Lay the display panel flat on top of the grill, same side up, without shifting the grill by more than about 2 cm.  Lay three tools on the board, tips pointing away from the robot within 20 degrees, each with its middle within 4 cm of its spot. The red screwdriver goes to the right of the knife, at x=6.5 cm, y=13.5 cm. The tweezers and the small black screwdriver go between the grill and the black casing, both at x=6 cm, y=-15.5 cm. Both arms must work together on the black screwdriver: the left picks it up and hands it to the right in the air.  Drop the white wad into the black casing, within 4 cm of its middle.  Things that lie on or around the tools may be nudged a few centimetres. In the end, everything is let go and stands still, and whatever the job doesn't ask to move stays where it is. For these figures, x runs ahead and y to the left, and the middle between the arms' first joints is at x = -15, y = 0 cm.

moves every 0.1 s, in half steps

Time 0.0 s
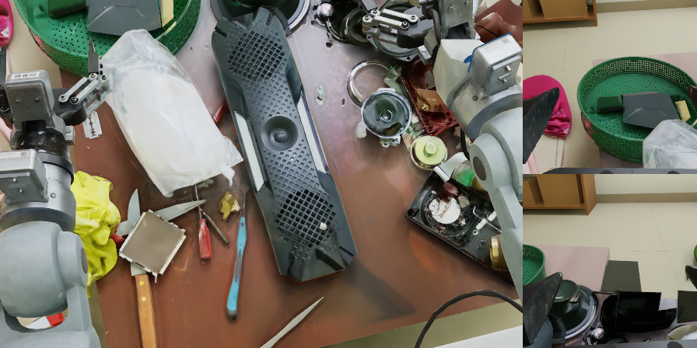C575 R546702371464527589593500537102e601696219 L440708347490528595599502510101e462698186

R494504475496488496500 L508502475488506501500
R489508451491476491500 L517506451474512502500
R492508437489470487492e593460497 L520498438470516503500e423474469
R490504433491468487492e598454501 L524496434470516503500e353444466
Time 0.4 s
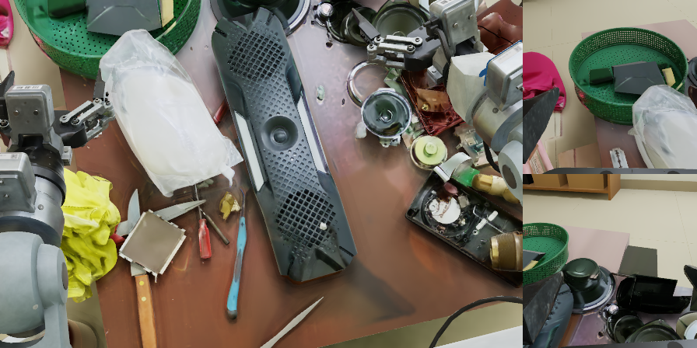C575 R544704361451534580585497553098e613692219 L443710337497545589600503501101e449692183

R491506431489466485490 L524500436467518505494
R489508431489468485494 L530506437465520505494
R490504433491468487492 L528512436463520507494e290334536
R487508430489468487494 L528512440465520507500e340340553
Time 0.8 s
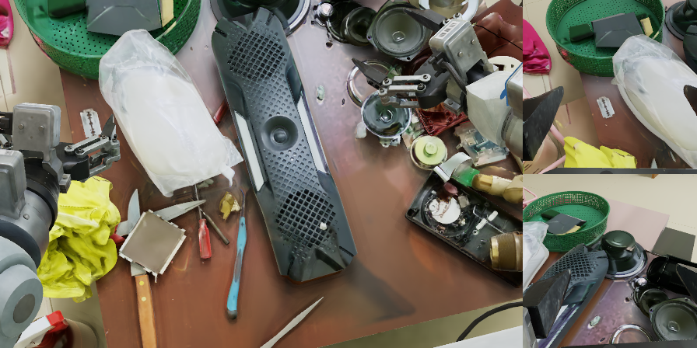C575 R541706347437546563569495572088e629682220 L449712323507567574599502488096e408665185

R491510431489468485492e578438529 L523510448467520505500
R487508428489466487495e577434535 L523510452467518505500
R487512428489466487493 L521514452469516509494e432378580
R487512428489468487495 L523518450470516515494
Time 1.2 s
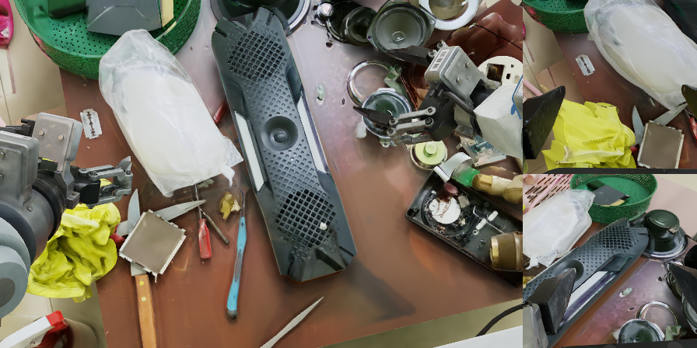C575 R538708334429556543549496587080e642670227 L454715311512583555597502476092e391640200

R489514429487468485492 L523522452472516519493
R487514430487466487494e551436559 L527526450470518521500e477412616
R486510438491470489492e545436558 L527536444470518523495e486416625
R491514443495472487494 L530546439468518523500e498434630
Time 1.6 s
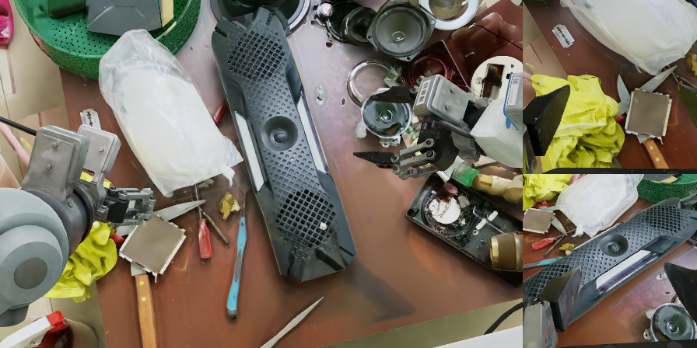C575 R535710320428566522528499596071e651659237 L460720302509592539594505466086e387629217

R490510453497478492500 L521540446474514522500e506452609
R489510449499478490494 L514540461478514520500e514468604
R486516436501474486494e518458538 L521544466476512518500
R487512447503478490500e517460534 L516534477483510512500
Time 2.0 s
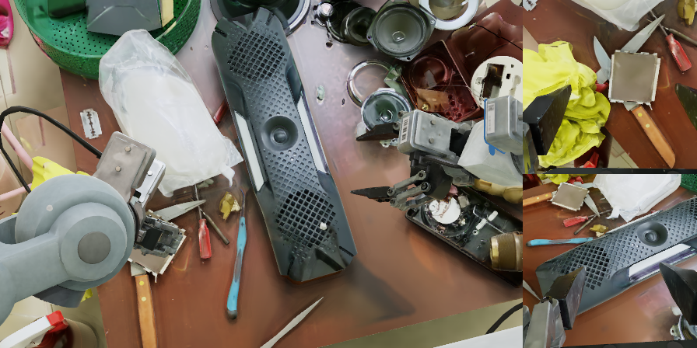C575 R533713310431571509512498599064e653653243 L465728293499598522589510456085e390623240

R489512445503478490493 L513534489483510512494e531476591
R488516435503474486494 L509542493476510516494e549460617
R487510447503480490500 L502532504483510514495
R487512449503480490494 L495540508491506509500
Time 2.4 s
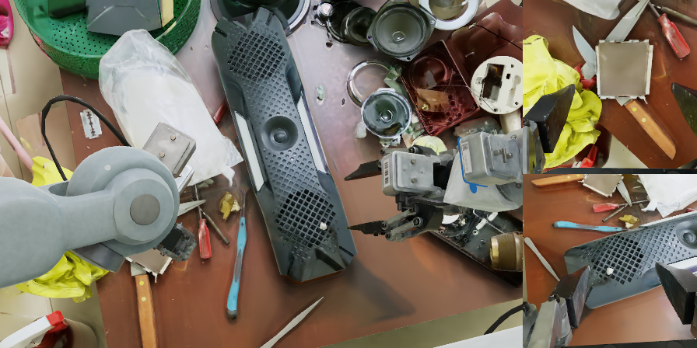C575 R531716299436577501496496600058e654650248 L467735291492599509585512448079e398619258

R488518437503474486494e495500534 L502558504491504507500e539500558
R487512447501478490500e495498530 L502552496491502505500e539490558
R489512447503478490493 L494522503
R488518441503476488494 L493504505
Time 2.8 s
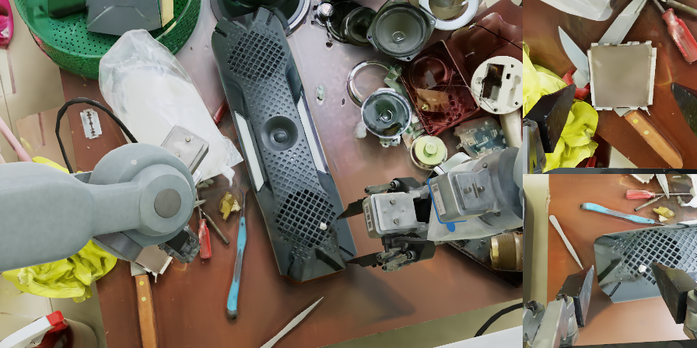C575 R529720288444582493479495598050e652652254 L467743291489599505584512447079e403618266

R484512440501480492500 Le516466522
R481516444501480492494 Le521456528
R480524438503476490494 L496498504
R477520442501478492500
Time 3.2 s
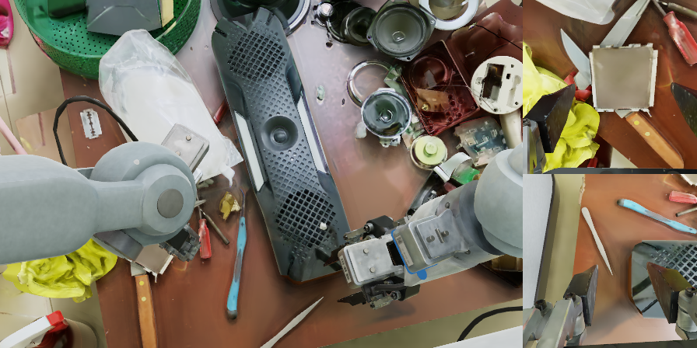C575 R525724277451586486464495593043e647659258 L467742291489599505584512447079e406613269

R473524447501474488493 Le526458527
R467534451503470486494 Le533444533
R471520465501482492500 L493496505
R474524475499486494494
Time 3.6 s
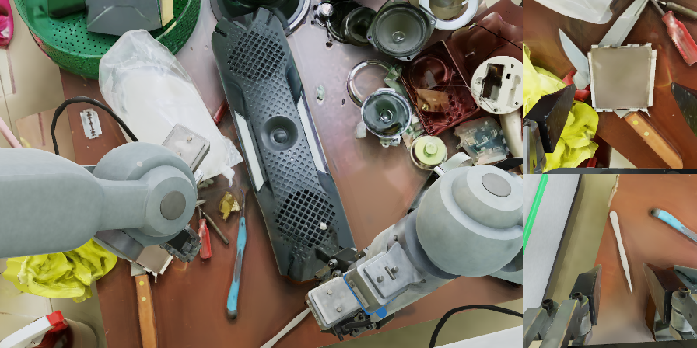C575 R519729268461590480448497586037e635674259 L467742291489599505584512447079e409608272

R471534487501484490494 Le530458525
R467536485501482490500 Le537450530
R479522490500488496500e467516531 L494498503
R490522495500492496500e486502523
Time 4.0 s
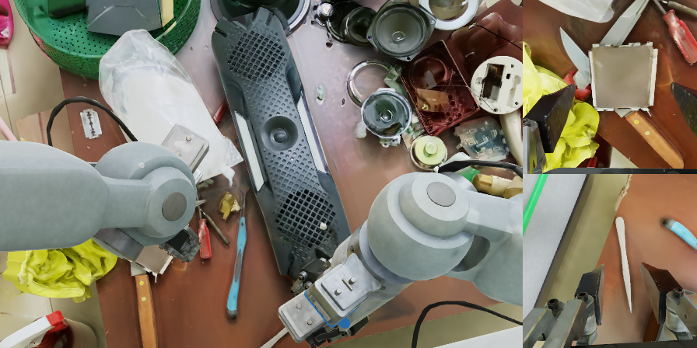C575 R514734266468592477440499580032e627680264 L467742291489599505584512447079e412604274

R494524497502494496500 Le528466519
R492522497 Le534460523
R492518497500496498500 L496498504
R494516497e491500515
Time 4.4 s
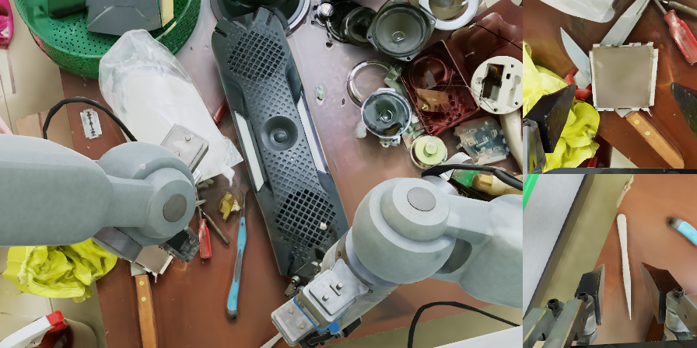C575 R513739265470593477438500578032e624681266 L467742291489599505584512447079e416600277

R494514497500496498500
R496516500 Le529472517
R494514499500496498500 Le530470519
R496510500 L498500502
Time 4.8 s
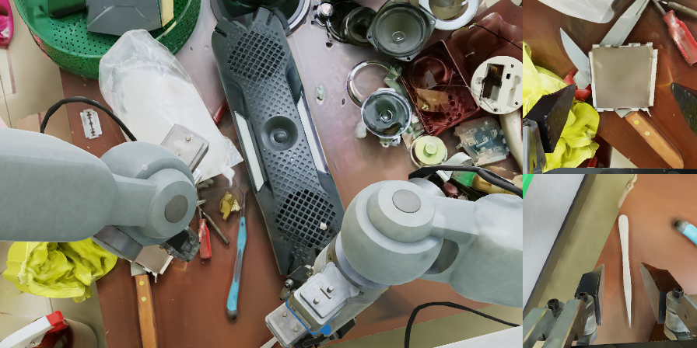C575 R512742265472593476436501577032e623681268 L467742291489599505584512447079e419597279

R498504502 L500500500
L500500500
hold
hold
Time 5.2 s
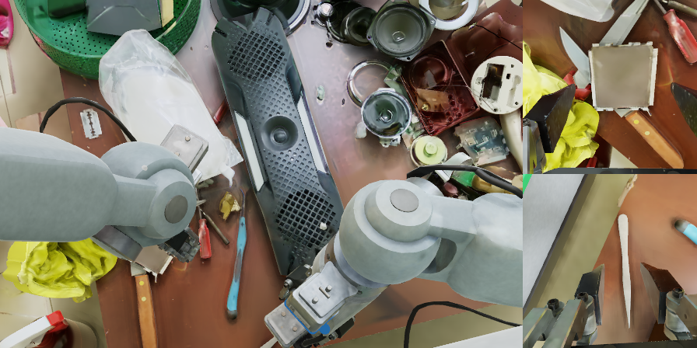C575 R512742265473593476436501576032e622681268 L467742291489599505584512447079e419597279

hold
hold
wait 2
R500510502 L500512500500502500500
R497520506 L498524502
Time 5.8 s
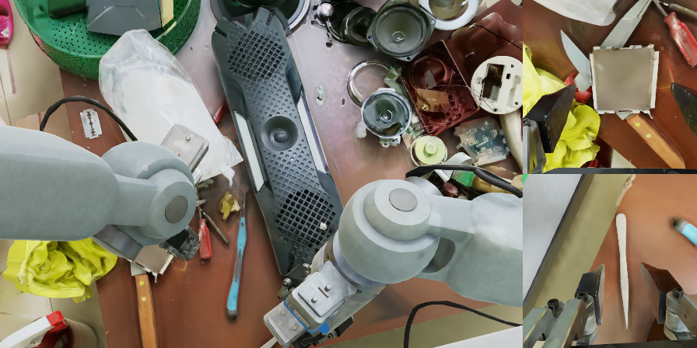C575 R511743265472593476435500576032e622681268 L467743292489599506584512446079e420597279

R500526504 L498530498500504500500
R500524502 L498528498
R500522498 L498524496e517510516
R498520496 L498524498e519508516
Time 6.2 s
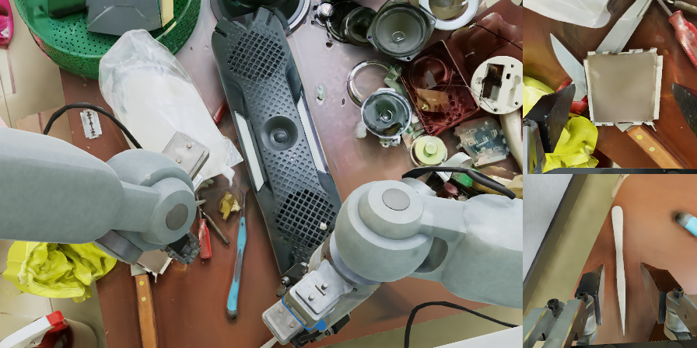C575 R511748266472593476435500576032e622682267 L467749292490599506583512445079e421600282

R498522496 L498524500
R498522496 L498524498
R498518496 L498520498
R498512496 L498514498
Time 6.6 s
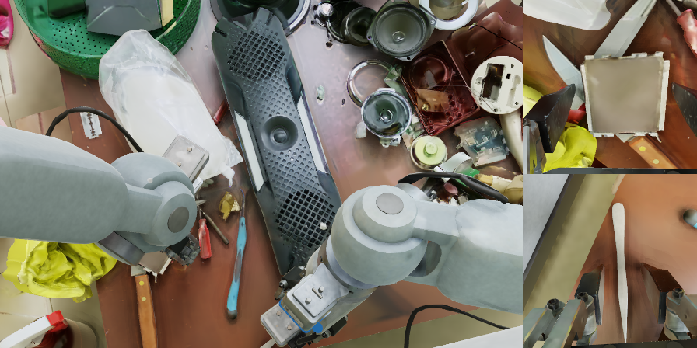C575 R510751266472593476435500576032e621683266 L466753292489599506583512445079e423603283

R498508496 L500510498
R500506498 L500508498
R502506498 L500510498
R504504498 L500510498
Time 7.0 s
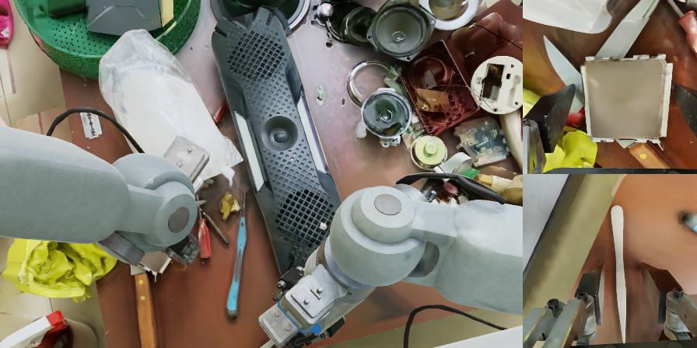C575 R510751266472593476435500576032e621683265 L466753292489599506583512445079e423603284

R504504498 L500506496
R504504498 L501500494
R504504498 L501498494
R502504498 L500496496
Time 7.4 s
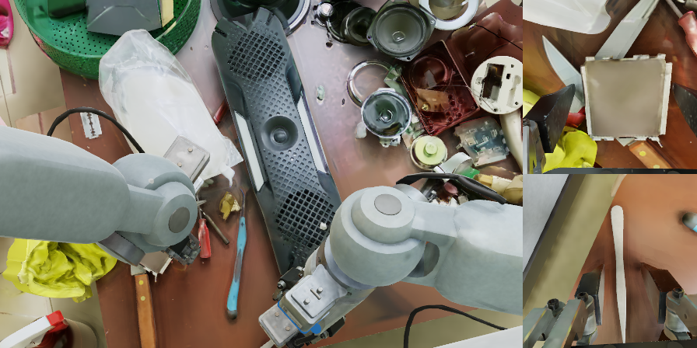C575 R510751266472593476435500576032e621683265 L466753292489599506582512445079e423603284

R504504498 L500500496
R504504498500500500473 L500504496498500500470
R504502498500500500473 L498508498498500500470
R504502502500502498482 L503508494498500500478
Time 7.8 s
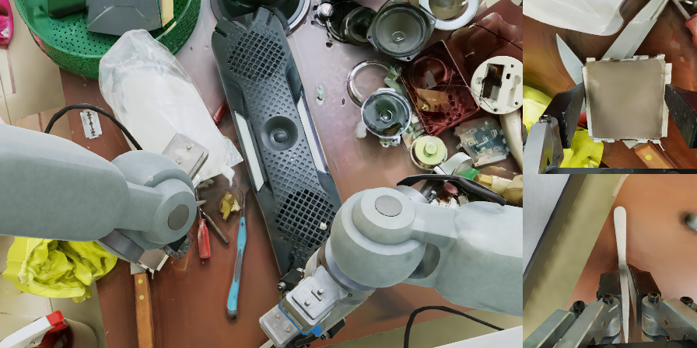C575 R510752265472593476435500576008e621683265 L465753293488599507582514445063e423603284

L507506489498500498487
L507506489498500498487
L507506489498500498487
L505506488
R502502500 L505504488
L505502486
R500502500 L505500486
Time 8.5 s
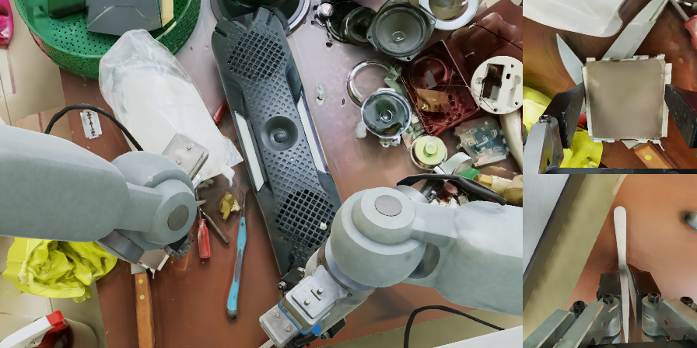C575 R510752265472593476436500576008e621683265 L465753293488599507582514445063e423603283

R500500500 L500500500500500500490
L500500500
hold
hold
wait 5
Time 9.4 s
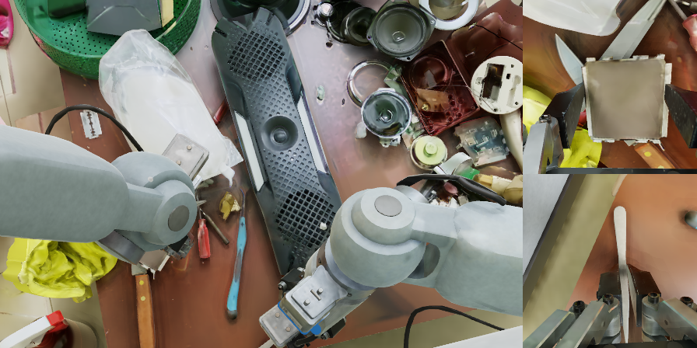C575 R510752265472593476436500577008e621683265 L465753293489599507582513445063e423603283

R502470496 L507480489
R505438494 L512458479498498498490
R512428497500486502500 L522428480498494496490
R526438502500472504500 L522412484498492496490
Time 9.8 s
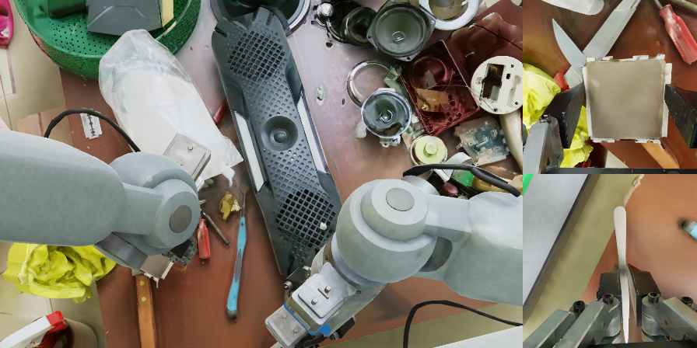C575 R513742264475593474431502572008e622680270 L468743289490599505585511448063e422596281

R533456511502470502500 L534418497501492494490
R531468511502472502500e519452554 L541432510500490496490
R527476509500476502500e517450556 L541444514498492496490
R533482515502474500500 L550464523500494496490
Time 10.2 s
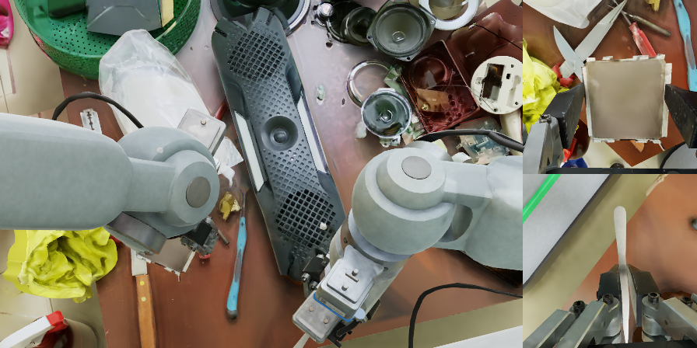C575 R519736266479593470418501557008e626672279 L476730290492600503589508454063e423588279

R533484513502472500500 L562480528500494496490
R531486513500474500500e512454541 L561488530500496496490
R531490517500476500500e512448545 L561496534500494498490
R536494526502476500500 L563500536498492498490
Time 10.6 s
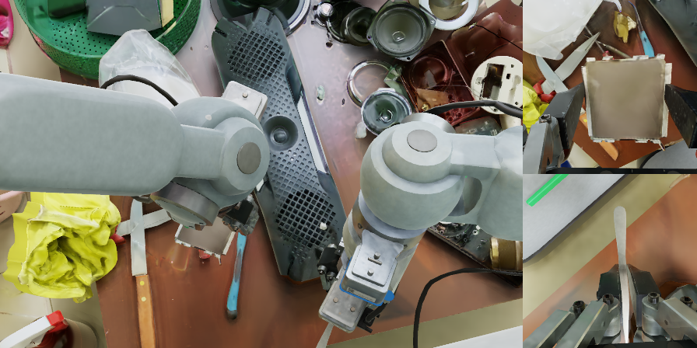C575 R525734269485593467410500543008e628665285 L487728294494600502590506458063e429588283

R536494522500476500500 L567500538498494496490e516546526
R536498522500474500500e507456531 L560502546500494496490e504558520
R534500523500474500500e505450537 L562504544499492494490
R536502527500474498500 L558504550498492496490
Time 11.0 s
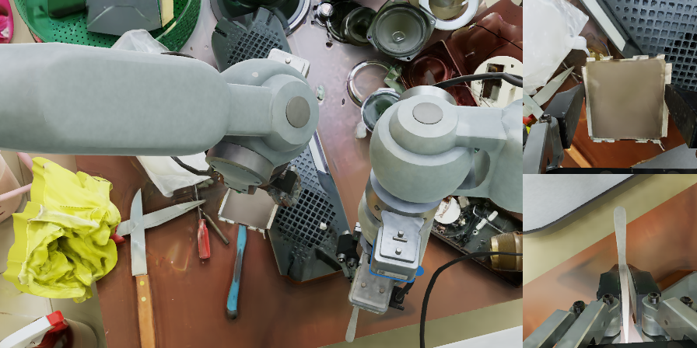C575 R532734274492593465403500523008e630656291 L502729302497600500593503463063e434597289

R532506525500474500500 L549506559500492496490e514556517
R532510523500474500500e500464524 L542508564500492496490e505570515
R532510521498476500500e499458530 L542510560498490496490
R538516528500470500500 L533520549498492498490
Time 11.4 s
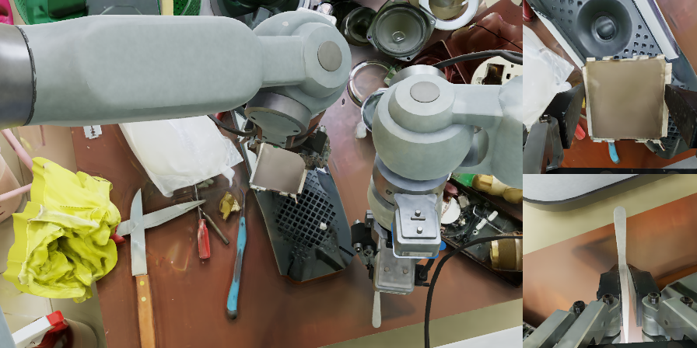C575 R539736278499593464400500503008e629650295 L510731314499600499595501468063e438607292

R541526530500466500500 L522534538e505568507
R540534528500464498500e485476527 L508534519e488574499
R534538525500462498500e477474534 L506528503
R521548516500478500500 L502512502500498498514
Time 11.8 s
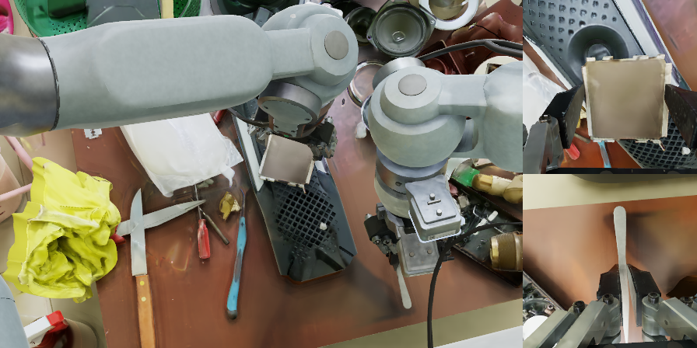C575 R545742283508593465402500480008e627646299 L512736317499600499595501468063e439617293

R510556505 L500504502500498498512e487524493
R504544496e483496514 L500500502500500498509e485526493
R499530494e480486522
R500512500498498498512
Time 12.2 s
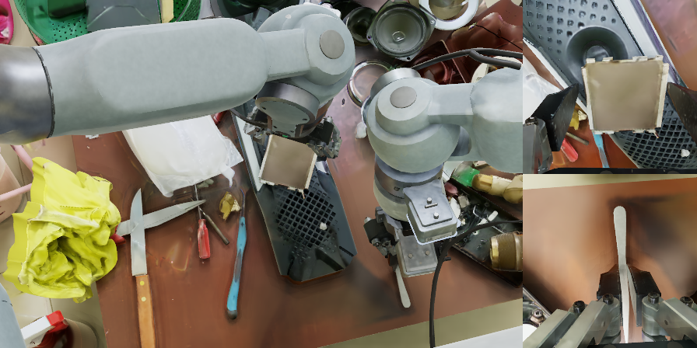C575 R547751284508593465402500478009e625646302 L513737317500600499595500469073e437620292

R500502498498498500512
R496498498500500500509
hold
hold
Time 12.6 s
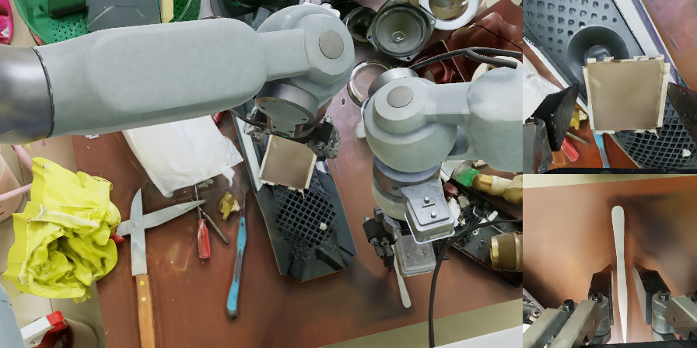C575 R547752284509593465402501478018e624646302 L512737317500600499595500469073e437620292

hold
hold
R498474498502498502500 L495474493500490500500
R498448498504500502500 L491448485500482500500
R495430506512500503500 L481452470502480500490e454506476
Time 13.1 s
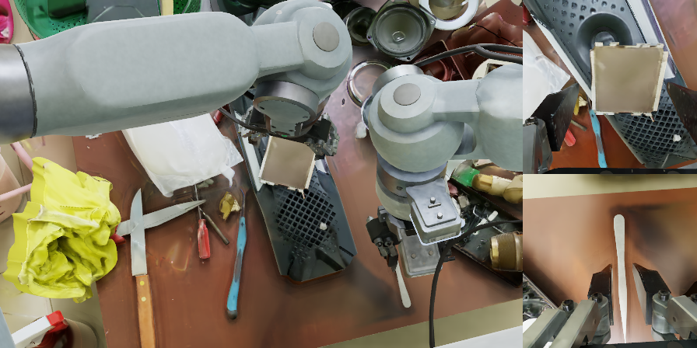C575 R547745284509594467403501478019e626642302 L511731315500600499597500478072e433618290

R491426509518500506500e520444506 L473472451502482500490e443526466
R489428507518500506500e517438508 L474486435498484498492
R475440514518498506500 L474492435498486498488
R454450518520498506500 L468500437498486500489
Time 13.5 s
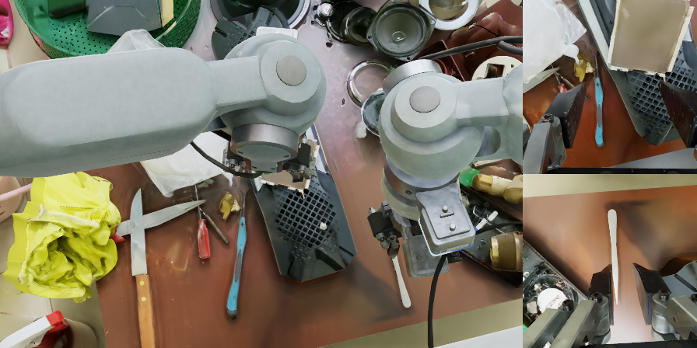C575 R545734286506597478402501478019e628634303 L506728306500600500599500489061e424620285

R446456521520498506500 L466506436498486502493e455526464
R440468522518498506500e450466541 L462510440498486500487e452532457
R433480528516500505500e437464548 L462514440498486498489
R435486530516500504500 L459514446500484500492
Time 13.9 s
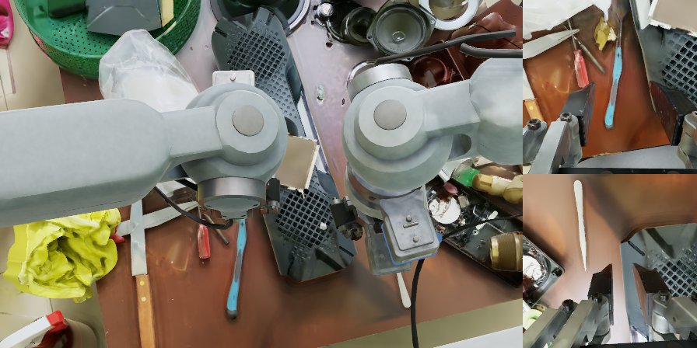C575 R531727292502600492403500477019e618629311 L496729294500600500600500501045e413625275

R445502527514500503500 L456526460498484500486
R456510520512500503500e447484527 L454534476498484500487
R466514515510502503500e453476526 L455534488498484500491e468526459
R477510514508500501500 L469526489498488500500e475526465
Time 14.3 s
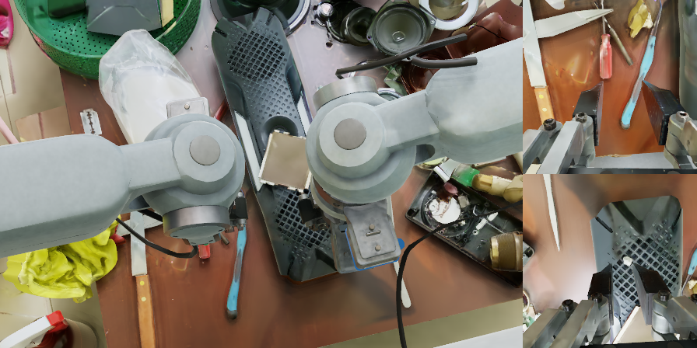C575 R522728295500600500403500478019e608627317 L488735290500600499599500512032e406628268

R489504507 L483526492500494500500
R496500504 L490526497
Re487472509 L492526495
Re485468511 L494522497
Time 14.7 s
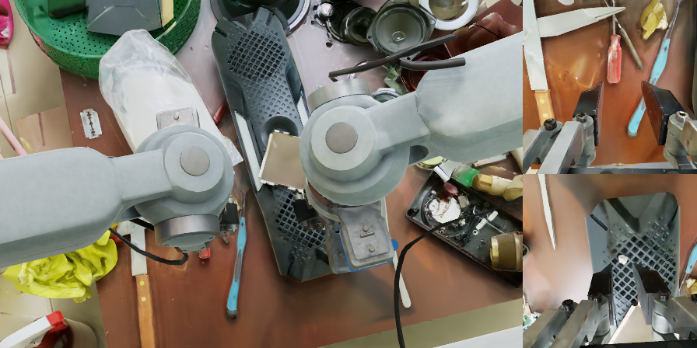C575 R521729295500600501403500477019e606625318 L486740289500600500599500514032e405630265

R500498504 L494518497
L494516497
L494516497498498500500
Re487474507 L496518498e499520492
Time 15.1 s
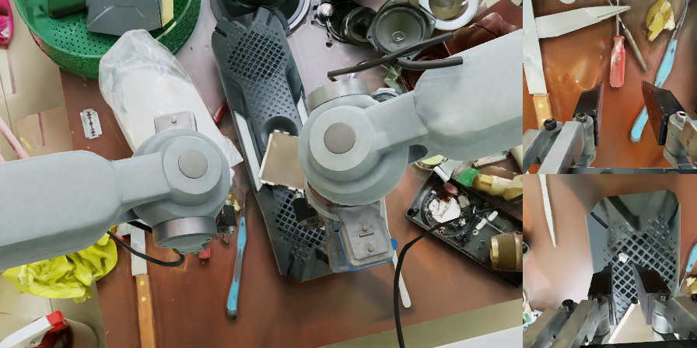C575 R521729296500600501403500478019e605623318 L485742289500600499599500514032e405632265

Re485470507 L496514500e499518492
L498506498
hold
hold
hold
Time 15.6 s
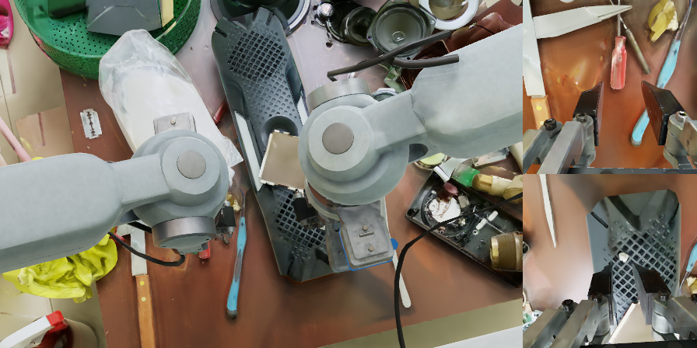C575 R521728296500600501403500478019e604620319 L485744289501600499599500514032e405634264

hold
hold
hold
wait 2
R498516500 L498518500
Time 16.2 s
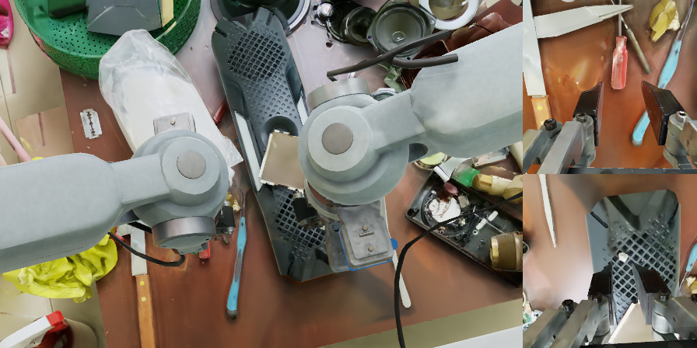C575 R521728296500600501403500478019e603620319 L485744289500600499599500514032e405634264

R496530500 L496532500500502500500
R498532498 L498536496
R500524498 L500532496
R500516498 L502528498
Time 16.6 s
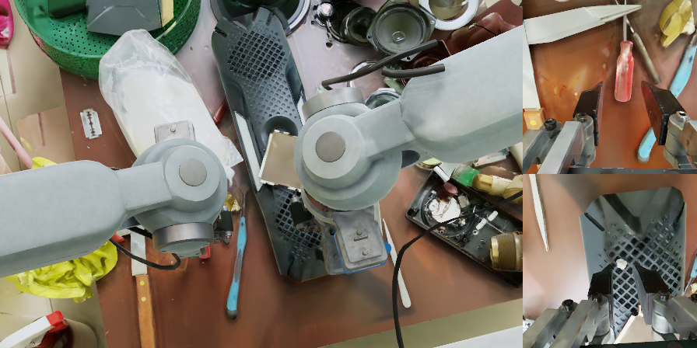C575 R521734296500600501403500478019e602623319 L484750289500600499599500514032e406636264

R500512498 L502526498
R500506500500500500488 L502516498500500500477e503518494
R502502500500500500488 L502506498500500500477e501514494
R502502500500500500493 L502500500500500500485
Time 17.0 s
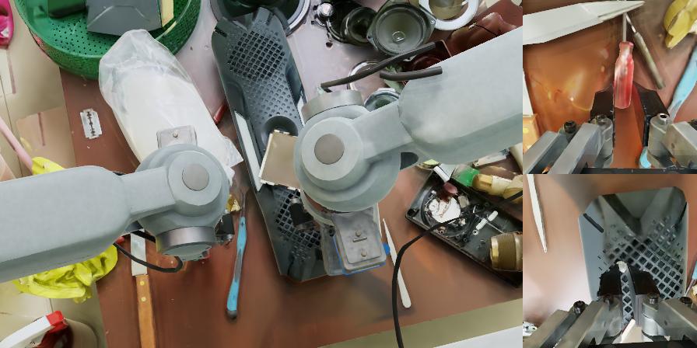C575 R521735296500600501403500478008e601623320 L484753289500600499599500514015e406639264

L500500502500502500495
L500500500500502500495
L502500500500500500495
R502488500 L503500486500500500504
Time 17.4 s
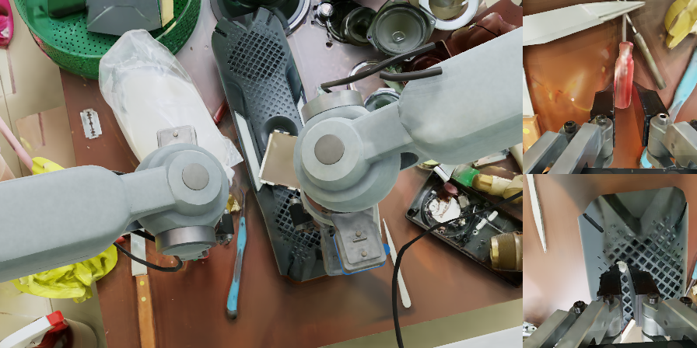C575 R521735296500600501403500478008e601623320 L484753289500600499599500514014e406639263

R502476500 L507500471
R498462500e500470502 L506500456
R496456500e500464502 L507500452
R498472504 L507500452
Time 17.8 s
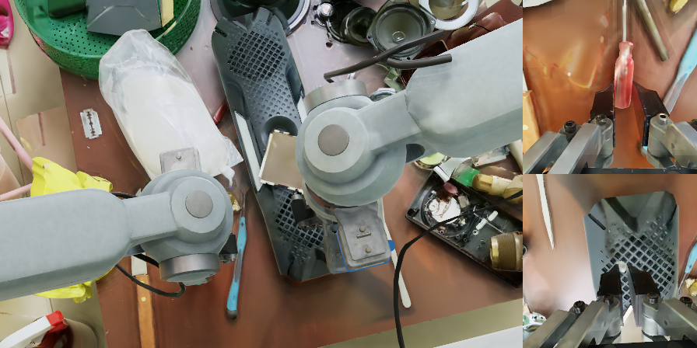C575 R521728295500600501403500478008e602619320 L485753282500600499599500514014e405640262

R498490502 L509500453
L508500455
L506500460
L503500468
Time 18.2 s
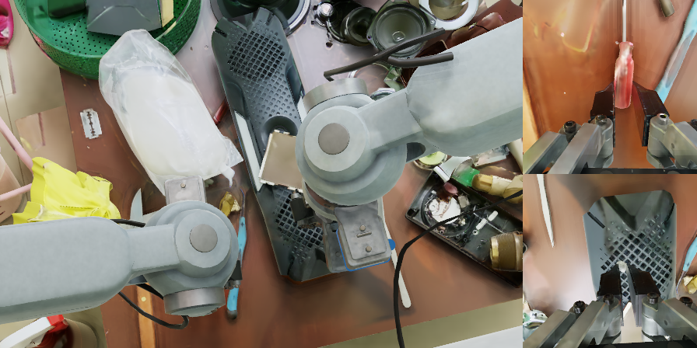C575 R521728296500600501403500478008e602618320 L487753274500600499599500513014e404641260

Re494486503 L502494476
Re492484503 L502490482
L503488486
L501488488
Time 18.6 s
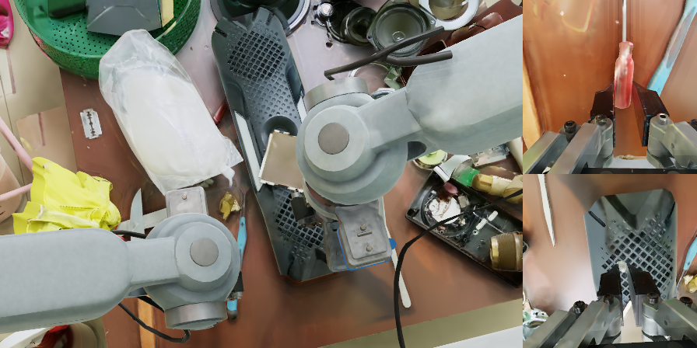C575 R521728296500600501403500478008e601616320 L487751271500600499599500513014e404641259

L501486490
L501486490
L501492494
L500496498e499488506
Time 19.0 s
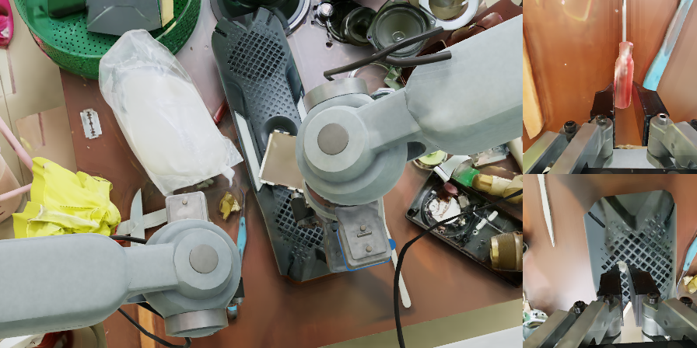C575 R521728296500600501403500478008e601616320 L487750269500600499599500513014e403641259

Le501488508
hold
hold
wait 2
R528500501 L495496471500496500500
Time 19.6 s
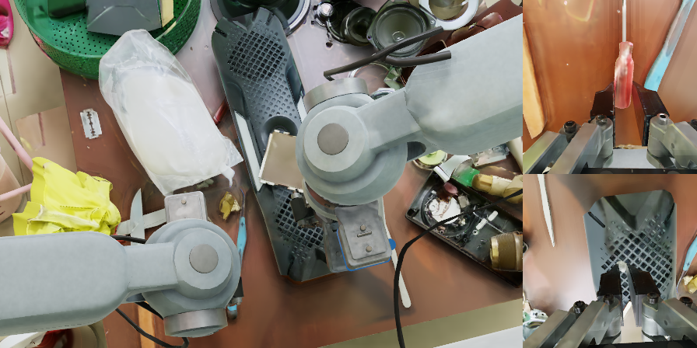C575 R521728296499600501403500478008e602616319 L487749269500600499599500514014e403640259

R554500503 L485490442500492500500
R552500503 L486492438498494500500
R552500499 L491502451498496500500
R564502500 L490512457500494500500
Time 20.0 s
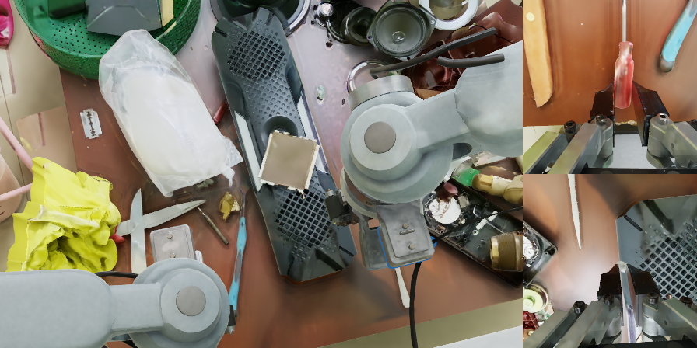C575 R530728296499600501403500477008e611614316 L485748261500600500598500518014e400640255

R576504501 L488516453498494500500
R548502499 L493508467
R546504498 L497510486
R560508502 L498516498
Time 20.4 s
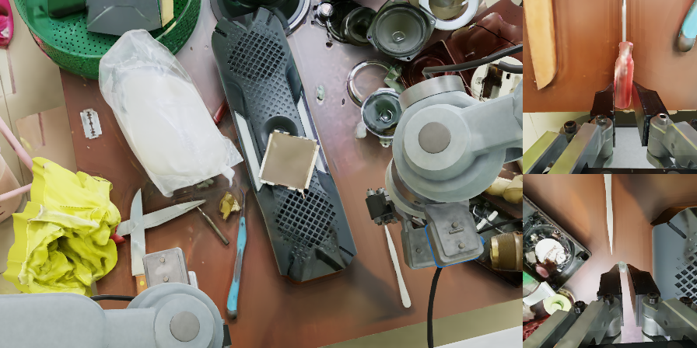C575 R542728297499600501403500477008e623612310 L484750255500600499598500520014e399641251

R576512501e576506443 L496520498
R546506500e548508462 L498514498
R544512498 L498506498500500500516
R560518502 L498502498500500500516e503492510
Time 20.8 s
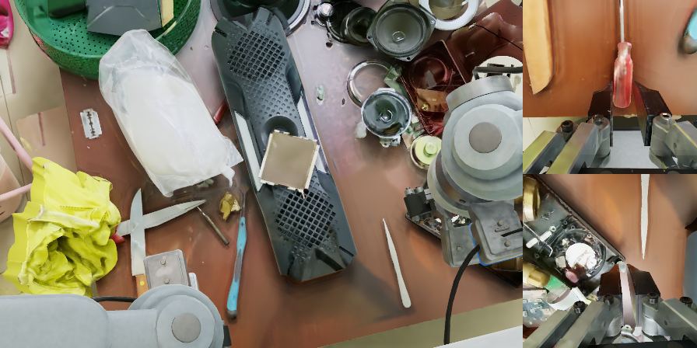C575 R555731297499600502403500477008e635612300 L484753254501600499598500521021e399642252

R576522499 L498502498500500500513e503492510
R546512498
R542516500
R554526505
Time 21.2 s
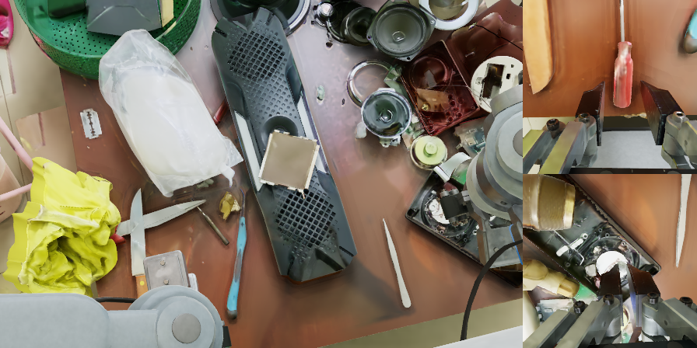C575 R565735298499600502403499477008e643613291 L484753255501600499598499520030e399641252

R568532502
R548546499
R528562499
R516556498e491528513 L500474502
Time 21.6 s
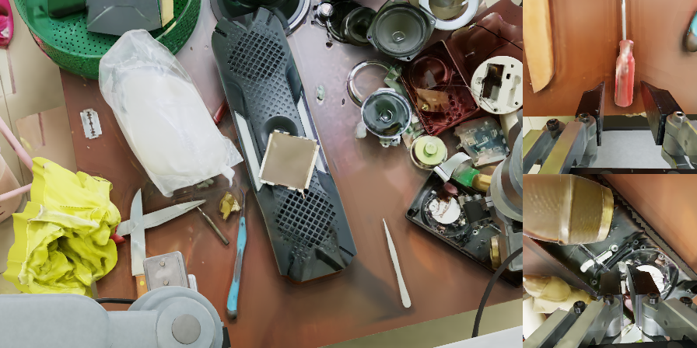C575 R573744298499600501403499477008e646615287 L484752254500600499598500520030e399640253

R510544499e491528511 L500450502
R502524502500500498509 L506442527504492502500
R502508502500500498509 L508446547508486503500
R502500502500500500507 L508468539508492501500
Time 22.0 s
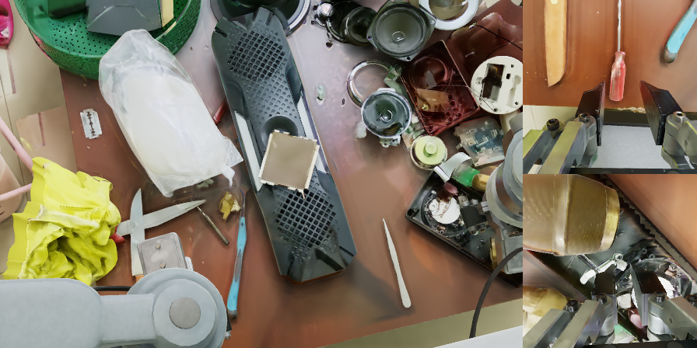C575 R573748298500600501403500477015e645618289 L484743259499600501596501526030e399637254

L506488543506488503500e513488527
R504500502 L508498559508482505500e522494540
R504500502 L505500573512482505500
L504500569510480505495
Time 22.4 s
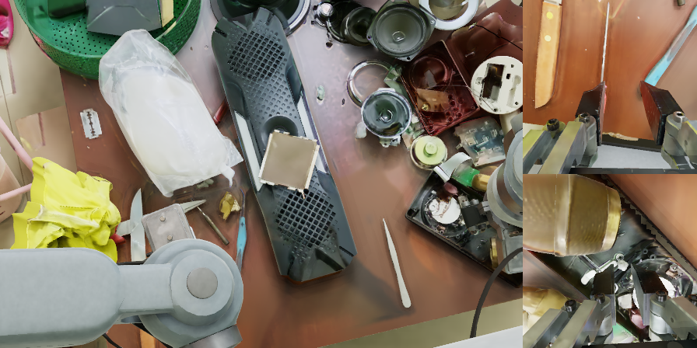C575 R574748298500600501403500477016e645618288 L486742271496600507593501538029e403636260

L505500571510478505495
L508500567510480505500
R500486502 L506500565510480505500e529496537
R500470502 L507502569510480505500e530496539
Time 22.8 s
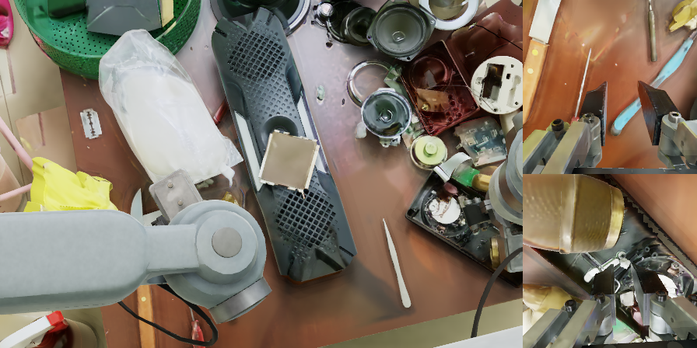C575 R574747298500600501403500477016e646617288 L487742282492599511587502550026e407637266

R498464500 L505500571510482505500
R496454498500500500509 L501512554508486503500
R496448498500500500509 L498522542506490503500
R494450501502500502507 L499526528504490502500
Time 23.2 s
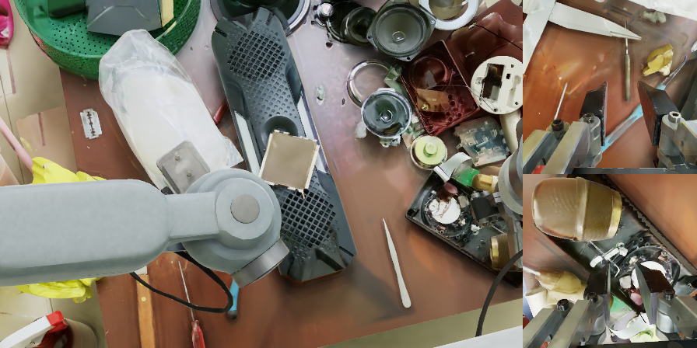C575 R574738298500600501403501478024e649614282 L488745295487598516581501559026e412639271

R496462500 L500520522502492500500
R496470498500500500515 L501510510
R496474498500498500514 L500502504
R496478500500498502510
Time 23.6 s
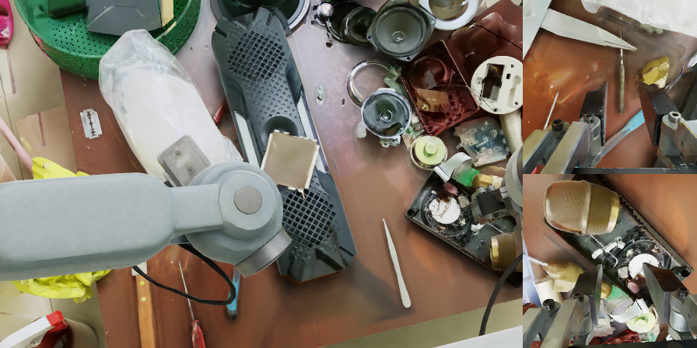C575 R574732298500600501403501477037e651613279 L488746297487598517579500561026e413640271

R498482500
R500484500
R498484498
R498484498
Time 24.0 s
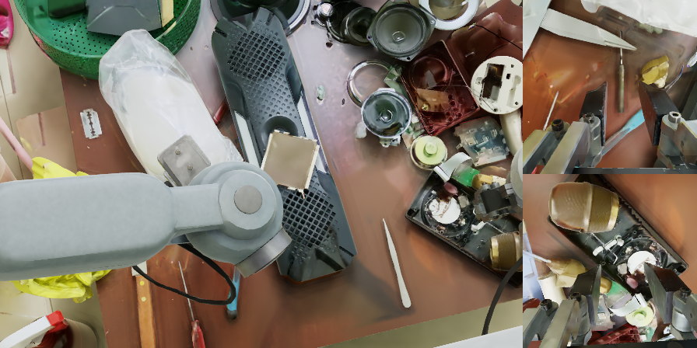C575 R574728298500600501403500477039e653612276 L488746297487598517579500561026e413640271

R498486500
R498492500
R498496498
hold
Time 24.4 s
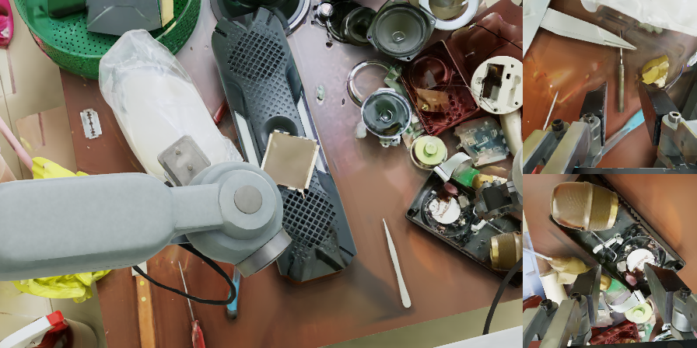C575 R574727298500600501403500477039e653612276 L488746297487598516579500561026e413640271

hold
L500506500500502500494
L500512502500502500494
L498512502500500502495
L498512502
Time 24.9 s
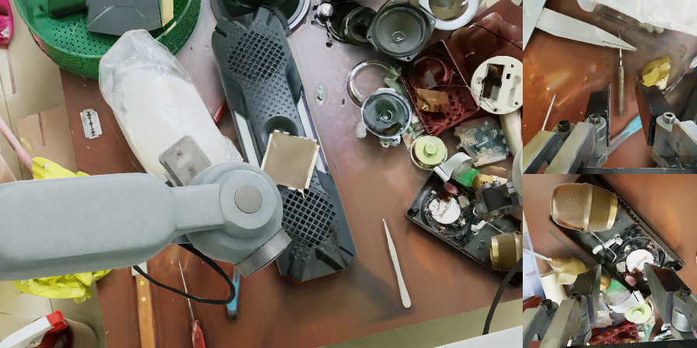C575 R574727298500600501403500477039e653612276 L488748298487598516579500561020e413641271

L498514502
L496512500
L498512502
L498514502
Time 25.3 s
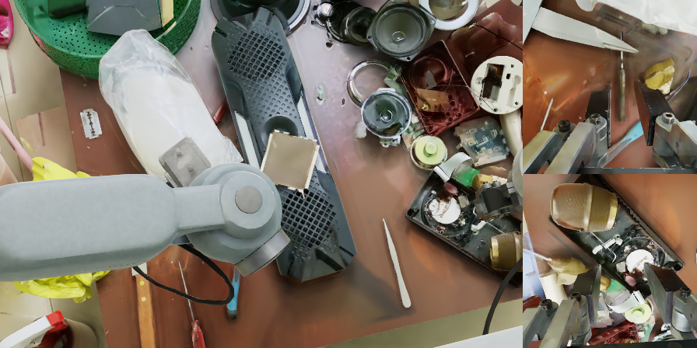C575 R574727298500600501403500477039e653612276 L488751298487598516579501561020e414642271

L498512502
L498512502
L500514502
L500512500
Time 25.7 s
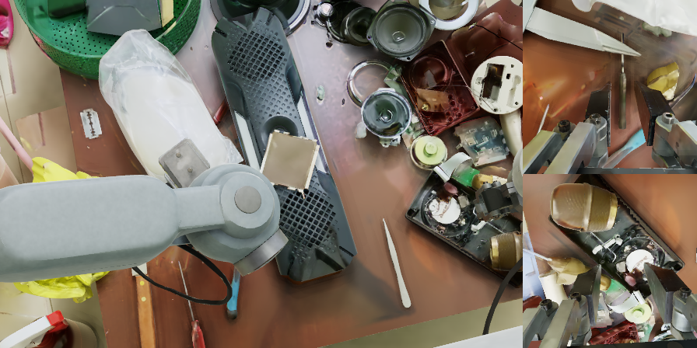C575 R574727298500600501403500477039e653612276 L487753298487598516579501561020e414643271

L500510500
L500508500
L500508500
L500506500
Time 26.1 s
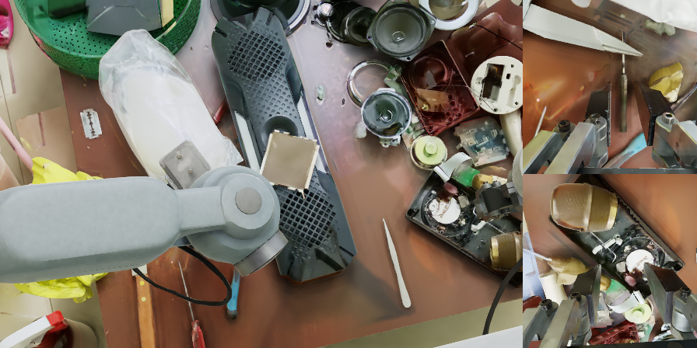C575 R574727298500600501403500477039e653612276 L487755298487598516579501561020e414644271

L500506500
L500500500
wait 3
L500500500500500500487
L500500500500500500487
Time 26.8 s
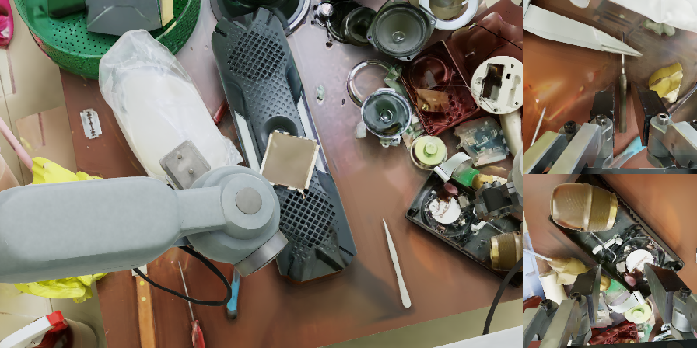C575 R574727298500600501403500477039e653612276 L487755298487598516579501561010e414644271

L500500500500500500492
hold
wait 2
L502500484500500500506
L503498468
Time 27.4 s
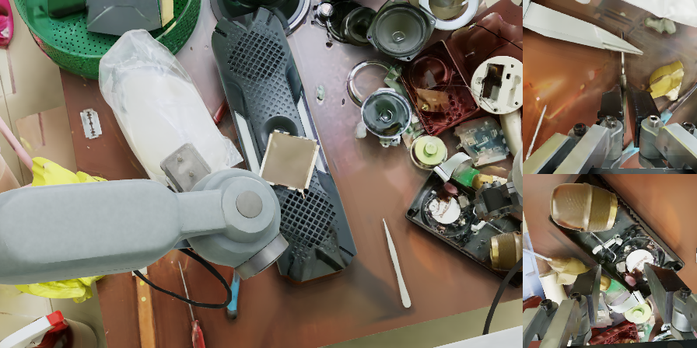C575 R574727298500600501403500477039e653612276 L487755298487598517579500561006e414644271

L504486460
L502474462
L502454476
L501438486
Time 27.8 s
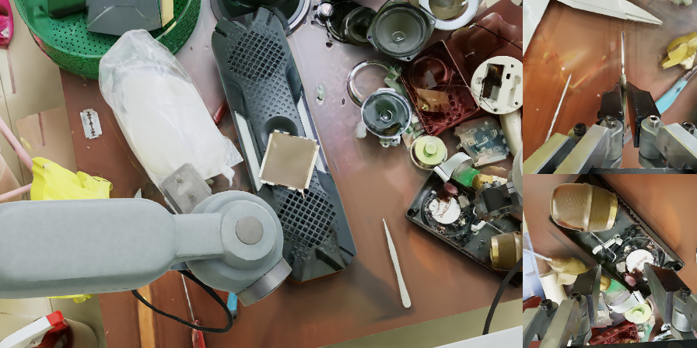C575 R574727298500600501403500477039e653612276 L488748290486598516579501561006e413642270

L502458496
L502484500
hold
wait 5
R473496489497500512500 L508480503505506488500
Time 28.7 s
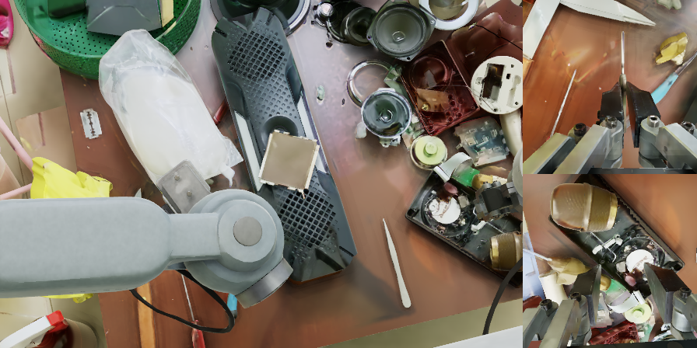C575 R573727297498600501403498477039e653612275 L488744290488598517580499560006e410639268

R444490477494500524500 L516460505512512477500
R434484474493500527500 L520454502515514473500
R434484472493500527500 L524456496513516473500
R452490479496500522500 L518468498510512479500
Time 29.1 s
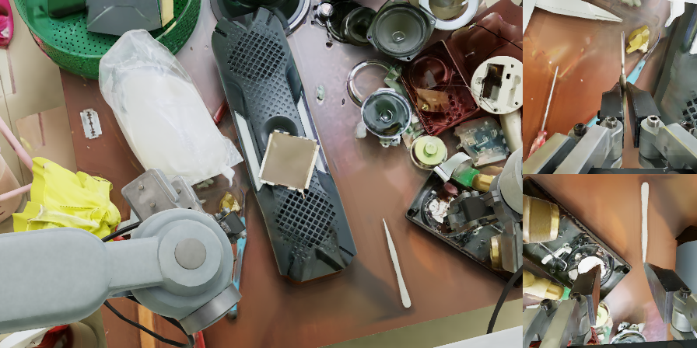C575 R561724293479598496405479478039e655612272 L492736291508596526583479552006e400635256

R452490477496500522500 L520472498510510479500e466496438
R440488474494500526500 L529470495512512475500
R452490477494500520500 L523478490508510481500
R452490481494500520496 L525482486508512481500
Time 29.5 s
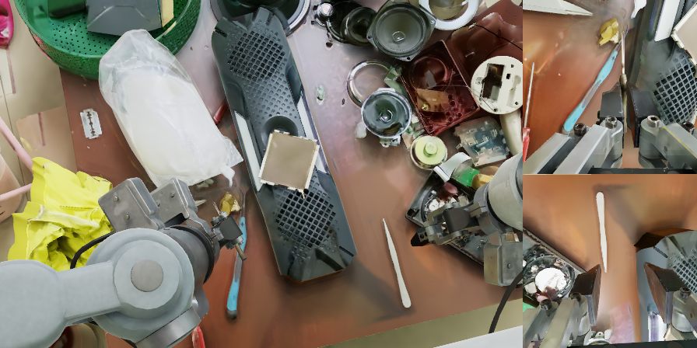C575 R550721288464593492409463479039e656613270 L496730291524591532582463543006e393633244

R438488478494500526500 L533480487510514475500
R453494484496500522500 L524488484508510481500
R453496484496500522500e498510504 L528490485508510481500
R440496480494502526500 L540490480510512477500
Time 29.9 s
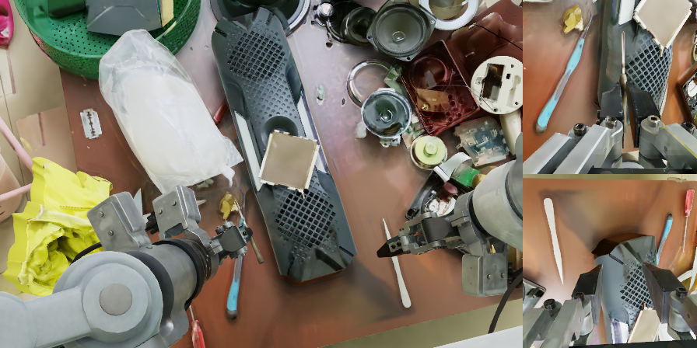C575 R540719285450586489416449480036e656614270 L502726289539585536579449534006e390631235

R451496485494502520500 L528496481508510483500
R455498486494500518500 L530498477506510482500
R451498487496500520500 L534496481508510481500
R455500486494500518500 L528500481506510482500e497510470
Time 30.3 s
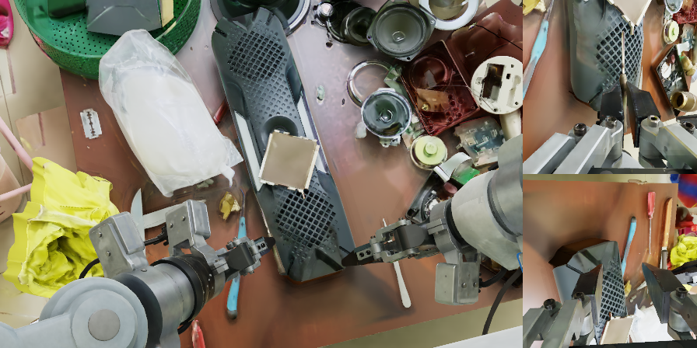C575 R528717281436575486427434483036e653616275 L510724285555574538572435523006e388632228

R473502489497500512500 L517504486503506488500e498510478
R476502494497500510500 L513502491505504490500
R477502492497500510500 L515500491505506490500
R478502494497500508500 L513504489503504492500
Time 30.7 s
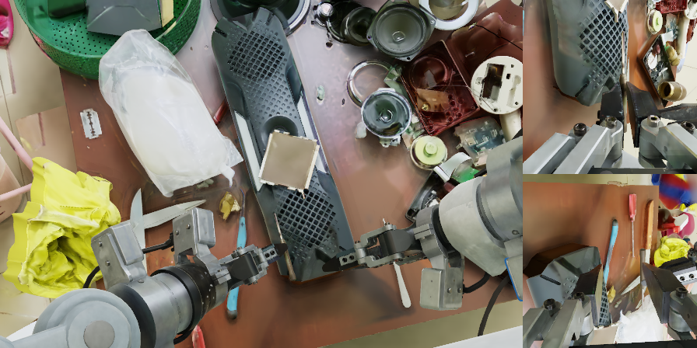C575 R524716280430570485432429485036e652617278 L513723284561569539568429518006e388633225

R482502494497500506500 L511504491503504492500
R484502496499500506500e498514504 L511502491501504494500
R486502497499500506500e498514502 L507504493500502496500
R486500497497500506500 L511500493503502494500
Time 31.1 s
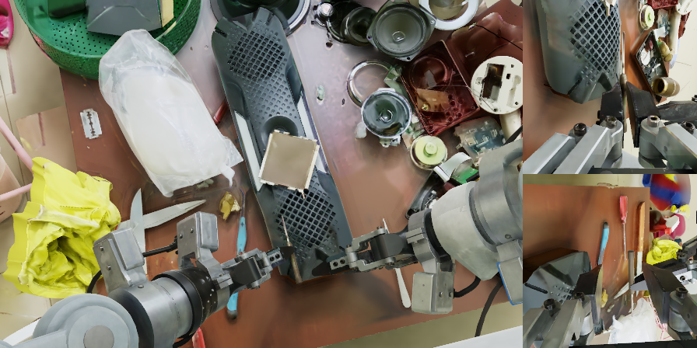C575 R520716279427566484435425486036e651619280 L515723283566565539565426515006e388633225

R486500499499500506500 L511502491503504494500
R488500499 L507502493
R494502499 L503504494
L502502496
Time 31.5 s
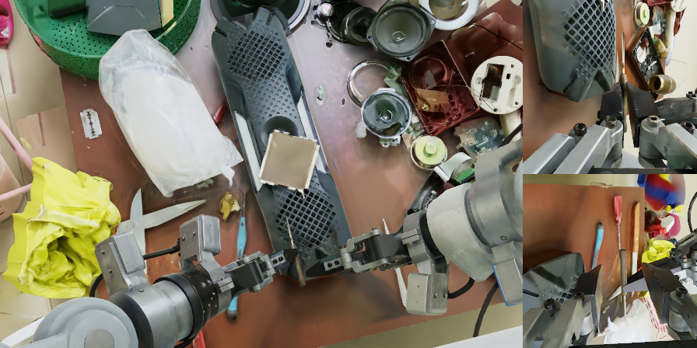C575 R519716278426565484437424486036e650620281 L516723282567563539564424513006e388634225

L502502496
L502502496
hold
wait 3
R492506497
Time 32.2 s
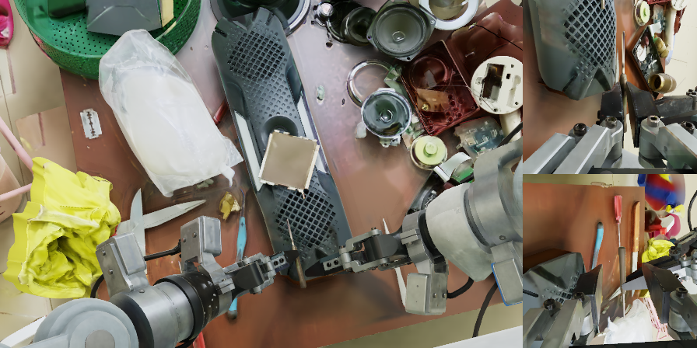C575 R518716279426565484437424486036e650620282 L516723282567563538564424513006e388634225

R486512497
R486512497
R492510499
R492508497
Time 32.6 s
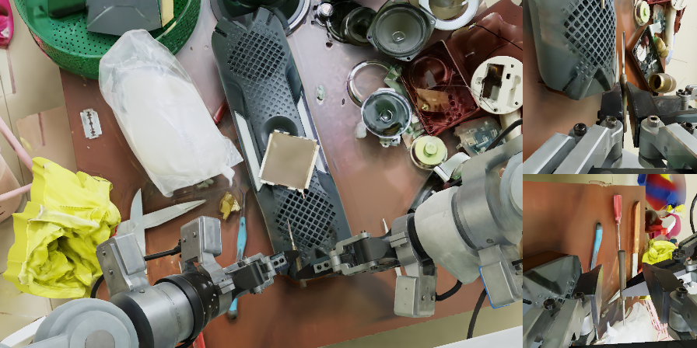C575 R516718278425565484437424486036e647622285 L516723282567563538564424513006e388634225

R490508497
R490508497
R490510499
R494508499
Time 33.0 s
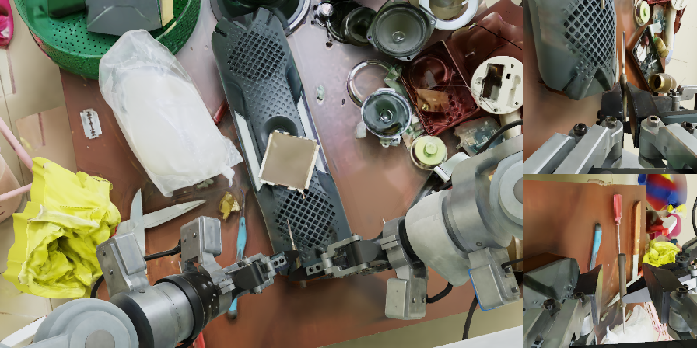C575 R514720278425565484437424486036e646623287 L516723282567563538564424513006e388634225

R498504500500500500470
R500500500500500500470
R500500500500500500480
hold
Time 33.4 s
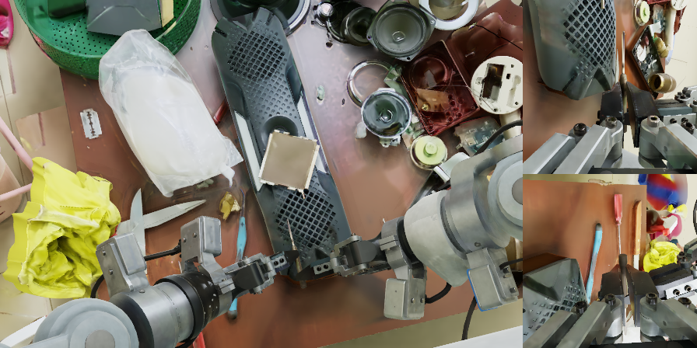C575 R514720278425565484437424486006e645624288 L516723282567563538564424513006e388634225

hold
hold
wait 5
L500500500500500498525
L500500500500500498525
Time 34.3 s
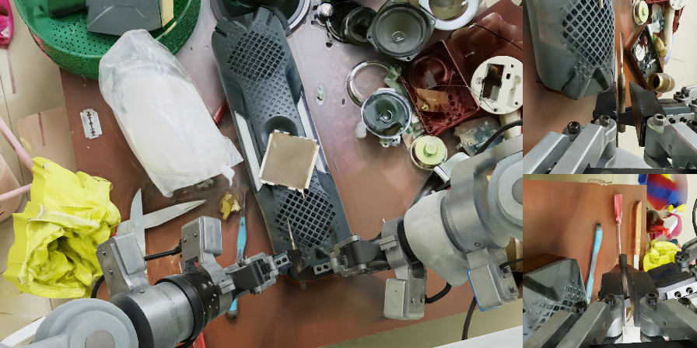C575 R514720278425565484437424486006e645624288 L516723282568563538563424513018e388634225

L498502502500500500518
L498500502500500500505
hold
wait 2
R526498504503500488500 L483484490
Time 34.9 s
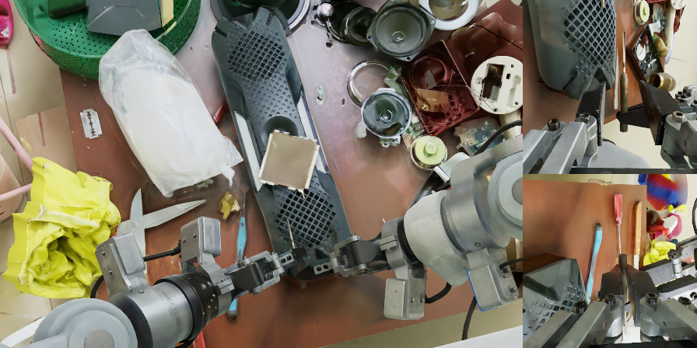C575 R515720278427566484435425485006e646623287 L515723281568563538563424513029e388633223

R551498511504500476500 L468468481
R561496512507500471500 L460458476
R563500512509498467500 L458452474
R560506506507498467500 L458454474
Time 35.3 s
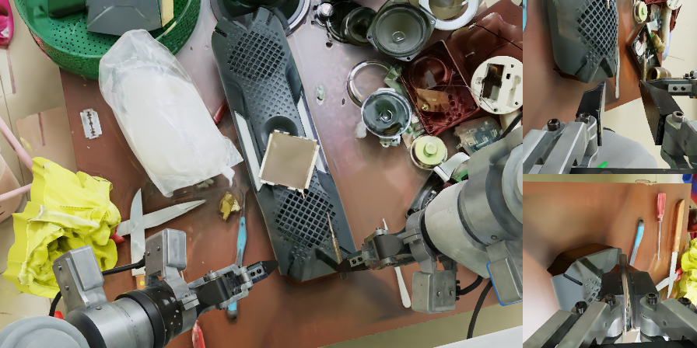C575 R527722280444582488420443482006e649619284 L506716276568563538563424513029e386624209

R558512505507500469500 L460454476
R556522501509500469500e497504506 L479472488
R557530497509500467500 L496488500
R551536491507498467500 L504496500
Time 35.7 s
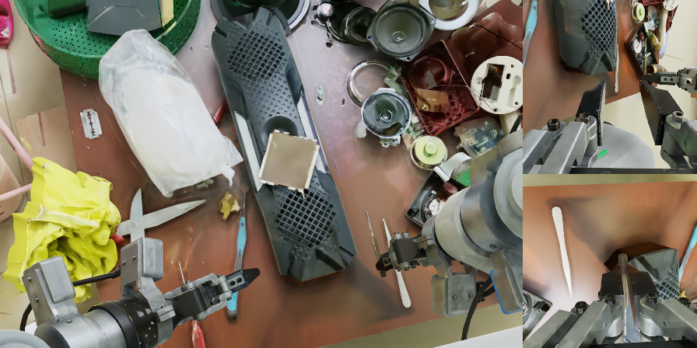C575 R539728281466594494408466479006e647619286 L502711274568563538563424513029e387619199

R551540489507498467500 L504496500
R553546487505500468500 L504496500
R553548487505500468500 L502496500
R535532493504500480500
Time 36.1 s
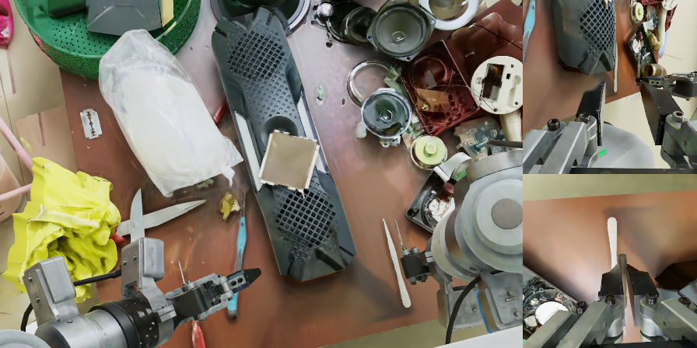C575 R549737280488599498403488478006e639623296 L503711274568563538563424513029e387619199

R527536493504498482500e471530525
R539550496506500474500
R523556494502500484500
R508556497
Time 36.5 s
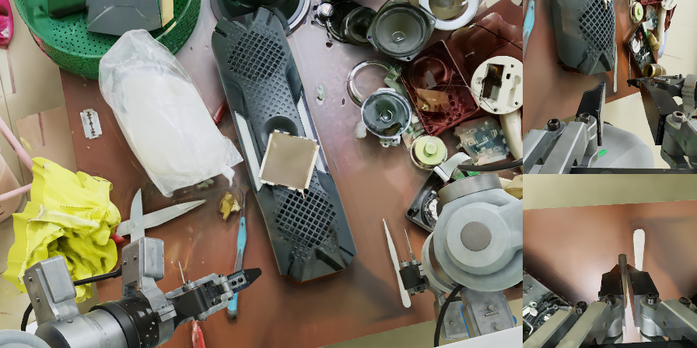C575 R553746279499600501403499477006e632629301 L503711274568563538563424513029e387619199

R508544501
R506530499
R504514500500500498516
R502506500500500498516
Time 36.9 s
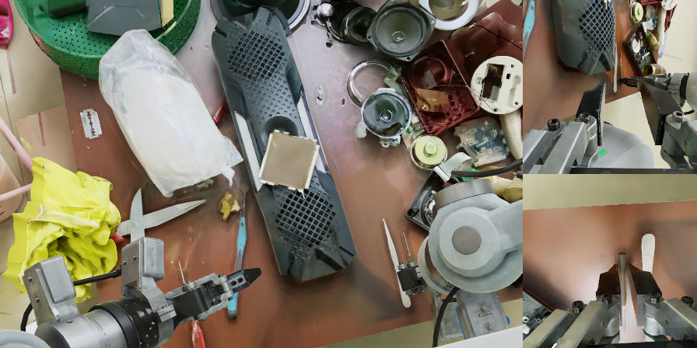C575 R554751279500600501403500477014e631632302 L503711274568563538563424513029e387619199

R502502500500500500512
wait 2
R504502498
R504502498
R504474500
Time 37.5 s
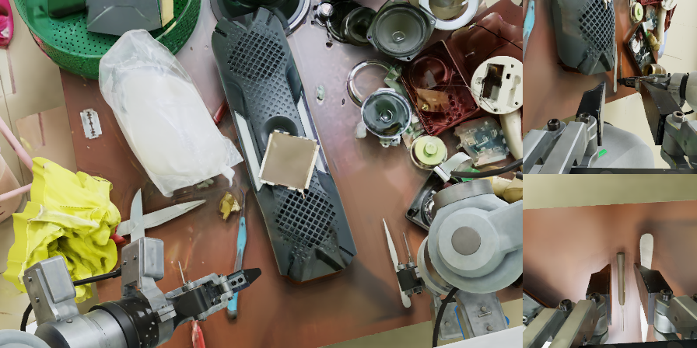C575 R554750279500600501403500477021e631632302 L503711274568563538563424513029e387619199

R504450500
R498450500
R496460500
R498464500
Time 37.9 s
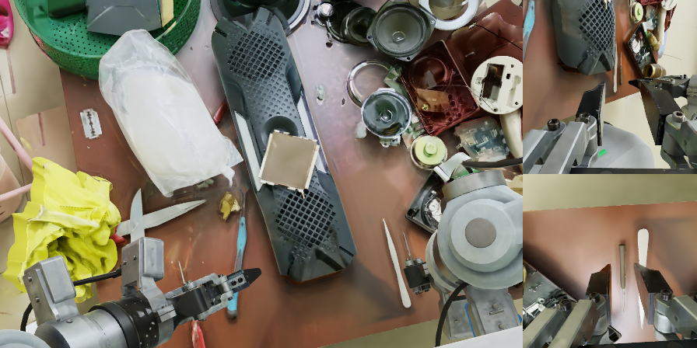C575 R554743279500600501403500477021e633628300 L503711274568563538563424513029e387619199

R498468502
R498474500e511496489
R498480500
R498482498
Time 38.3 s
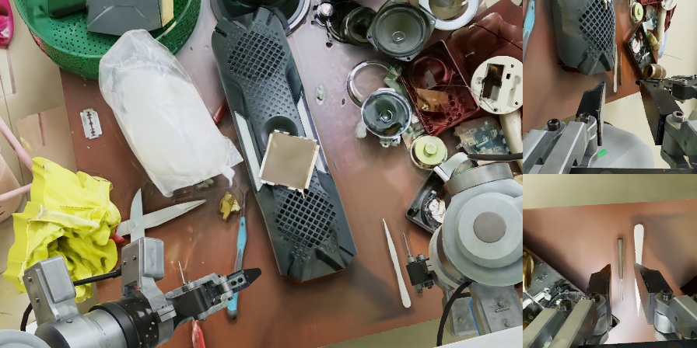C575 R554737279500600501403500477021e636626299 L503711274568563538563424513029e387619199

R500484498
R500484500
R500484500
R498488500
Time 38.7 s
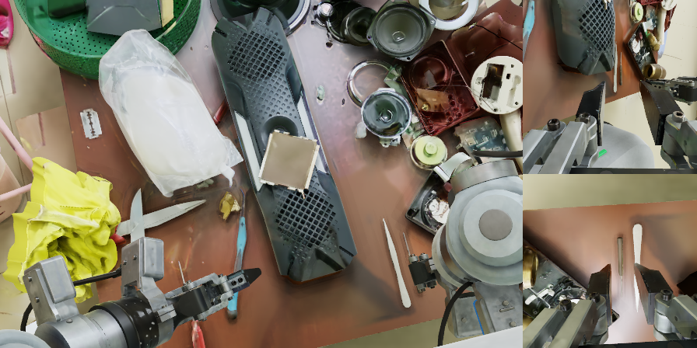C575 R554735279500600501403500477021e637625298 L503711274568563538563424513029e387619199

R498494500
R500496500
hold
hold
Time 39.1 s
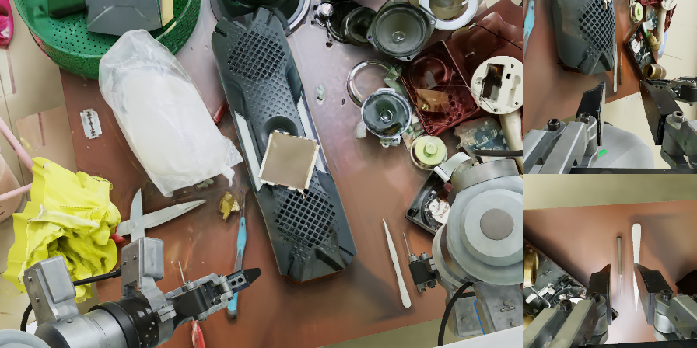C575 R554734279500600501403500477021e637624298 L503711274568563538563424513029e387619199

hold
hold
hold
hold
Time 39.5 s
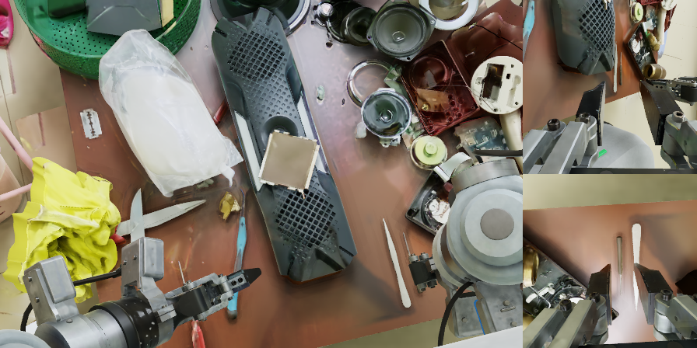C575 R554734279500600501403500477021e637624298 L503711274568563538563424513029e387619199

hold
hold
hold
hold
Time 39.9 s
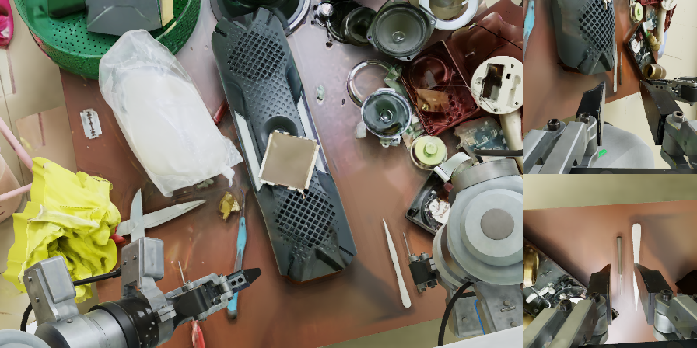C575 R554734279500600501403500477021e637624298 L503711274568563538563424513029e387619199

done
